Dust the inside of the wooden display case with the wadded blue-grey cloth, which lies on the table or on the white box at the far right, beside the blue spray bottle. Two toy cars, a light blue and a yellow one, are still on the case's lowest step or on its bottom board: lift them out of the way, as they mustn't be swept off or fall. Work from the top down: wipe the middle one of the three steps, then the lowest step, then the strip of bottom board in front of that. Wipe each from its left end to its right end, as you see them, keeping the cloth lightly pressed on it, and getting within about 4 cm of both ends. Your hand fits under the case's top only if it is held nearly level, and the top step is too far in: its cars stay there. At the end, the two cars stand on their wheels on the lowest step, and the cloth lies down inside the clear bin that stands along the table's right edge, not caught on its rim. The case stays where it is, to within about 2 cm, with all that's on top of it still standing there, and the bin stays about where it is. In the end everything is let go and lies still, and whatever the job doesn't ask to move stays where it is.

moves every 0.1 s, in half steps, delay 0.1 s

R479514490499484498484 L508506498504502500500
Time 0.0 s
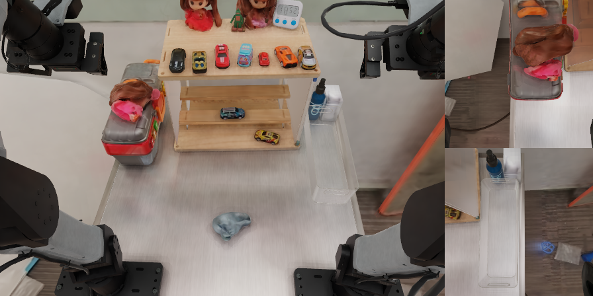C552 R573588358502587548600501496098 L435588363501589546600501496098

R460526483498468496484 L518512495510504497500
R443532476499454494492 L525512492514506497500
R434524476504446494500 L530504489519508497500
R432524477504442494500 L535502489521510496500
R432526477504442495500 L535506489520510494500
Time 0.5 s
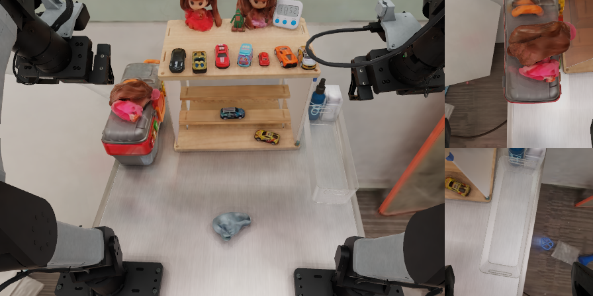C552 R567594354496590543599498512083 L437592362502587549600501495098

R433530478504440495500 L535510489519510493500
R434530476504440495500 L536510491519510493500
R434528476504440495500 L536510491519510493500
R434528476503442496500 L536510491517510494500
R435530475504442498500 L533510490517510494500
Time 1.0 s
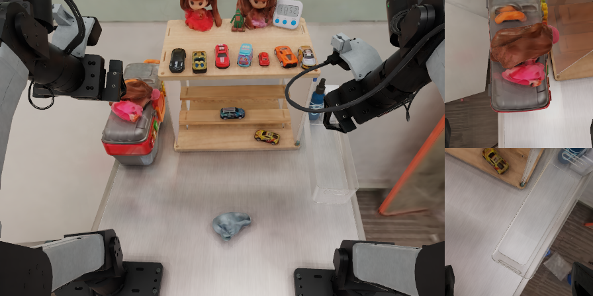C552 R555603349485591538588495547083 L442596360506581559599500490098

R437532474504442498500 L534510492517510494500
R436532472504442498500 L533512490517510494500
R436530472504442498500 L533512490517510494500
R439530473502444499500 L533514490517510494500
R439532473502444499500 L533514490519510493500
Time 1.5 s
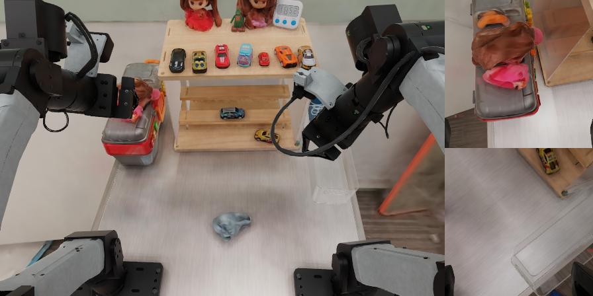C552 R543612342476593527563494578083 L448601358511573567599500484098

R439532473502444499500 L531514491517510494500
R440534470502444499500 L530514489517508494500
R442534469500444500500 L531514491517510494500
R442536469499444498500 L527516491515508494500
R442538469497444499500 L525516492516508496500
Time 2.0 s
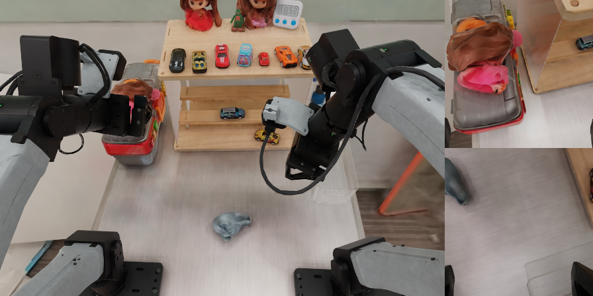C552 R533620337472595516531493595083 L453605356517565574598499478098

R442540469497444499500 L525514492516506496500
R443540468497446499500 L522516491516506496500
R442540467497444499500 L520516492516504496500
R444540466495446498500 L519516493517504498500
R444540466495446498500 L519516493517504498500
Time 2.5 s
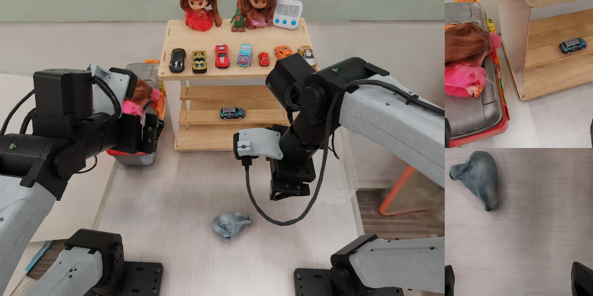C552 R523629331473596503496495600083 L459610354524556579596499471098

R448538468496448500500 L514516493517502498500
R453532470496454500500 L512512494514502497500
R461526473496460500500 L509508495513500498500
R472516481497474504500 L504500500511500499500
R474512484497478504500 L502498499509498500500
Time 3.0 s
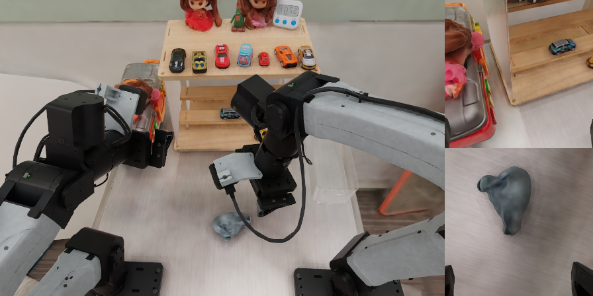C552 R515636326477597493467499594083 L463615352529549582595500468098

R474512484497480504500 L503498501509500500500
R474514484496480502500 L504498500508500498500
R477512485497482504500 L504496500508500498500
R478510487497482504500 L504496500508500498500
R478510487497482504500 L504496498511500499500
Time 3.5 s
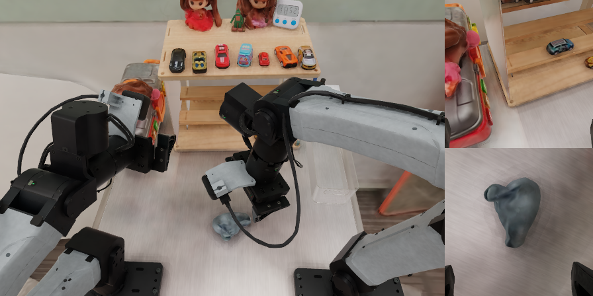C552 R512638324479597491457500590083 L464616352530547583594500467098

R477512485496482502500 L504496498511500499500
R480506488497486504500 L502494499508500498500
R485502492497490504500 L499492503506498499500
R487498496498494505500 L499490503
R487498496498496505500 L499490503
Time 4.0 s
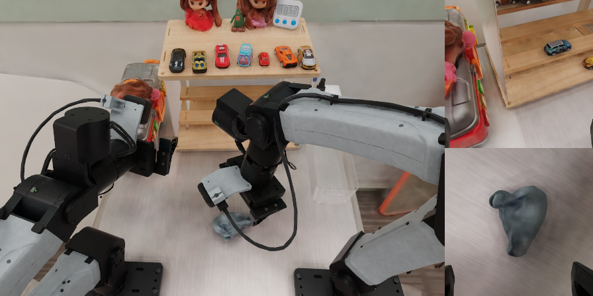C552 R510640323481598488451501587083 L464617351530545584594500466098

R488498495498496505500 L499490503
R487498496498496505500 L499490503
R488498495497496504500 L498492501
R491498496 L500494500
R495498498
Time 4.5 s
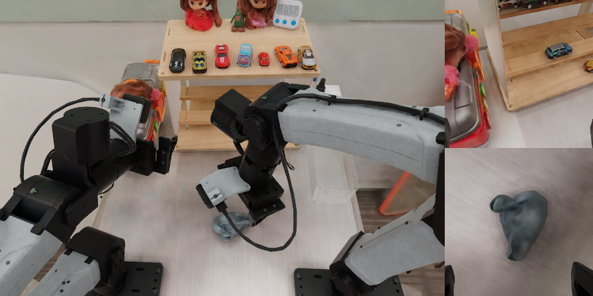C552 R509640323480597487450501586083 L464616351530543585594501467098

R496496500
R496496502
R497496504
R497496504
R497496504
R497496504
R497496504
R499496503
hold
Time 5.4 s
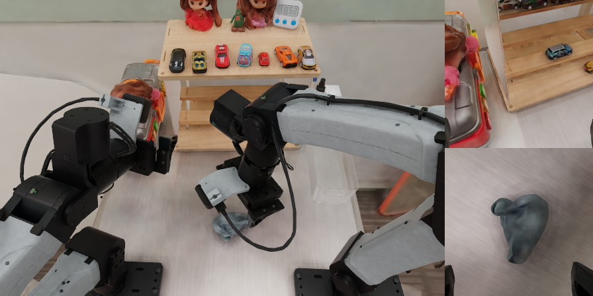C552 R509640322480597486449501586083 L464616352530543585594501467098

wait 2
R493528504501506502500
R485556506500512500500
R494570496495514496500
R508580480490512489500
R510570479491510491500
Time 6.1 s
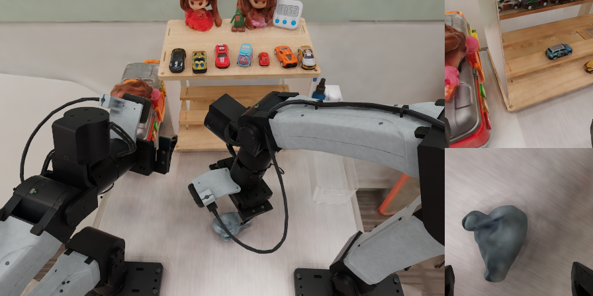C552 R504646326475596491452496587083 L464616351530543585594501467098

R510562479493508490500
R513556478493506490500
R515546481493506490500
R518542482493506490500
R516538483494506492500
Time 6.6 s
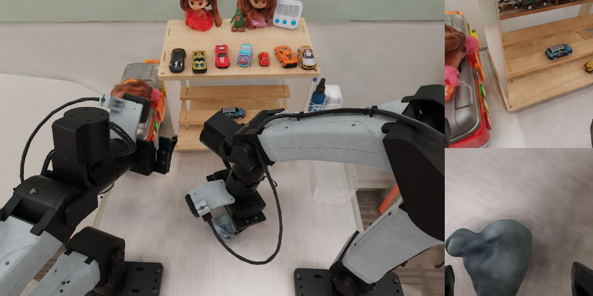C552 R502654325475596490453497588083 L464616351530543585594501467098

R518538482495504491500
R518538482495504491500
R518538482495504491500
R520536483495504491500
R521530485495504491500
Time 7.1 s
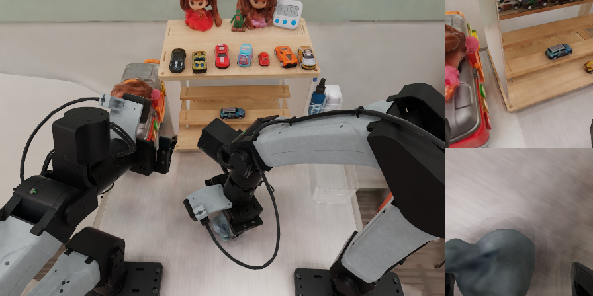C552 R501658324475596490454497588083 L464616351530543585594501467098

R521524485495504491500
R521522485495504491500
R521520485495504491500
R522520486495504491500
R522520486495504491500
R517516489496502493500
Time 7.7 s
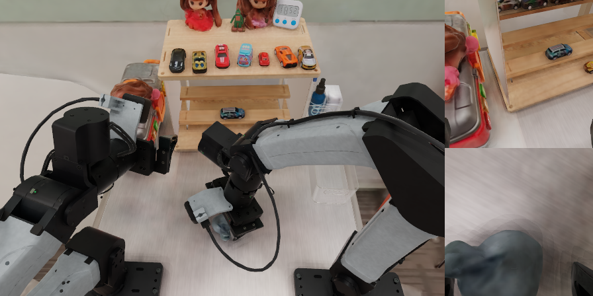C552 R502659323476596489454499589083 L464616351530543585594501467098

R511510495
R506504499
R504502500
hold
hold
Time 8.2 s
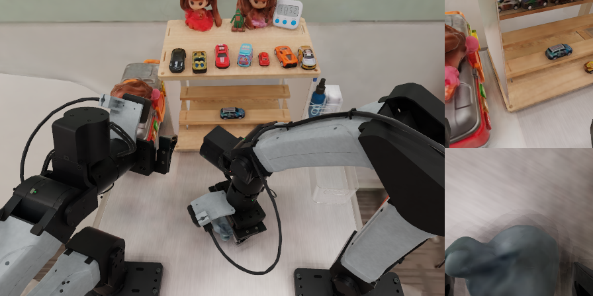C552 R503661322478597488455501589083 L464616351530543585594501467098

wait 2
R500500500500500500460
R500500500500500500460
R500500500500500500460
R500500500500500500460
R500500500500500500460
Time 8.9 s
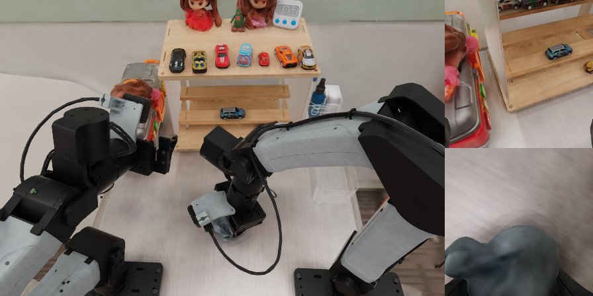C552 R503661322478597488455501589049 L464616351530543585594501467098

R500500500500500500460
R500500500500500500460
hold
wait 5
R504470503
R510440506
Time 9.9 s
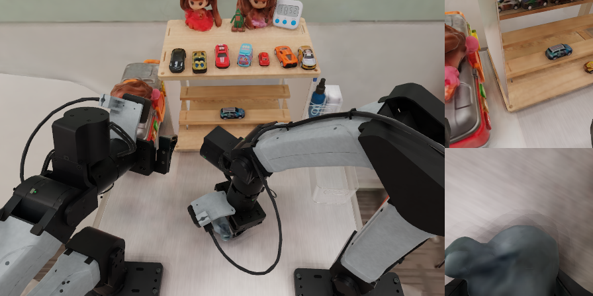C552 R503661322478597488455501589048 L464616352530543585594501467098

R502440513
R491426540515514520490
R505420549516528523490
R517420552515538526490
R521430550516542528490
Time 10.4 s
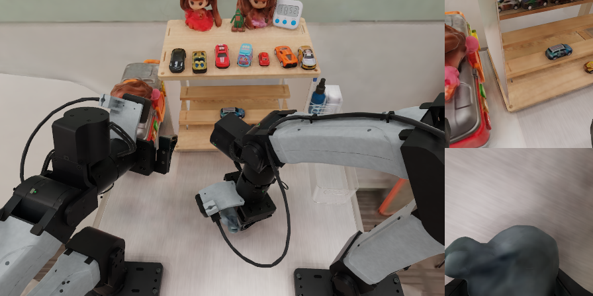C552 R508651324476597491462499593048 L464616352530543585594501467098

R526444543511544526490
R533454535508546525490
R533458535507546526490
R533458537507546528490
R533460539509544527490
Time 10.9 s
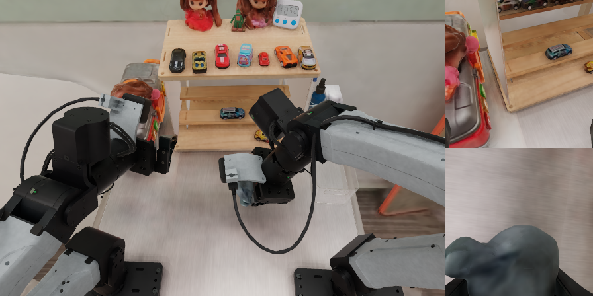C552 R516642333463592510493487599048 L464616352530543585594501467098

R533462539509544527490
R535462538509544527490
R535464538507544528490
R537464537508544529490
R538466539510544529490
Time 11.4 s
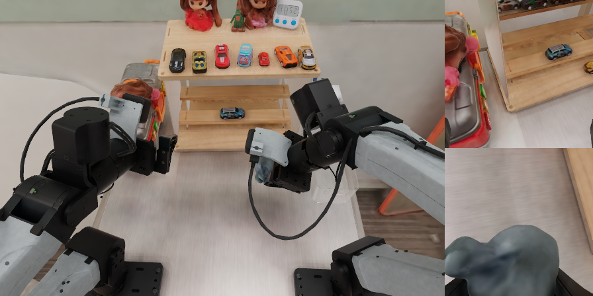C552 R524637340457586528523481595048 L464616352530543585594501467098

R539466536510542529490 L512506505
R540466538510542529490 L523512511
R535470534509538527490 L543532518
R531472529507534523490 L551556525491494505500
R528474524505530522490 L549576526488490506500
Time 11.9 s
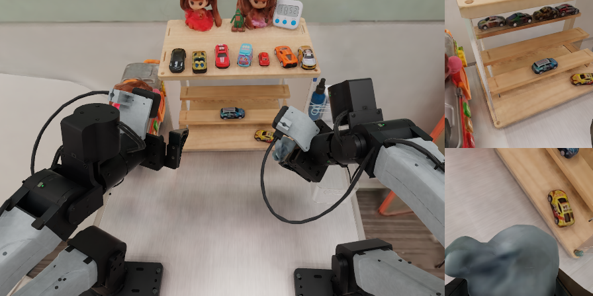C552 R535632349457576549555479581048 L472612353536536586592500461098

R529474526506530521490 L544592525485486510500
R529474526509530522490 L544590520487486509500
R531474525508528520490 L544588516489488510500
R532474524508530520490 L542588512489488510500
R532474527508530520490 L542588508490488512500
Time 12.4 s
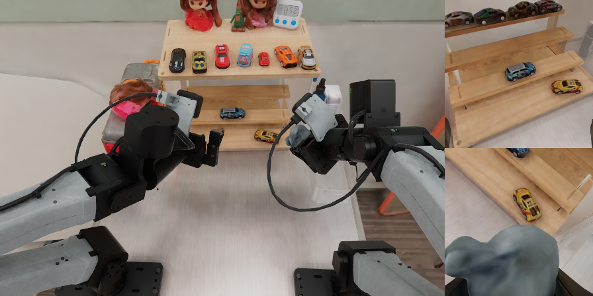C552 R542629355461569561573482566048 L489620359537538585592498461098

R532474524508530520490 L541586506490488512500
R534476523508530520490 L541580506494490510500
R534474523508530520490 L544572507496490509500
R534474523510530520490 L545566509496492509500
R537474524510530520490 L550558510498492505500
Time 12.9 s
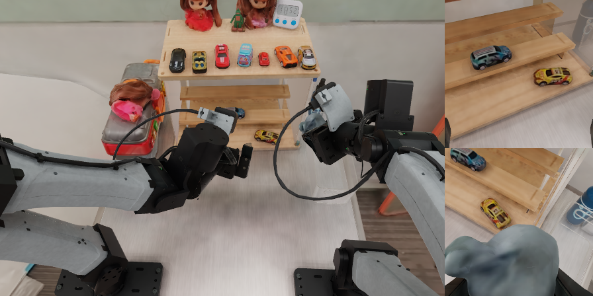C552 R549626360468562571586487549048 L503634360535543583592500461098

R540476522508530520490 L554548513499492503500
R540476520507530519490 L548550511498492505500
R528482515505522513490 L527538509500492504500
R524486512504520512490 L521534510500492504500
R527486513505520509490 L516532510500494504500
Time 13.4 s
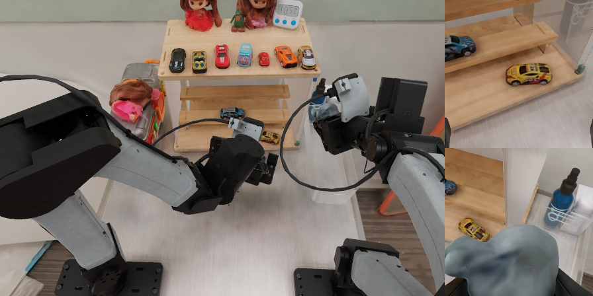C552 R554623364474557578593494535048 L515642362535543583592500461098

R528484515506520508490 L518534509500496504500
R526488511505518506490 L512532505500496504500
R523490511504516507490 L509530504498496505500
R522490507503514505490 L506526504498496505500
R520490508505512504490 L505524504500496504500
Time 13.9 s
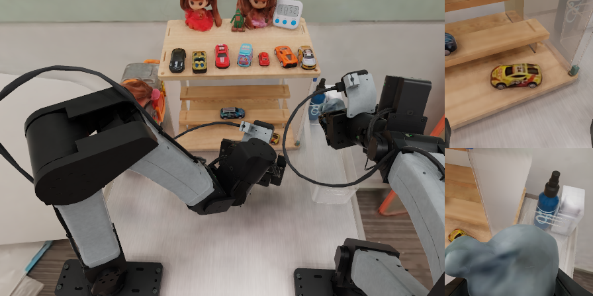C552 R558622366479554581597498526048 L521646364534543584592500462098

R520486508506512504490 L504524503500496504500
R520488508504512503490 L504528503499496507500
R519490506504510503490 L501526502499496507500
R516490505504508503490 L496522502498496505500
R513488504504506500490 L491518500498494505500
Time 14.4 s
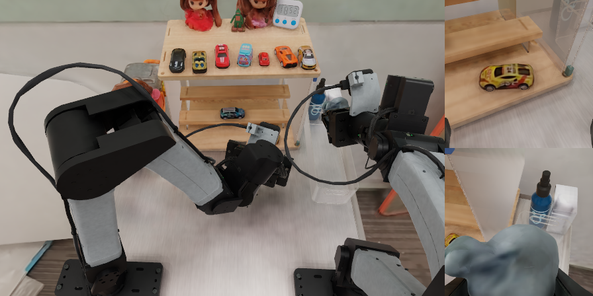C552 R560621367482553582598500521048 L524648364535543584592500462098

R509488504504506500490 L489516501500496504500
R509488504504504500490 L488518499499496507500
R509488504504504500490 L487520500499496507500
R508490503 L488518499499496507500
R504490503 L490514498498498505500
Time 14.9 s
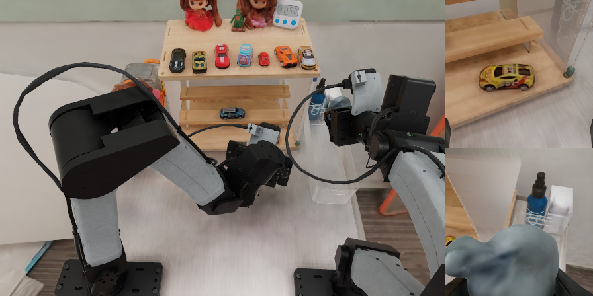C552 R561621367483553583598501520048 L524648365533543584593500463098

R503492501 L492510497
R501492502 L494508496
R501492502 L494506496
R501492502 L495506498
R501492502 L496504497
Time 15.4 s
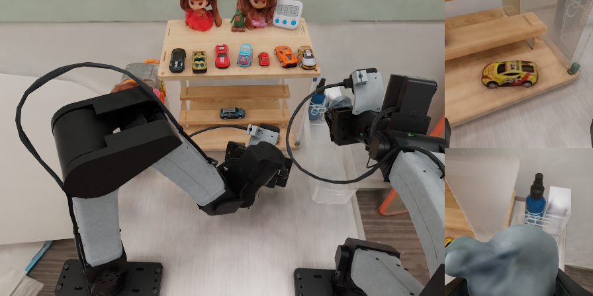C552 R561621367483553583598501519048 L523649365532543584593501464098

R501494502 L496504497
R501494502 L496504497
R501494502 L496504497
R501494502 L496504497
R501494502
R501494502
R500494500
R498494501
R499496503
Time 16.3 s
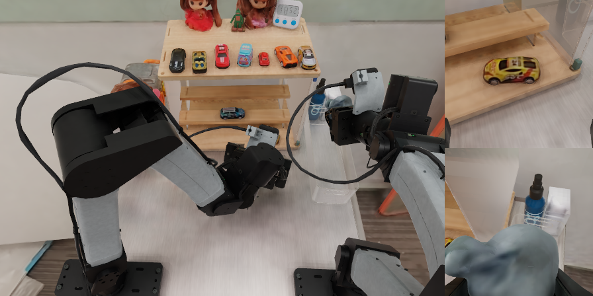C552 R561620367484552584598501519048 L523650364532544584593502464098

R501498502
R500500500
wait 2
L507508528500494500500
L513516556500488500500
L519516569502486499500
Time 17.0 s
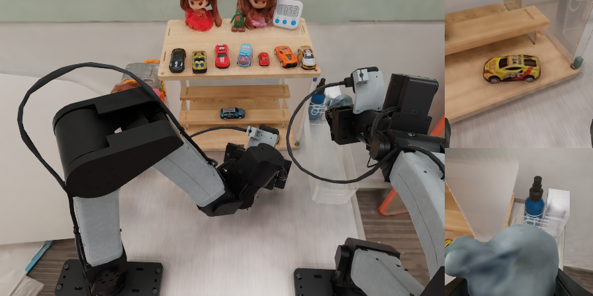C552 R561620367484552584598500519048 L523650364532544584593502464098

L520506578504484495500
L519500573504484494500
L517498568504486494500
L513496561504488495500
L508496550504490495500
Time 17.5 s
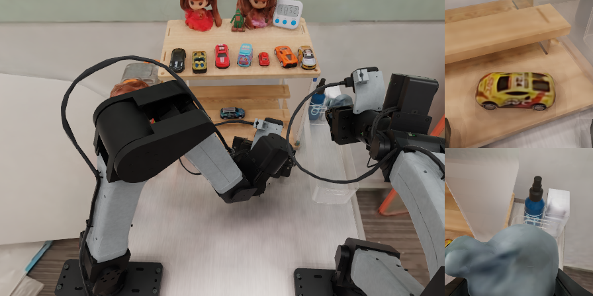C552 R561620367484552584598500519048 L526656376524545586596503471098

L506498542504490498500
L507496539503490496500
L507494539503492496500
L505494540503492496500
L502496539504492498500
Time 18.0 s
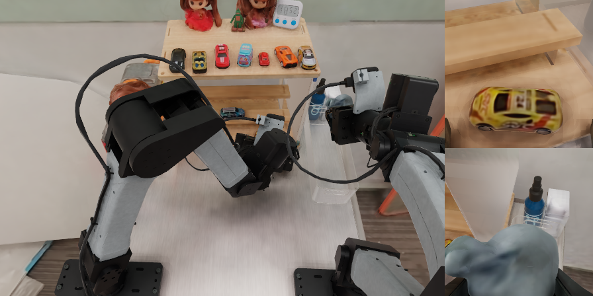C552 R561620367484552584598500519048 L527658379522545586596503474098

L504498538504492498500
L503496532504492498500
L503492528504494498500
L501492524504494498500
L500492522504494498500
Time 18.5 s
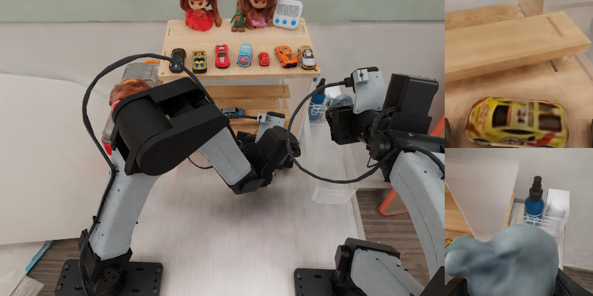C552 R561620367484552584598500519048 L528658382521545587597502476098

L500492522504494498500
L500492522504494498500
L498494519
L499496512
L498498505
hold
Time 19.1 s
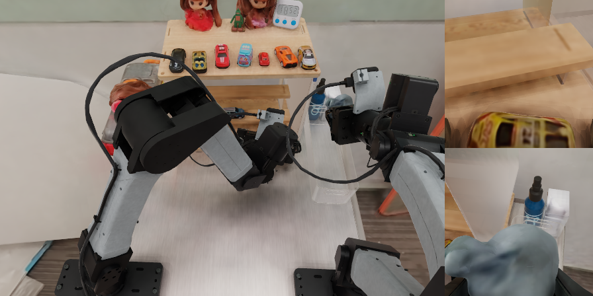C552 R561620367484552584598500519048 L528658385519544588598502478098

hold
hold
L501500502500502500460
L503500501500502500460
L502500499500502500469
L504500498500502500480
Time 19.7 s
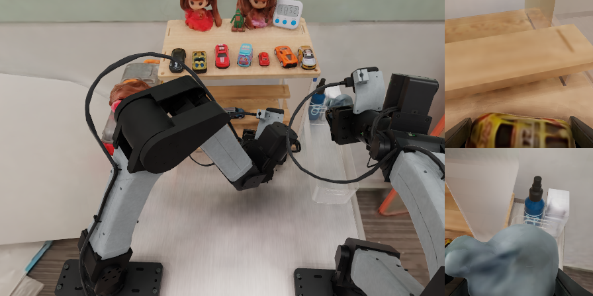C552 R561620367484552584598500519048 L528658385518543588598502479066

L504500498500502500480
L504500498500502500480
L500486478500504500490
L498472456500508500490
L489464431500508500490
L487454412499508498490
L486452411501504497490
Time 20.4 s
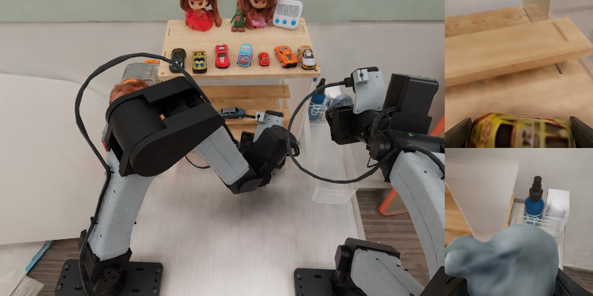C552 R561620367484552584598500519048 L527656380520545587597503476066

L477466411502496495490
L468480411502490495490
L462490407503486496490
L459496411504482494490
L458498418505480493490
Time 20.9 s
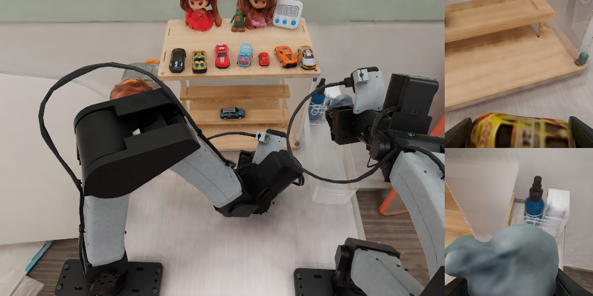C552 R561620367484552584598500519048 L525653362521546586596505474066

L458500432506480490490
L462496448506482490490
L467498461505484488490
L470502468505486488490
L472506472506488490490
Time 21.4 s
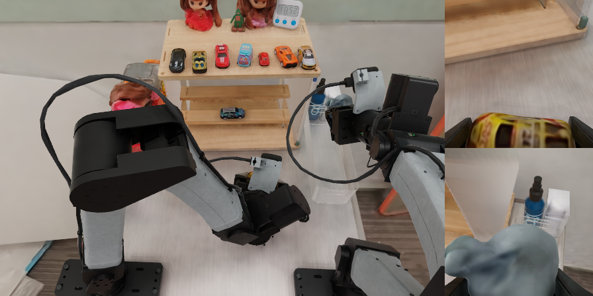C552 R561620367484552584598500519048 L521656350515546588598505481066

L471510474504490495490
L471514479504492500490
L473520482504494503490
L475524486504496503490
L474526489503496505490
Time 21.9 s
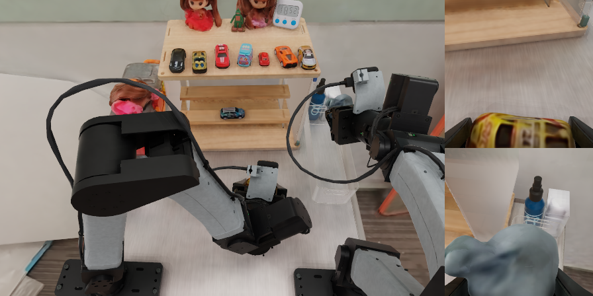C552 R561620367484552584598500519048 L520657347514544589599500485066

L477524489
L479516490
L482508491
L482504491
L482504491
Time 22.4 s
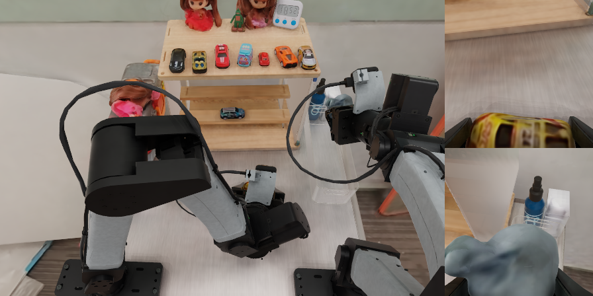C552 R561620367484552584598500519048 L519660346512545589599501486066

L482504491
L482504491
L486502494
L491500496
L495500498
hold
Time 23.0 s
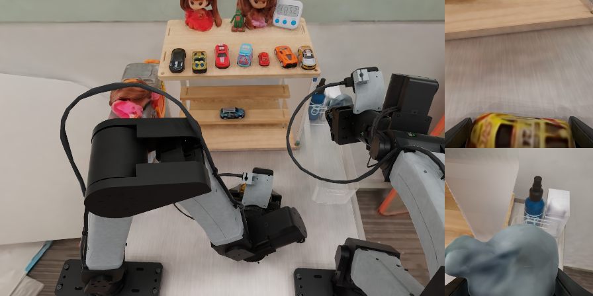C552 R561620367484552584598500519048 L517660345511543590599502486066

hold
hold
hold
L502500499499502498529
L502500499499502498529
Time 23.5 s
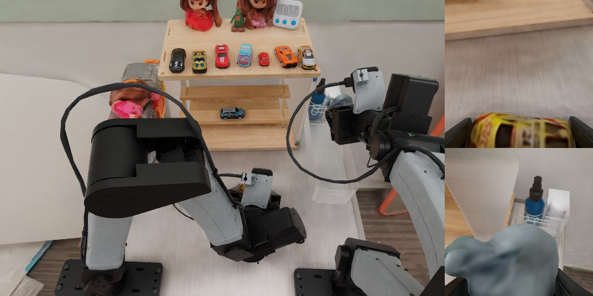C552 R561620367484552584598500519048 L517660345511543590599503487066

L502500499497502499519
L506498499
L506498499
L504496500
L504458494500502500500
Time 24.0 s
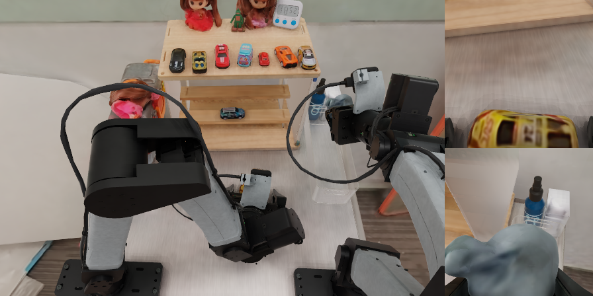C552 R561620367484552584598500519048 L516661345511543589599502486094

L503418489502504499500
L502396513503504492500
L500396540503500489500
L486430565
L478460579
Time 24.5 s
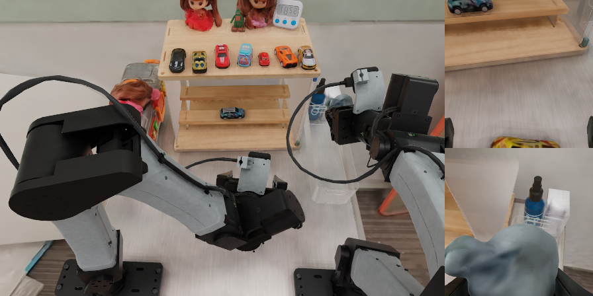C552 R561620367484552584598500519048 L515646347514543589599499485094

L484476569499500507500
L478488567497502511500
L481492568497502508500
L484490569
L493492544
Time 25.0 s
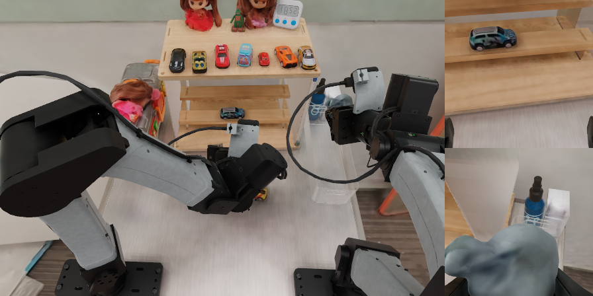C552 R561620367484552584598500519048 L510641362509543590599501489094

L496494536497504504500
L499492537
L496488540
L501486538
L506486533
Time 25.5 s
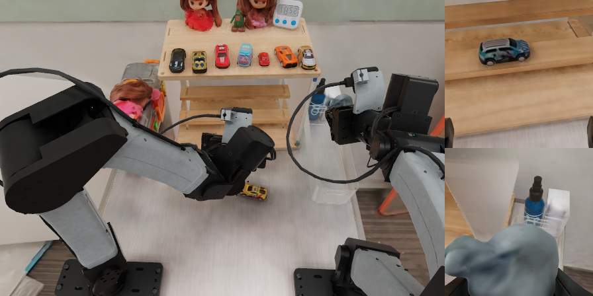C552 R561620367484552584598500519048 L507641369509544589599503489094

L507484530
L507484532
L507484532
L507484532
L509486527
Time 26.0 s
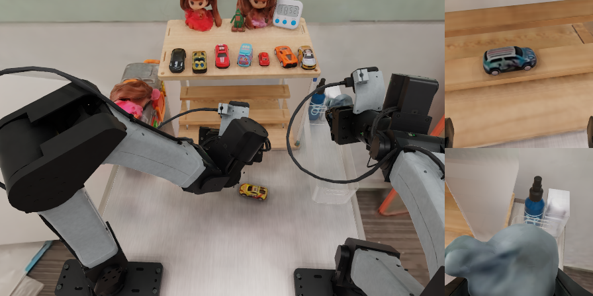C552 R561620367484552584598500519048 L505640373509545589599503488094

L511488521
L512488519
L511488517
L511488517
L506494512
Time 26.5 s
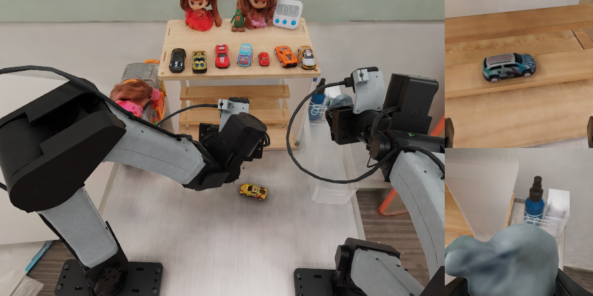C552 R561620367484552584598500519048 L505640374510545589599503487094

L504500507
L502502504
hold
hold
hold
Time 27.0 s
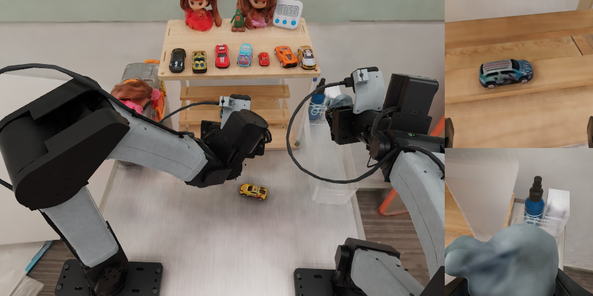C552 R561620367484552584598500519048 L506639376510544589599502488094

hold
L496512527500492500500
L494524555500486500500
L493530564500484500500
L492528558501486502500
L494520550500490500500
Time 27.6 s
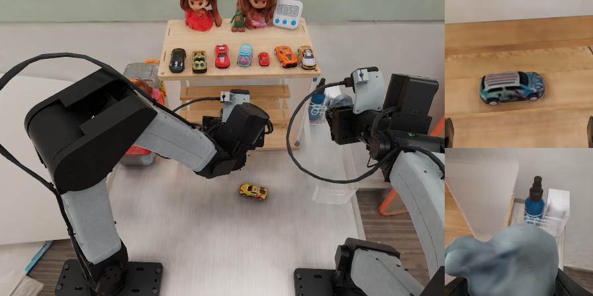C552 R561620367484552584598500519048 L506643384504544590600502495094

L495518543500490500500
L496516536500492500500
L499512525
L497510520500496500500
L497508517
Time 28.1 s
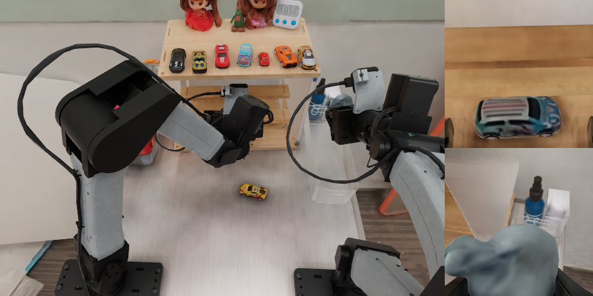C552 R561620367484552584598500519048 L505646393499544590600502501094

L499510516500496500500
L499510516
L498510514498496501500
L497508515
L498508510
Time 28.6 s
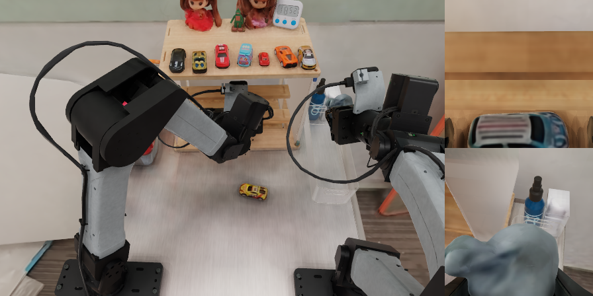C552 R561620367484552584598500519048 L505647397497543590600501503094

L498508501
L499508498
L498508496
L498506496
L498508496
L498508496
L498506496
L498506496
L499504498
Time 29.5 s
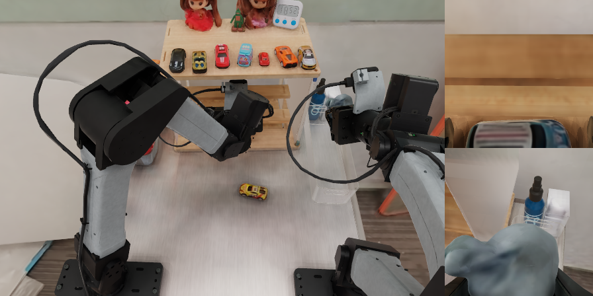C552 R561620367484552584598500519048 L505647398496543590600501504094

L499504498
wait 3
L499502498500498500460
L499502498500498500460
L499500498500500500473
L500500500501500502482
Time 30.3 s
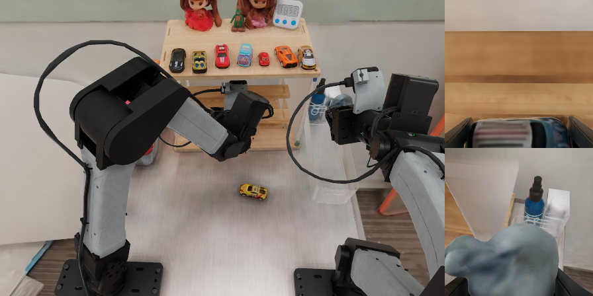C552 R561620367484552584598500519048 L505648397496544590600502504065

L500500500501500502482
L500500500501500502482
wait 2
L501486484500502500490
L502472470500504500490
L491466444498508501490
L488462421497510499490
L489462429498508496490
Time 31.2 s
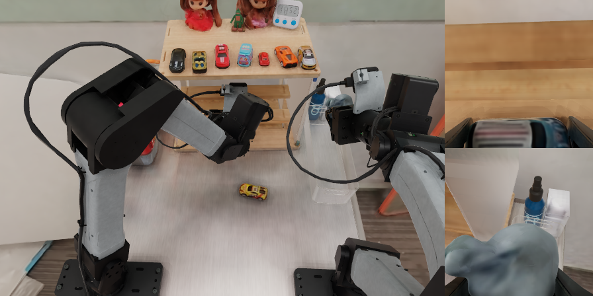C552 R561620367484552584598500519048 L504647392497546589600504501065

R472510494505498502490 L482466435496506493490
R445522485513498503490 L470476432493504495490
R429536476514498506490 L464482429490504494490
R429544480511502508490 L464482429488502490490
R434542489508506507490 L460486431486502491490
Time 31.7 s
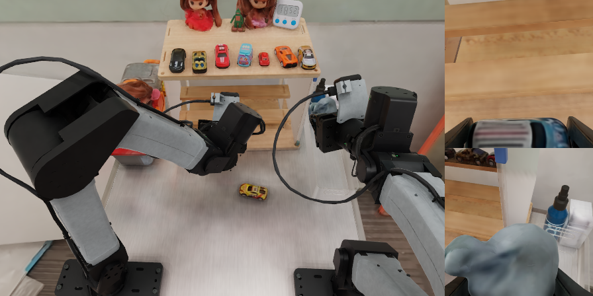C552 R551621366477543587597499526048 L498644379499552585600507498065

R436542493505508506490 L461488432486502489490
R439538500505512506490 L459492433486502489490
R440536506507512505490 L456494432486504489490
R444540509505514504490 L456498435486504489490
R446542512504514503490 L452498437484504490490
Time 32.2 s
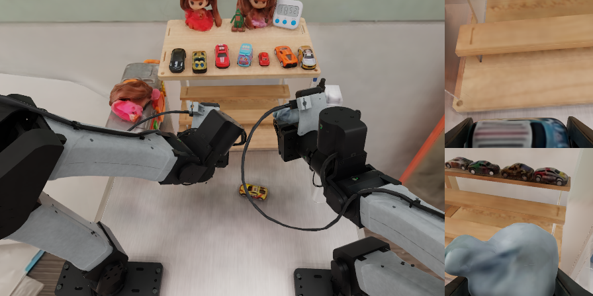C552 R534624366470531590595500531048 L488643367498561579600507497065

R446536517504514503490 L449500441484502490490
R447530518505512502490 L450502442484502490490
R444526522505510502490 L443504446484500490490
R439516529510510502490 L440506448483502493490
R434504534513508503490 L440506450483502493490
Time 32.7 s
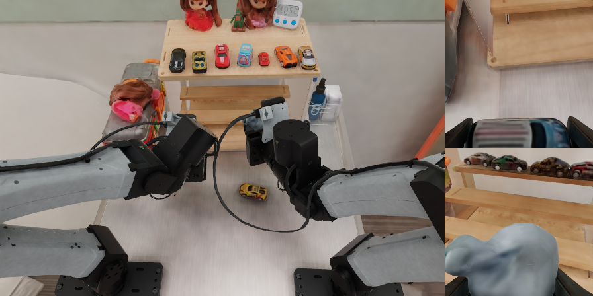C552 R517632370470526592595500531047 L475642354500570571600505495065

R430496538516506505490 L440504452481504494490
R430496538516506505490 L441506454480506497490
R432500535513504504490 L447506458482508496490
R454500524510504502490 L468508469487510496490
R461498520510504502490 L476508474487512497490
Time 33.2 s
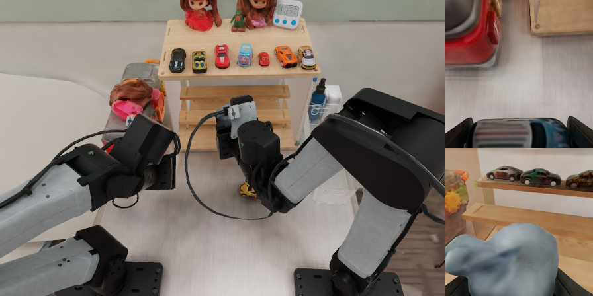C552 R503633376469517593595501532047 L462641347499578563600503498065

R463496519512502501490 L475506477487510497490
R462498517512502501490 L474504480490510498490
R466500513509502500490 L484498486494510496490
R471500510509502500490 L489496488495512496490
R475498508507502501490 L493494490495510496490
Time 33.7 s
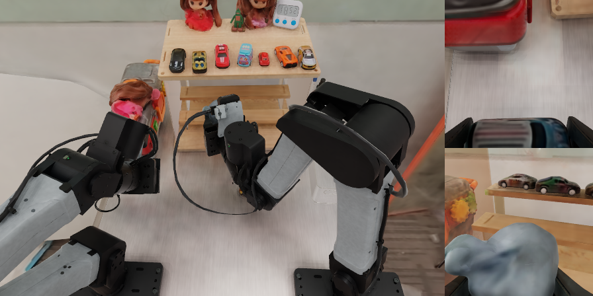C552 R495634381468511594595500532047 L454641343500582557600502497065

R477498507506502499490 L496490493498510496490
R477498507507502501490 L497486495500508496490
R477496507507502501490 L495482496502508495490
R479500506 L497480499504506494490
R483498502 L504478503506508495490
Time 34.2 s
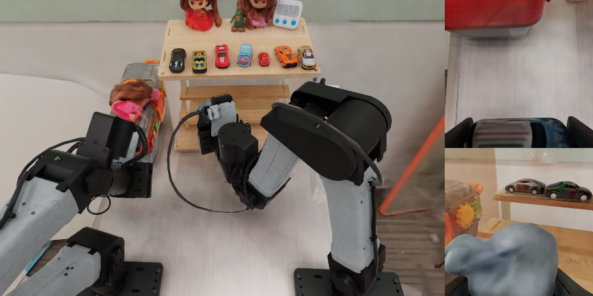C552 R492634382467507594594500533047 L451643341500585552600503496065

R487496500 L507478505506506495490
R491496500 L507478505506506495490
R493496499 L507478505506504495490
R493496499 L506480504506504495490
R493496499 L506482504506502495490
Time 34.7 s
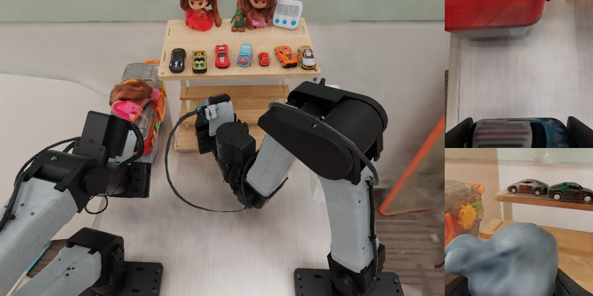C552 R491634383467507594594499533047 L450642340501585552600502494065

R493498499 L505484504504502495490
L504490503
L503496501
hold
hold
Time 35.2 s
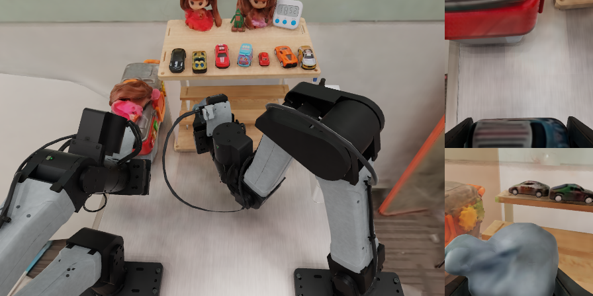C552 R490634383468506595595499532047 L451640341504584554600500493065

hold
hold
R484496526504492503490
R470490551509486504490
R465490558509482504490
R467492567507484501490
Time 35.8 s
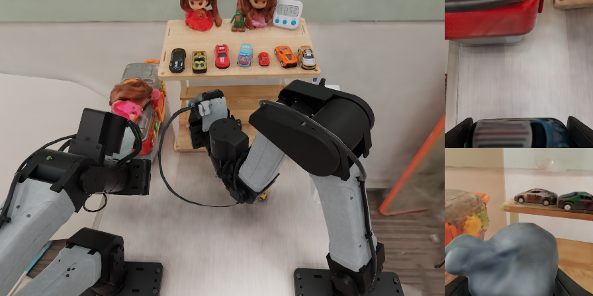C552 R487633386467503594594500533047 L451640341504584554600500493065

R463488568504486500490
R465492563504488498490
R469498563502492499490
R474504567499496498490
R480508562
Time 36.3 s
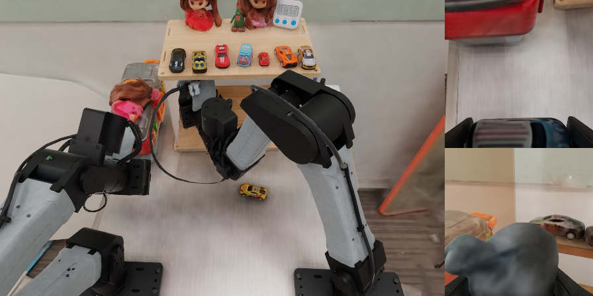C552 R478630401461497592592501539047 L451640341504584554600500493065

R487506554498500496490
R497512533
R500520518
R502526508
R503528505
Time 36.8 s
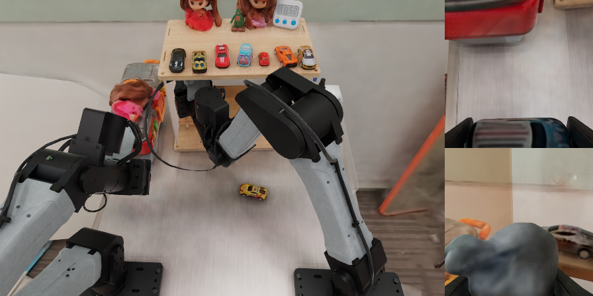C552 R476631408463497593593500537047 L451640341504584554600500493065

R525526510496506497490
R548524511496514497490
R574524514495524496490
R601526513493532495490
R591526512493528495490
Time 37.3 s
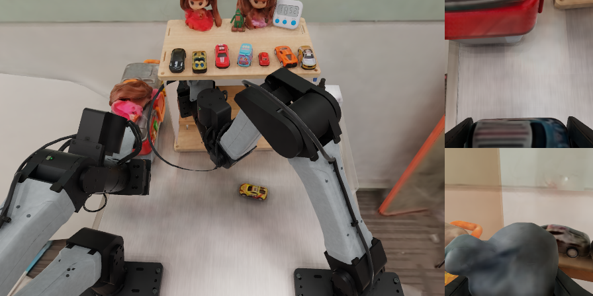C552 R479631409467495594594501533047 L451640341504584554600500493065

R600526507492530493490
R613526505492534493490
R604526505490530494490
R610524504490532494490
R614524500490534494490
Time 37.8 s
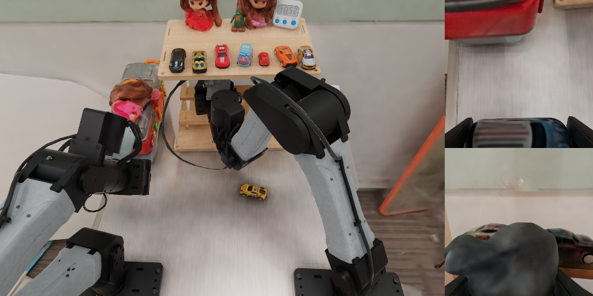C552 R492631411481494598598502519047 L451640341504584554600500493065

R603524499490530494490
R607524499490532494490
R613524496490534494490
R601524495490530494490
R607524494490532494490
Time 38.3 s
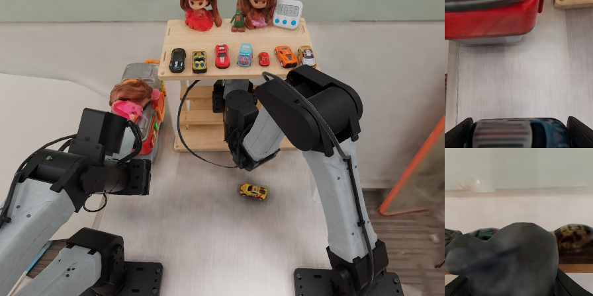C552 R505631411494494600600502506047 L451640341504584554600500493065

R614524491490534494490
R603522490490530494490
R605522491490532494490
R603522490490530494490
R600522489490530494490
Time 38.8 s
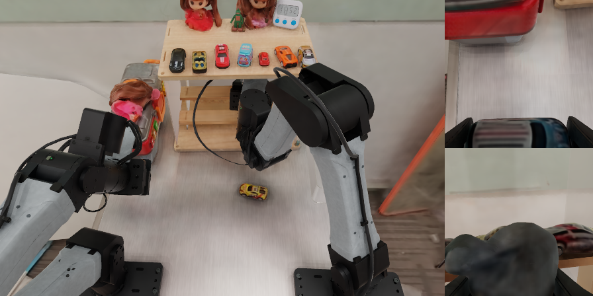C552 R520631412510495599599503490047 L451640341504584554600500493065

R595522487490528494490
R583522487490524494490
R576522486490522494490
R569522485488520495490
R560522485488518495490
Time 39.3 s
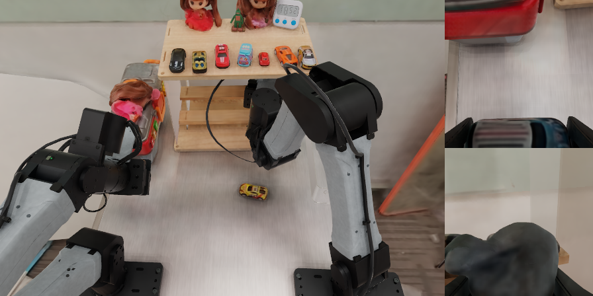C552 R531631412522494597598503479047 L451640341504584554600500493065

R556520487488516495490
R554520486490516494490
R555520485490516494490
R555522485488516495490
R553522484488514495490
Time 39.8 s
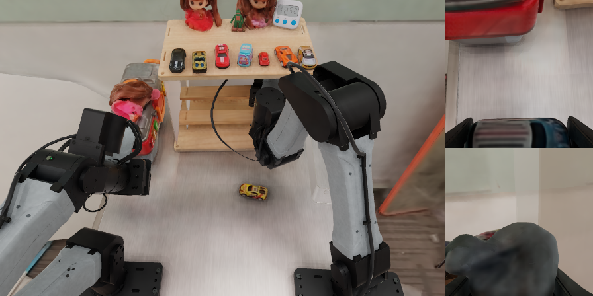C552 R535631412526494596596503474047 L451640341504584554600500493065

R546520485488512495490
R542520485488510495490
R537520485490510494490
R536520486490508494490
R533520485490508494490
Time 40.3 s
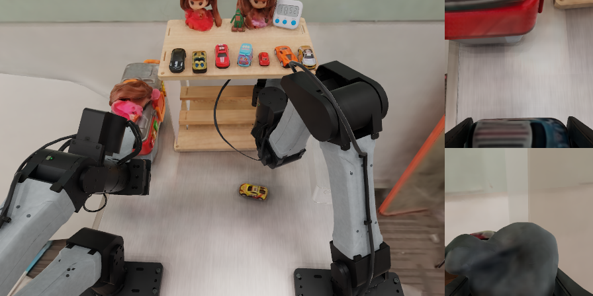C552 R537631412528495596596503472047 L451640341504584554600500493065

R533520485491508496490
R528520488491506496490
R519520493491506496490
R515518494492504497490
R513516495495506498490
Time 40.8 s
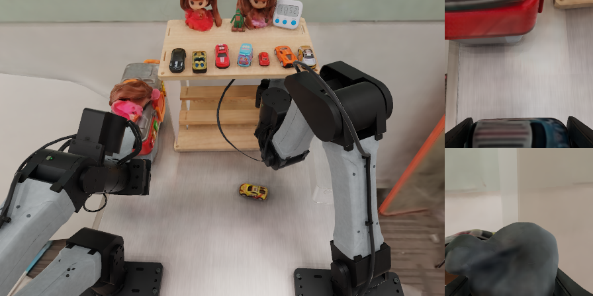C552 R539631411530495595596501471047 L451640341504584554600500493065

R513514495495506498490
R513516495495506498490
R484506490495494498490
R456496484493484499490
R436490481493476499490
R416492471496472502490
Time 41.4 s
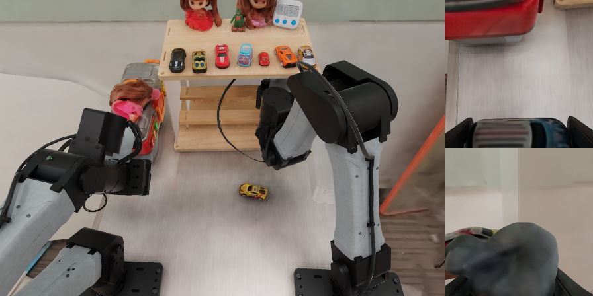C552 R539631409528498596596499472047 L451640341504584554600500493065

R393496463499468503490
R381498456499466503490
R404498466499470503490
R405498468500470504490
R400484471504470507490
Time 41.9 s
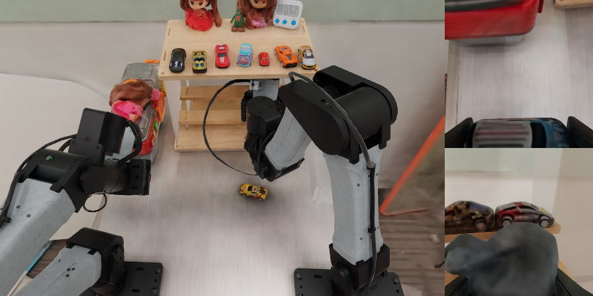C552 R527634402518504598598494482047 L451640341504584554600500493065

R384476467505466511490
R407474476508472512490
R408474487507470514490
R397478492506466512490
R376482494505460513490
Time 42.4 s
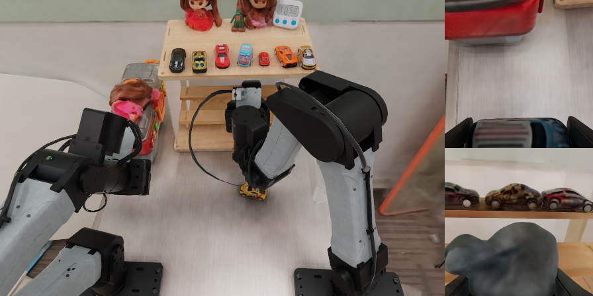C552 R515636397507507600599492494047 L451640341504584554600500493065

R389476498507466514490
R385480503506466515490
R378486504506464515490
R362490503504458516490
R386484500506464515490
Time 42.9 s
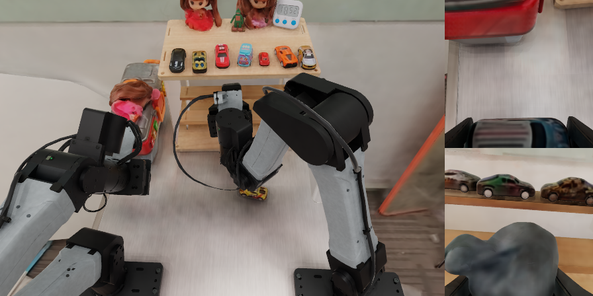C552 R501639397493509599599492507047 L451640341504584554600500493065

R386486500506466515490
R377488502506468515490
R387488499506470515490
R399490496503472514490
R407496494502474513490
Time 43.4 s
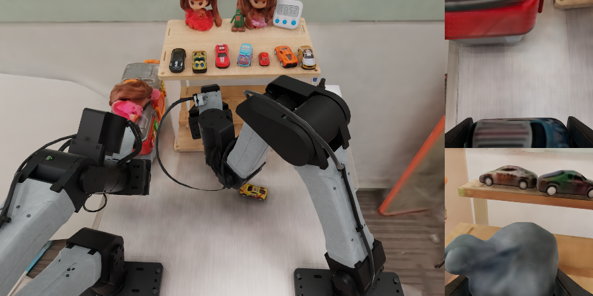C552 R489641398483509598598494518047 L451640341504584554600500493065

R416502494502478513490
R427510490503478510490
R439516486500480509490
R444522486500480509490
R465520489500488504490
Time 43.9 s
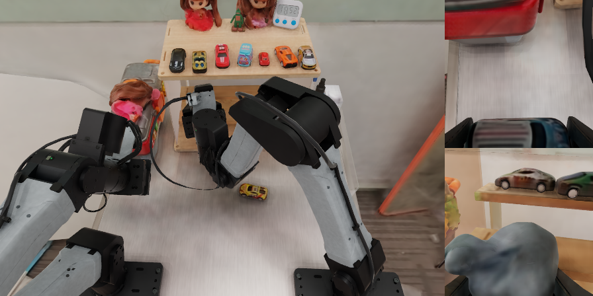C552 R485641399481507598598496520047 L451640341504584554600500493065

R488520490499496503490
R519520493499506498490
R546520494498514496490
R539522493497512495490
R559520497495520491490
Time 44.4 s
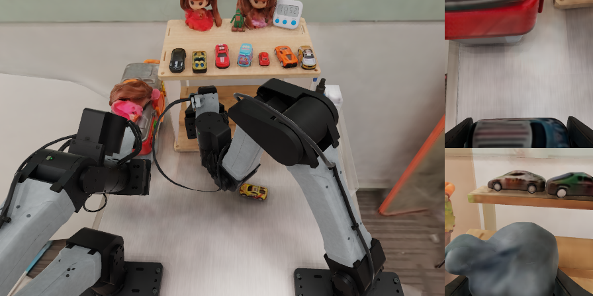C552 R487641398483505598599498517047 L451640341504584554600500493065

R575520497496526488490
R566520498496522488490
R573520498496524488490
R580520495495526487490
R568520497495524487490
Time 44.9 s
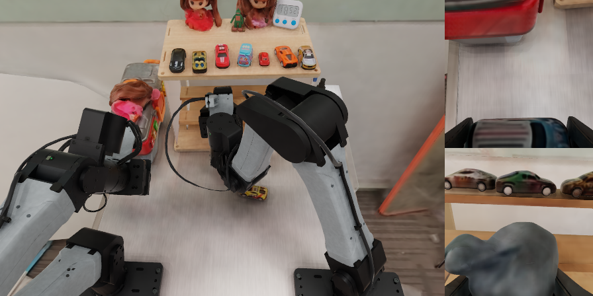C552 R499641398496505600600495504047 L451640341504584554600500493065

R572520497495526487490
R580520495494528485490
R569518494494522488490
R574518496493526486490
R580518495493528486490
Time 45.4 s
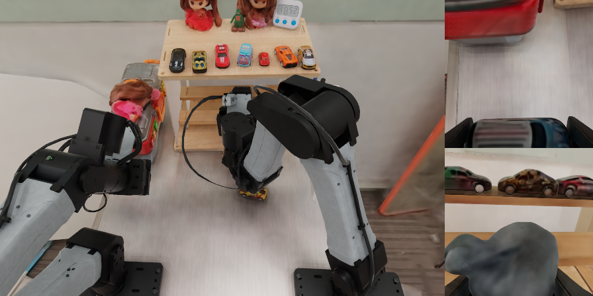C552 R513640398512505599599491488047 L451640341504584554600500493065

R567518495494522488490
R571518493494524488490
R567518495494522488490
R567518495492522488490
R560518494492520488490
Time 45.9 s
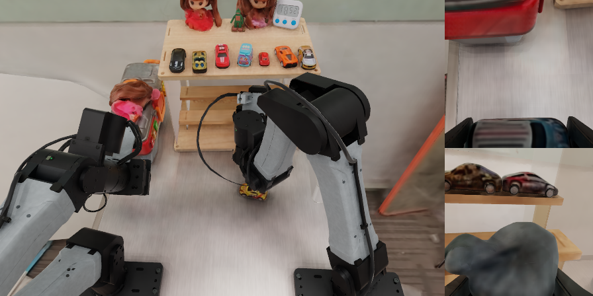C552 R525640398525505597596487476047 L451640341504584554600500493065

R550516492493518490490
R541516492494514492490
R538516494494514492490
R529518494494510492490
R524518494494508492490
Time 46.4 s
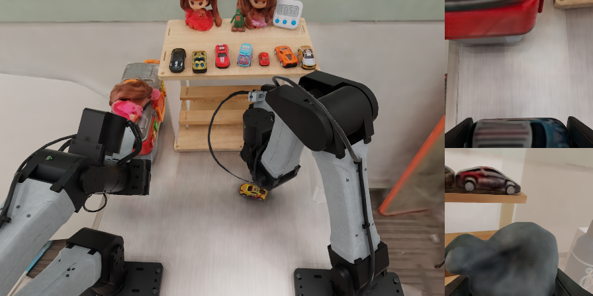C552 R534640398536505593592483465047 L451640341504584554600500493065

R522518495495508494490
R522516495495508494490
R524516494495508494490
R520518494493506495490
R513518495493504495490
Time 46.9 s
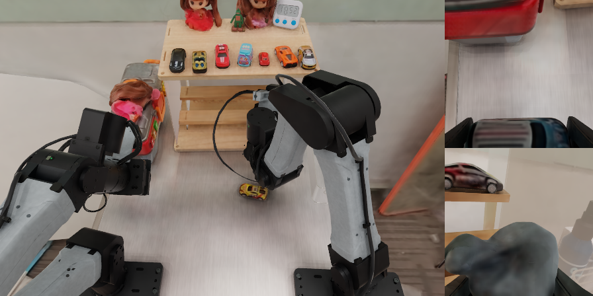C552 R538640398541505591590481461047 L451640341504584554600500493065

R509516495495502496490
R505514497495502496490
R504516495494502496490
R503516496494502496490
R503514496
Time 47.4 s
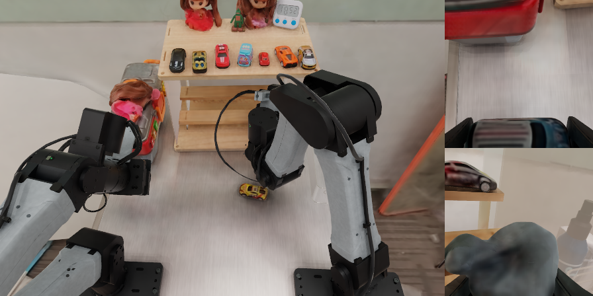C552 R539640398542505591590481460047 L451640341504584554600500493065

R501514497
R501514497
R473502491494488501490
R446492483492474502490
R439488482494472505490
R417492473498466510490
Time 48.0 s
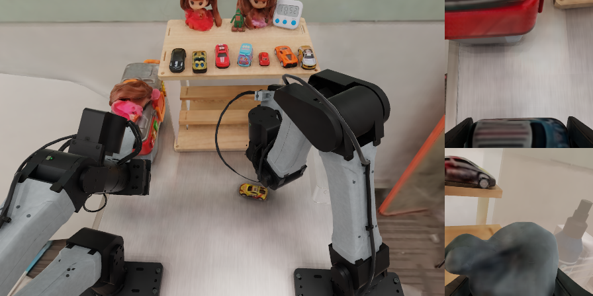C552 R540640396541507591589477461047 L451640341504584554600500493065

R397494465500462513490
R385496460499458516490
R381494460500456518490
R383474465507458526490
R386466466507460528490
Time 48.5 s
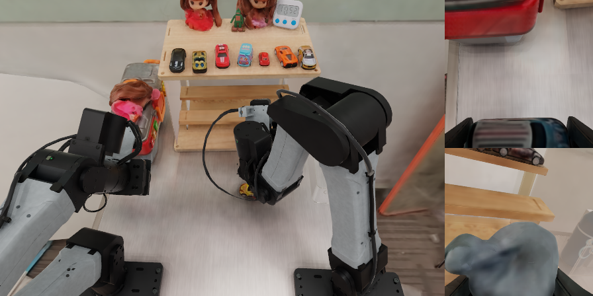C552 R527645387525516595594473480047 L451640341504584554600500493065

R381474473504458529490
R376480482502454530490
R387480490503458528490
R380480498501456529490
R370484501499454530490
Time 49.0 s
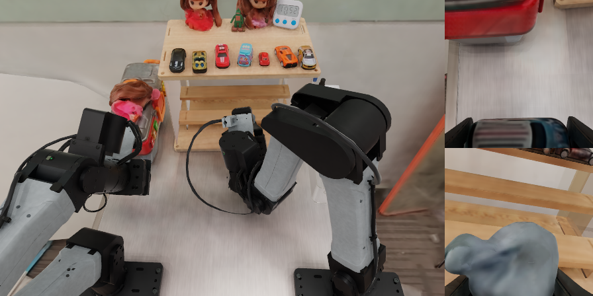C552 R514646382507520598598479497047 L451640341504584554600500493065

R377480505502458530490
R369488504501454529490
R366496501498452526490
R372492500499454525490
R369490499500458527490
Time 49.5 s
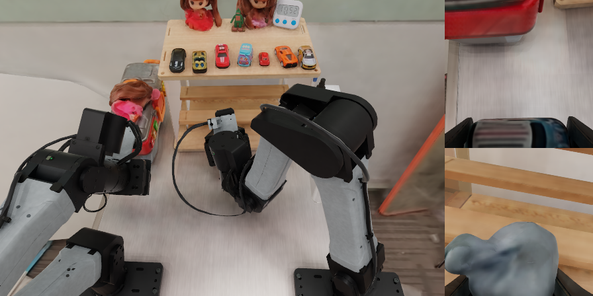C552 R499649382486525596597487518047 L451640341504584554600500493065

R367494499499460525490
R373494498500466522490
R386496493499468521490
R412502491499474516490
R429508489498478514490
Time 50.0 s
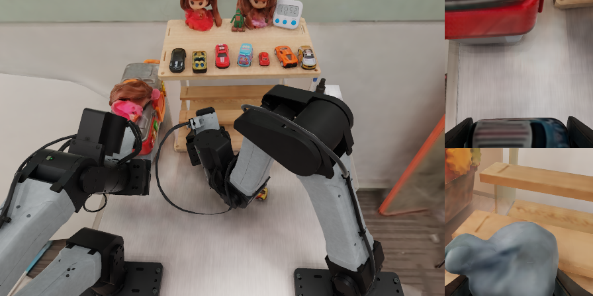C552 R486651384474524593595493529047 L451640341504584554600500493065

R438512484497480513490
R442518483497480513490
R465516484498486510490
R486516487496494506490
R517516489496502505490
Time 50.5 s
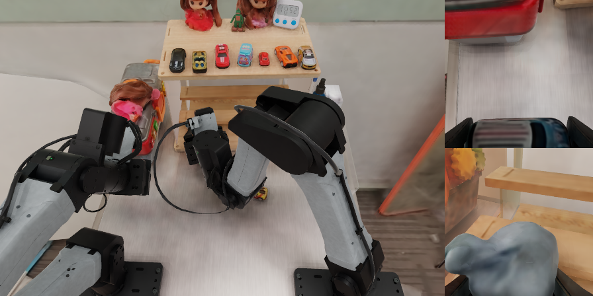C552 R484651385472521594595496529047 L451640341504584554600500493065

R546516490496510502490
R540518491496510500490
R556518496496516497490
R571516498496520497490
R563516497495518496490
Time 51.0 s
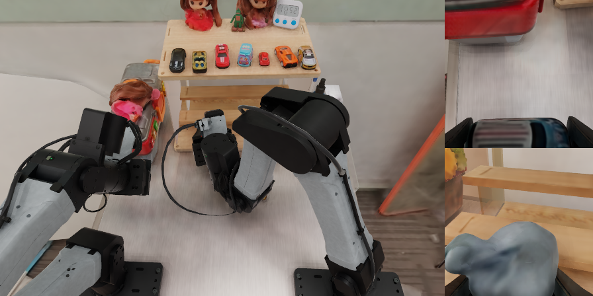C552 R491651384477520595597498524047 L451640341504584554600500493065

R569516498495522496490
R575516497497524495490
R564516498497520495490
R569516498497522495490
R577516497496522493490
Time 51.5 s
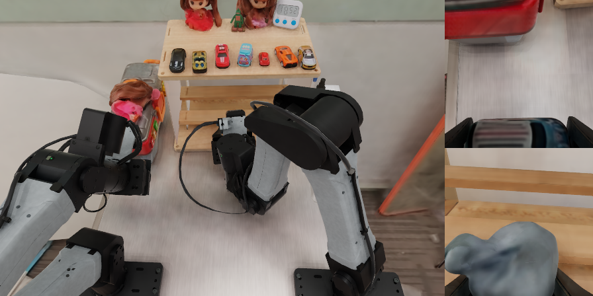C552 R505651384492520598599496509047 L451640341504584554600500493065

R563514497495518496490
R569516498495520494490
R574514496495522494490
R561514496495520496490
R565514496495520496490
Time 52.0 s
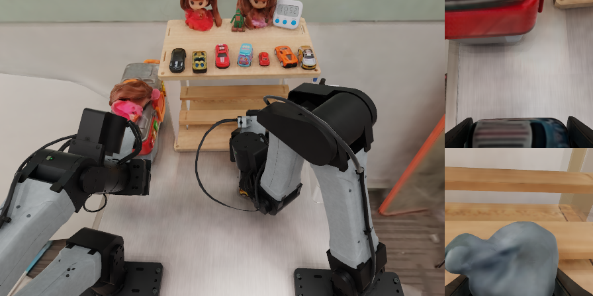C552 R518651385504521598600494497047 L451640341504584554600500493065

R563514495495520496490
R563514497495518496490
R554514495495516496490
R545514495496514497490
R538512494496512497490
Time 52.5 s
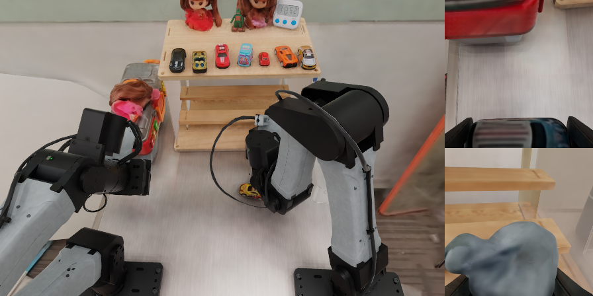C552 R531651385519521596598492482047 L451640341504584554600500493065

R531514495496510497490
R522512495496506497490
R521512496496504497490
R518512495496504497490
R519512497496504497490
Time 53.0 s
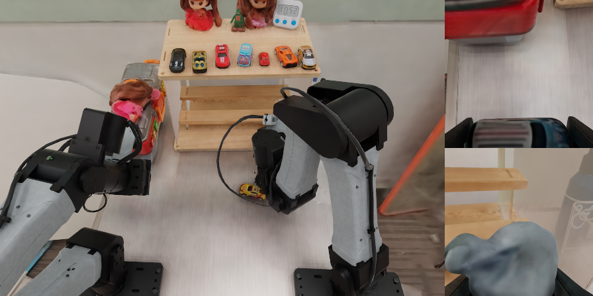C552 R537651384525521595597491476047 L451640341504584554600500493065

R519512497495504496490
R516512496495504496490
R509512495495502496490
R504512495
R503512496
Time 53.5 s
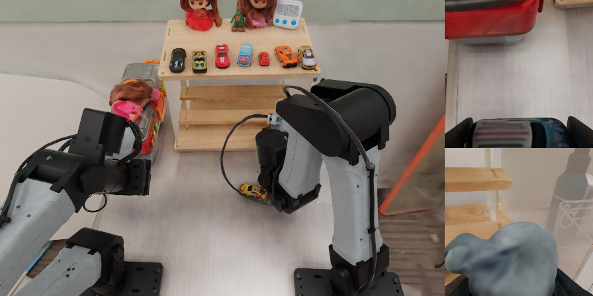C552 R539651384528521594596491473047 L451640341504584554600500493065

R501512497
R501512497
R501512497
R501512497
R499512498
R484492481496496497490
R467474465496494497490
R458456457500494500490
R451452449493492508490
R448442446489494517490
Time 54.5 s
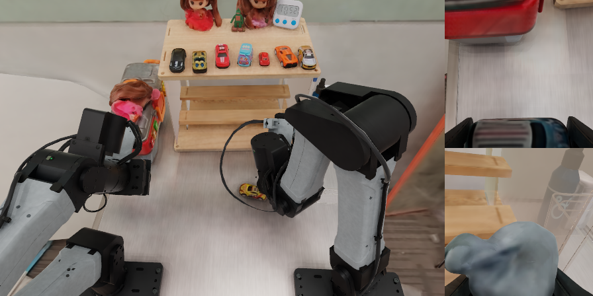C552 R539651377530528591595479475047 L451640341504584554600500493065

R460426453489496531490 L527508509509500500490
R467422467491500540490 L554516517518498500490
R462428492501500542490 L547516517516494501490
R456430502501496546490 L535514525516484501490
R466438495491494540490 L540510538519480502490
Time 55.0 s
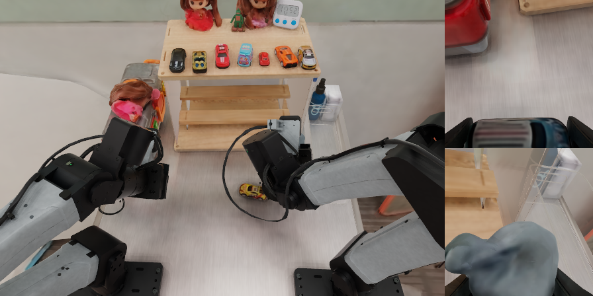C552 R541646364532547582594473478047 L461642343509580559599499486065

R472438494489494539490 L545510540520482503490
R477430498490494541490 L542508546521482505490
R485434497487494540490 L539500554524482503490
R487436496488494538490 L537496555524484503490
R487438497487492536490 L536492558522488504490
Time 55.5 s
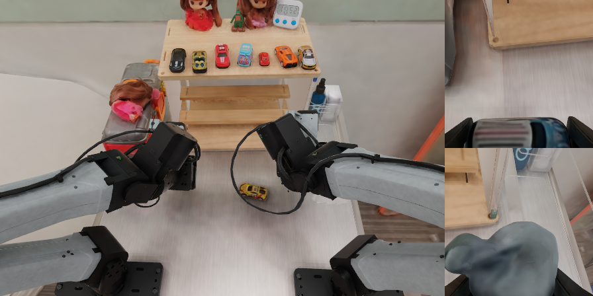C552 R547641357530564571595476482047 L474645351507573568600499490065

R490440498484492535490 L541484567526490502490
R491440500485490532490 L543478570526492502490
R490440503484488531490 L544470577526492502490
R493442504483486529490 L544464585528494502490
R493444508488486529490 L541464585527496504490
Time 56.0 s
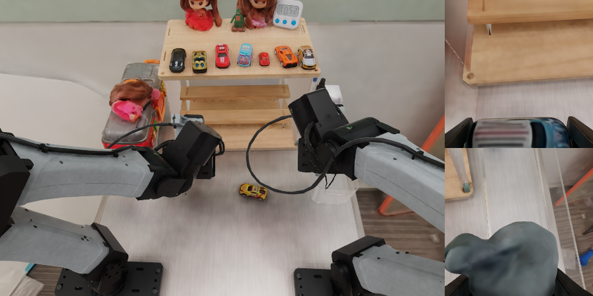C552 R556637350526580553596481482047 L483647363505564577600499494065

R491448514488484529490 L533470586525496505490
R492452515484484526490 L523474594525494505490
R491454518486484525490 L518476592523494506490
R490460525485484523490 L513482592520492508490
R492464529485484523490 L510484594520492508490
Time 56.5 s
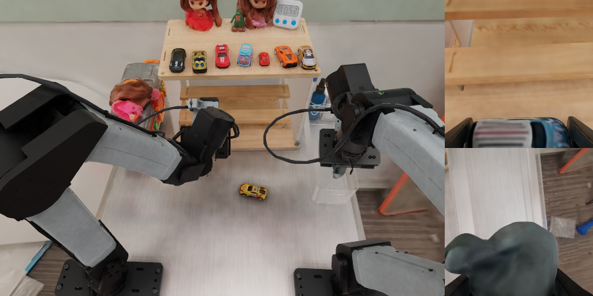C552 R562634346519592534598486484047 L491645378505552585600499495065

R490466532487484522490 L507484588519492506490
R488472538487486522490 L501490576513492507490
R485476546489488522490 L499494564510492506490
R486480548492490520490 L498494557508492503490
R482478543500490518490 L500490543507492501490
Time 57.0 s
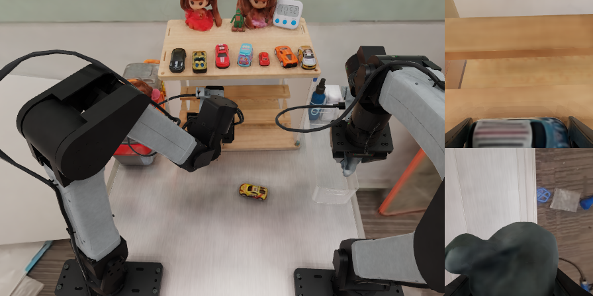C552 R566634347512598515599489489047 L492647390502547588600501498065

R478478545504492516490 L499490534507494501490
R477480548503494514490 L501488529507496501490
R478484549501494515490 L498490528507494501490
R479486547501496515490 L498492526505494502490
R479486547503496514490 L498496526505494502490
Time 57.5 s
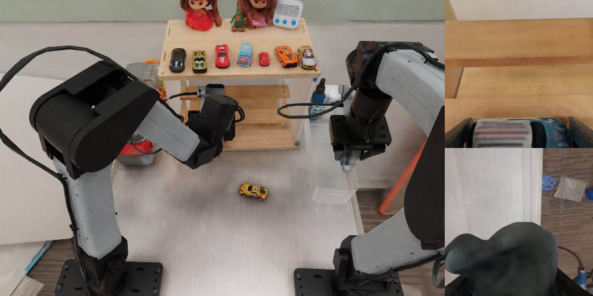C552 R567636350508600503599493492047 L492648394500546589600501499065

R479486547503496514490 L497498524505496502490
R478484545505498513490 L496498522504496503490
R479482542508498512490 L494498519
R479478538513498512490 L496498518
R480476535514498511490 L496498518
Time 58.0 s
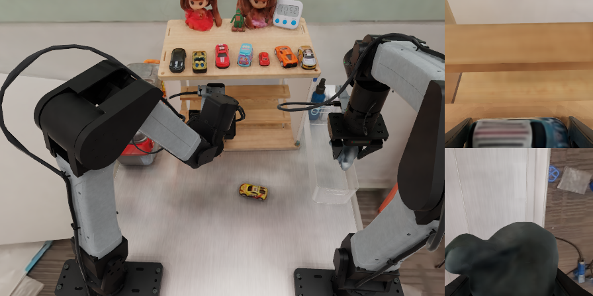C552 R567637352506600496600494493047 L493648395500545589600501500065

R480476535514498511490 L496498518
R480476535514500511490 L496498513
R483482529511500508490 L497498508
R486490516507500505490 L497498504
R491496509
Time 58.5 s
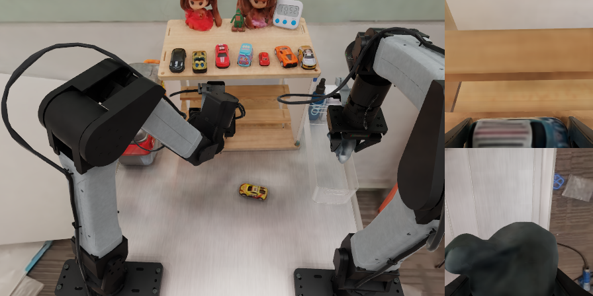C552 R565635355502600501600498494047 L492648397499544590600502501065

R496500505
R497498504
R497498504
R498500505
R499500503
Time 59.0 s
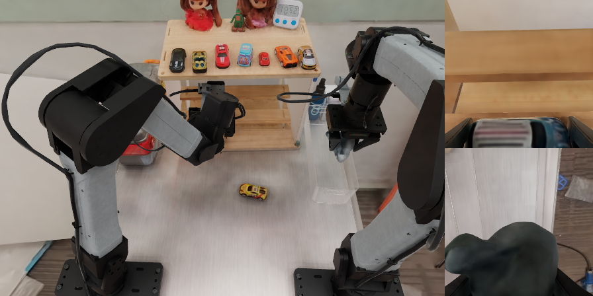C552 R564635355501600501600499493047 L492648397498544590600502501065

hold
hold
hold
R498510501 L503500501502500499531
R496522500 L502500499502500499531
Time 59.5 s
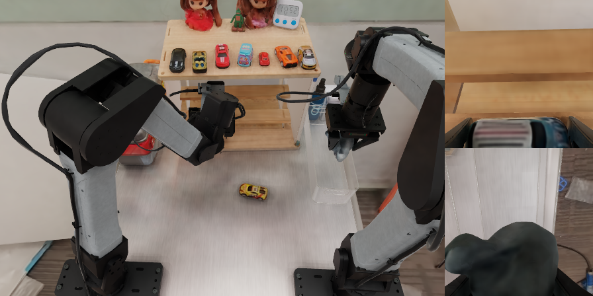C552 R564635356501600502600499493047 L492648397498544590600502501069

R493532495 L502500499502500499520
R494544483493504499490
R495546478489504501490 L503490471499504498500
R498544479489504501490 L504480442499510498500
R498542479489502501490 L501474423499512498500
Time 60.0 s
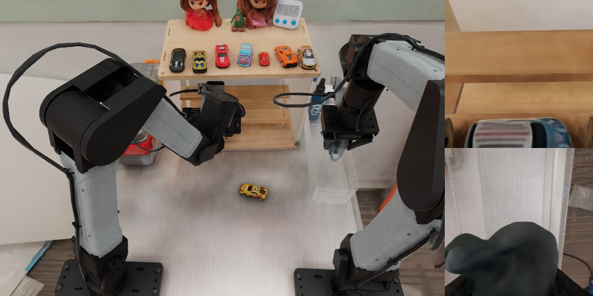C552 R563638358501600506600499493047 L492648397498544590600502502094

R500542478490500498490 L513476410501516497500
R500544478490500498490 L520486407499518498500
R500542478491500500490 L518498408498518501500
R502540477489500501490 L519502409499516498500
R501538475489500501490 L521506409499516498500
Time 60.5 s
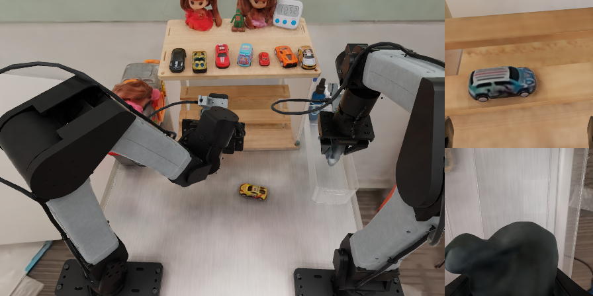C552 R563642358501600506600500492047 L495644382507543590600502491094

R502538477488500499490 L520508411499514498500
R502538477490500498490 L518508412499514498500
R502536477491500500490 L517510410497514499500
R501534475491500500490 L517512415497514499500
R501532475491500500490 L517510415499514498500
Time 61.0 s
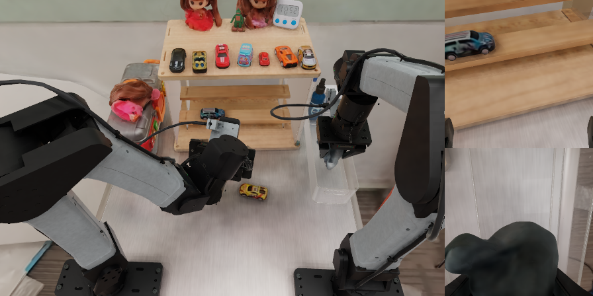C552 R563646358501600506600500492047 L501644366519543588598503478094

R502534477488500499490 L517512415499514498500
R502534477488500499490 L512514418499512498500
R502534477490500498490 L512514418499512498500
R501530475491500500490 L511514420499510498500
R501528475491500500490 L509512426500510496500
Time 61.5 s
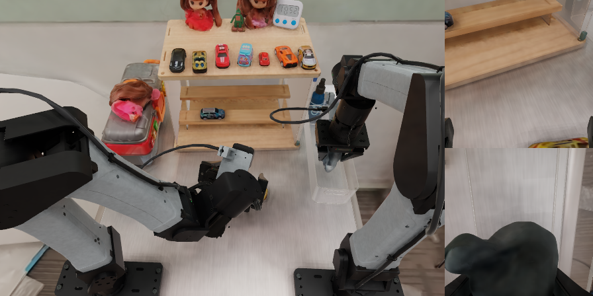C552 R562649359501600506600500492047 L509646347531544584593503464094

R501526475491500500490 L499508449500504496500
R501526475491500500490 L494508458499504498500
R502524474491500500490 L493510461
R502524477490500498490 L497508459499504498500
R502524477490500498490 L498504465501504497500
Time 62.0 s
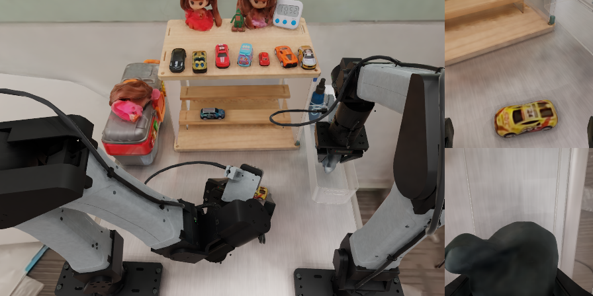C552 R562650358501600506600500492047 L513647337536544582591503458094

R502524477491500500490 L497504472
R502522477491500500490 L495506478500502500500
R501522475491500500490 L495506478500502500500
R502522474491500500490 L498506479500504500500
R502522474491500500490 L498506479
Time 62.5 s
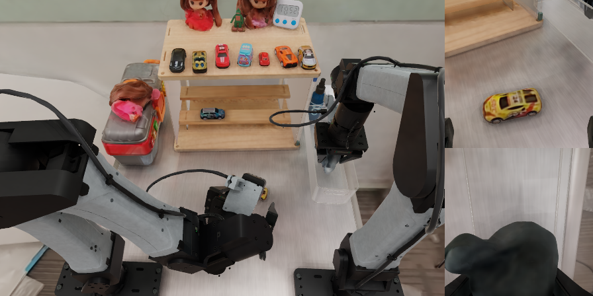C552 R562651358501600505600500492047 L514647333539543581590502456094

R502516481493500499490 L497508481
R503510492 L495506487
R503506496 L495504491
R501504497 L496502493
L498502492
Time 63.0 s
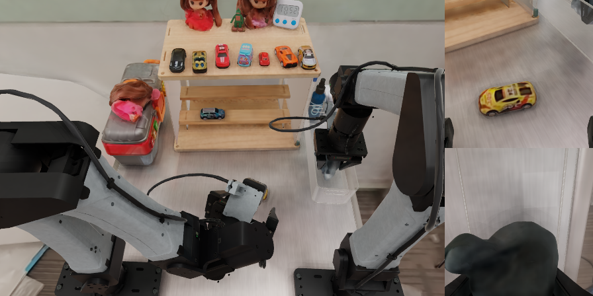C552 R562654356501600502600499492047 L514648331540543581589502455094

L496502493
L497502495
L498500496
hold
hold
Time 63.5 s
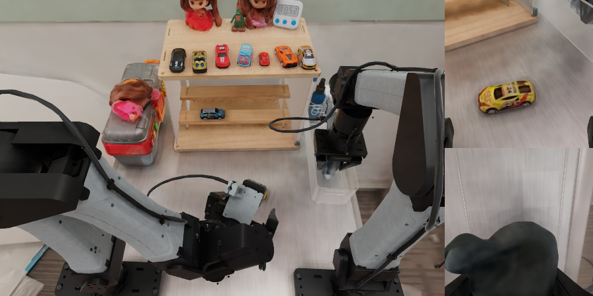C552 R562654355501600502600499492047 L514648330540543581589502455094

hold
hold
R502500499500500500514 L502512517500496500500
R500500500500500500509 L504524534500490500500
R500498500500500500507 L504536547499486503500
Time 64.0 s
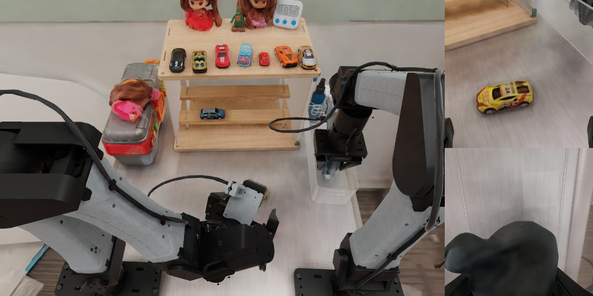C552 R562654355501600502600499492047 L514648330540543581589501455094

L504538552498484505500
R500468500 L512530546498486501500
R500438500 L516524541499490498500
R502420508 L513520534499492498500
R505400522518500500500 L511518530498492501500
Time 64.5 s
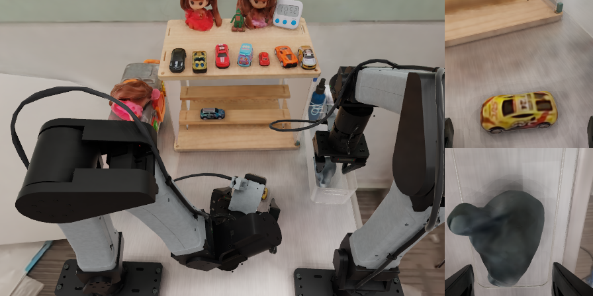C552 R562651352501600496600499492056 L515656339530542585594502466094

R506398515520500499500 L512516528498494501500
R506404508520500499500 L511512526
R506428512518500500500 L507510519497496499500
R510438506518500500500 L508510516
R511444499517500498500 L510508515
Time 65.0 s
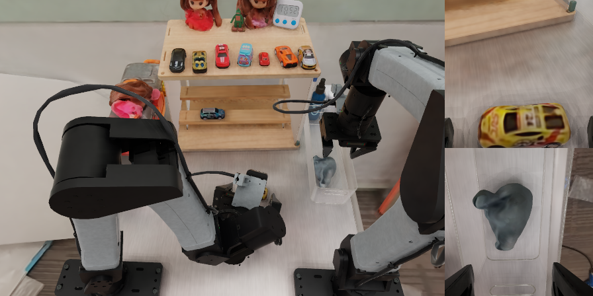C552 R563638353501600503600499492056 L516658343526542587595502470094

R510442497520500499500 L506512515498498501500
R509444500519500497500 L506510512
R508452498515500499500 L508508512
R509458500513500498500 L509504513
R507458501513500500500 L509504513497498499500
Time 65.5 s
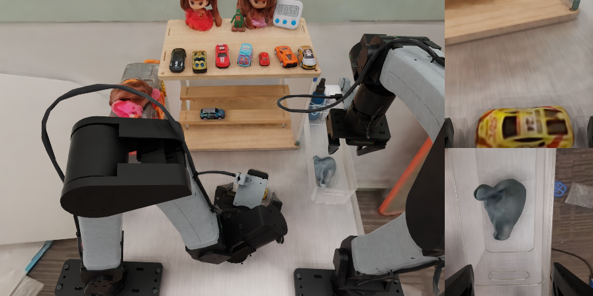C552 R564632350501600509600499492056 L516659344525543587596502471094

R507458501513500500500 L508506512
R507456501515500499500 L505508511
R506460504513498498500 L501510511
R505464504511498499500 L503508510
R504470507509500500500 L503506510
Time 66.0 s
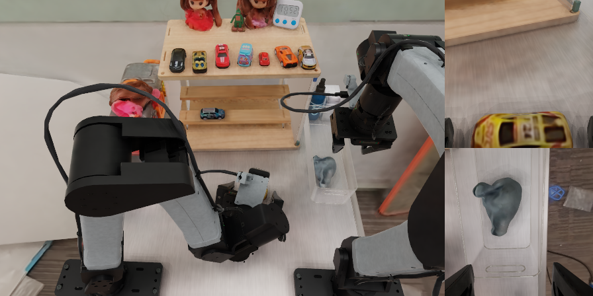C552 R565629349502599512600499492056 L516659344524542587596502472094

R504472507509500500500 L505506509
R504472507509500500500 L505506509
R504472507509500500500 L505506504
R501478506508500498500 L505504502
R499486503 L504502500
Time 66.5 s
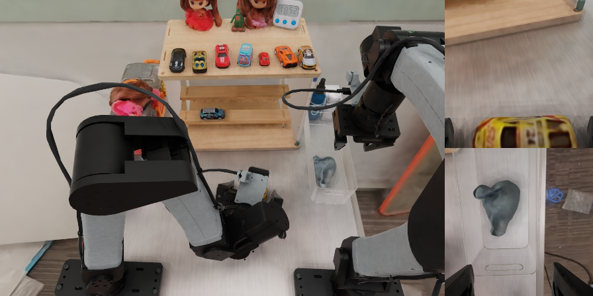C552 R565627349502599514600499492056 L516660345524543587596502473094

R500494500
hold
hold
hold
L500498500500500500460
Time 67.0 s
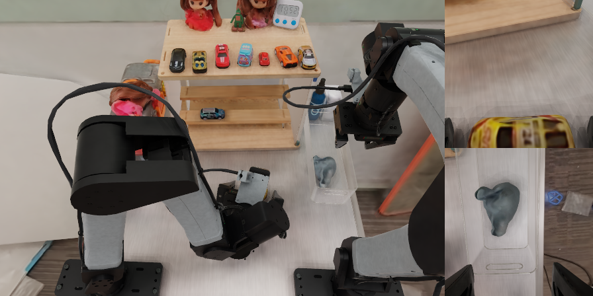C552 R565625350502599516600499492056 L517660345524544587596502472094

L500498500500500500460
L500498500500500500473
L498498501500500500480
L498498501500500500480
L500498500500500500480
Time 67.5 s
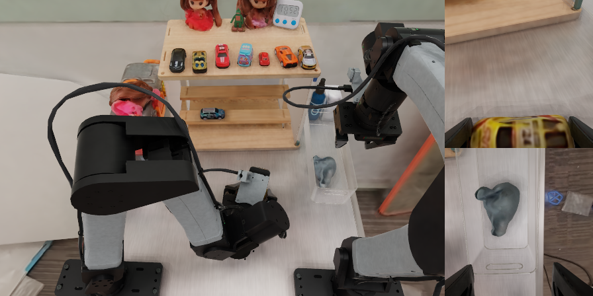C552 R565625350502599516600499492056 L517660345524544587596502472066

L502474504500498500490
L503448505
L507436532503492496490
L516432557504488491490
L514442571502488495490
L511456575500490500490
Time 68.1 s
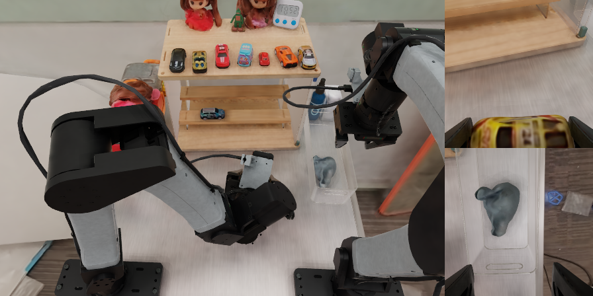C552 R565625350502599516600499492056 L518652352519544588597503478066

L513458579501490497490
L515462578501490497490
L510482551
L508496550498496505490
L506502560496494506490
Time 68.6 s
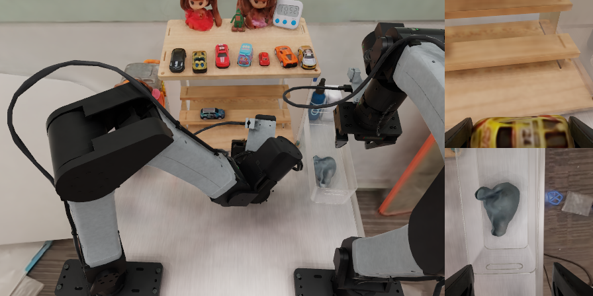C552 R565625350502599516600499492056 L520644368512542590599500487066

L506496578498492505490
L506496555497494504490
L508500554497494504490
L508504559497494504490
L506504569497492504490
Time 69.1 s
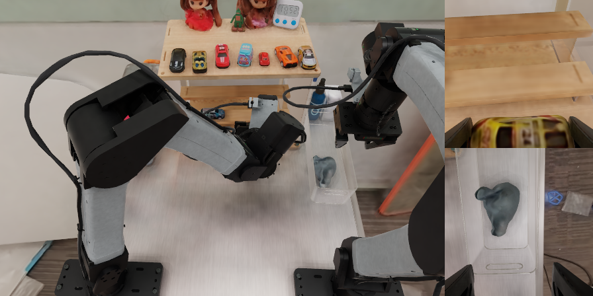C552 R565625350502599516600499492056 L521642380506543590600501492066

L503506555497494504490
L504510543498496501490
L505516536498496501490
L503518532496496502490
L502516526497496504490
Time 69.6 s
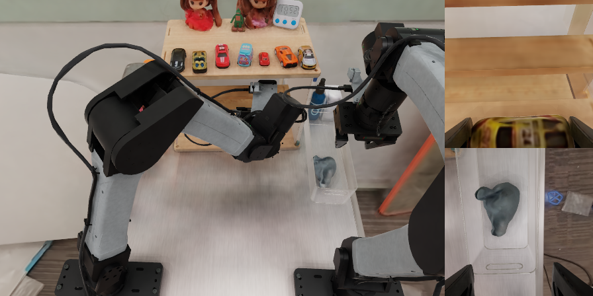C552 R565625350502599516600499492056 L521643392501543590600501499066

L502512521
L503512514498498501490
L501516511
L502520508
L502524508
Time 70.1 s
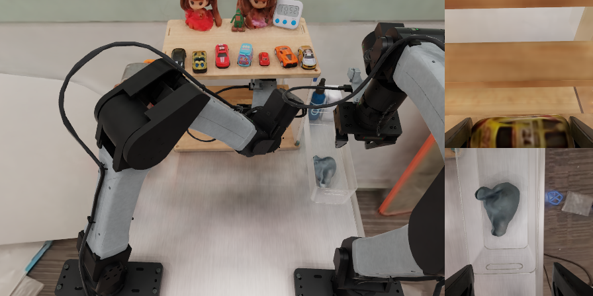C552 R565625350502599516600499492056 L521644396499543590600502501066

L504524507498498501490
L504516507
L505508504
L504502503
L502502504
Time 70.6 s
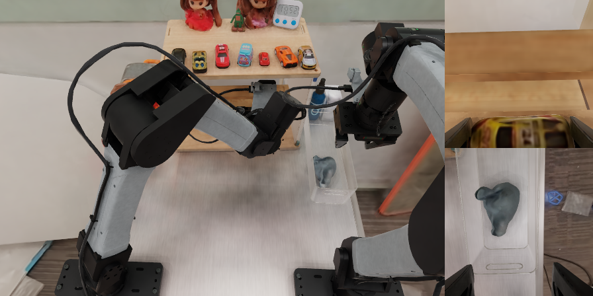C552 R565625350502599516600499492056 L521647397498544590600503501066

L501504502
L501504502
L501504502
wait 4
L500500500502500499529
L500500500500500500529
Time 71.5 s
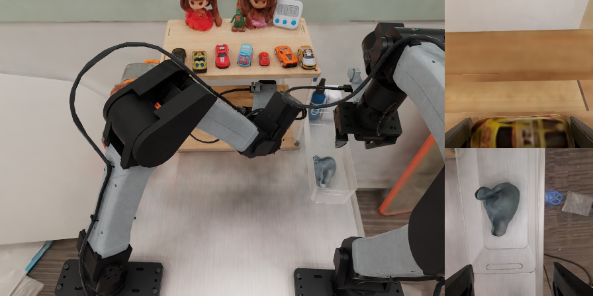C552 R565625350502599516600499492056 L521648397498544590600502501070

L497502499500500500520
L497502499
hold
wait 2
L499492471501506502500
L499482442501510502500
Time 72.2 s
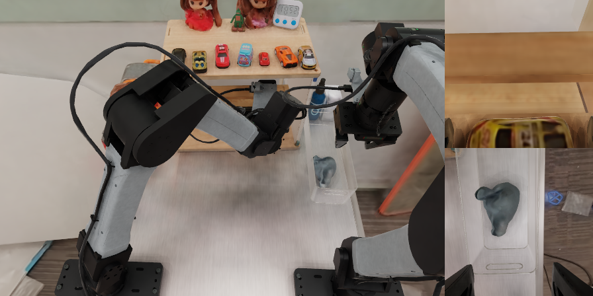C552 R565625350502599516600499492056 L521647397498544590600502501094

L498474418501514502500
L499452406506514499500
L493446407510510497500
L479446412513506498500
L472446415516500496500
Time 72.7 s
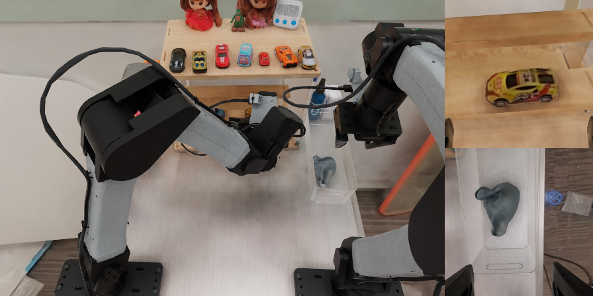C552 R565625350502599516600499492056 L520644383504543590600503494094

L466448416517498498500
L466450421517496498500
L471460443514496497500
L473466451513496498500
L473472456511496499500
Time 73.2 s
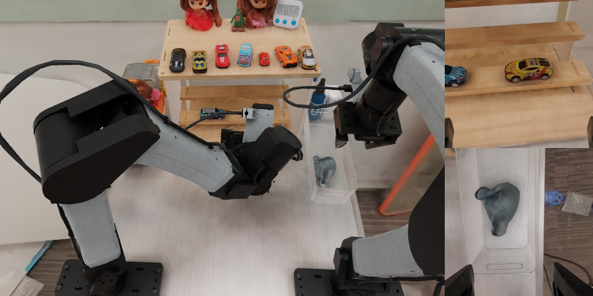C552 R565625350502599516600499492056 L516637370506535593600503493094

L475472455511498499500
L477474460508498498500
L477480464507498501500
L479484468507498501500
L480488470505498502500
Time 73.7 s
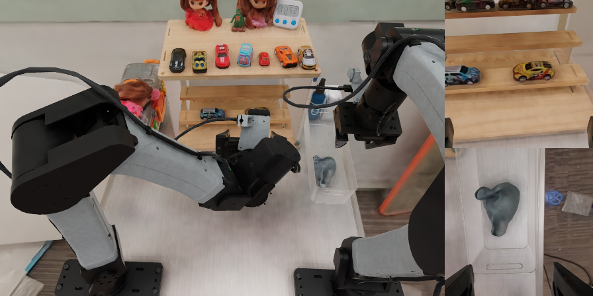C552 R565625350502599516600499492056 L514632364505530595600502494094

L481490472
L482488473504500500500
L482488473
L484492477
L486492482
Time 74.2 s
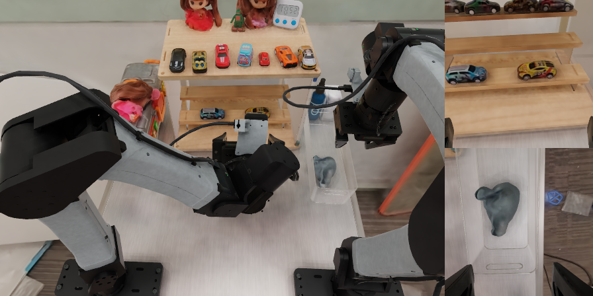C552 R565625350502599516600499492056 L512631361504528596600502495094

L488496486
L488498486
L488498486
L488498486
L493498490
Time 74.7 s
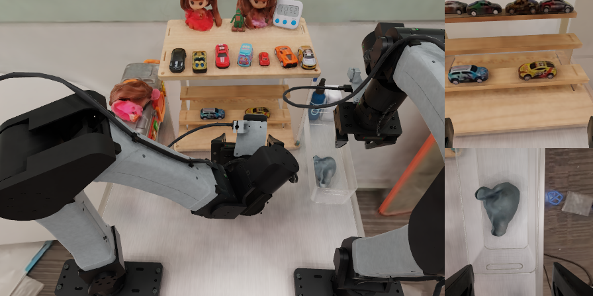C552 R565625350502599516600499492056 L512630360504528596600502495094

L495498494
L496500497
hold
hold
hold
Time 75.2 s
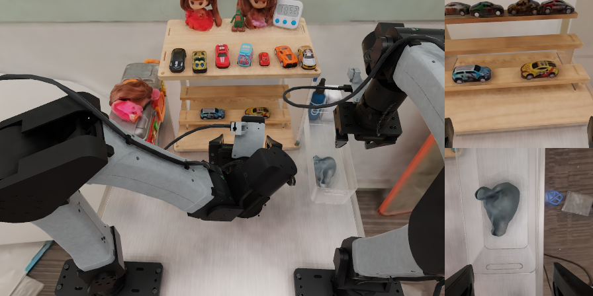C552 R565625350502599516600499492056 L511630359504527596600502495094

hold
hold
hold
hold
hold
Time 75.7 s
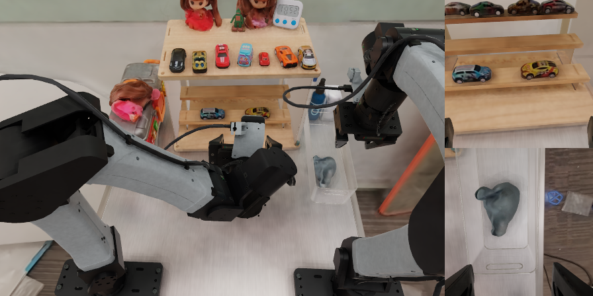C552 R565625350502599516600499492056 L511630359504527596600502495094

hold
hold
hold
hold
hold
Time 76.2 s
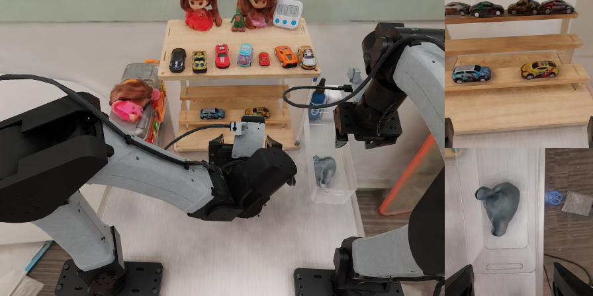C552 R565625350502599516600499492056 L511630359504527596600502495094

done
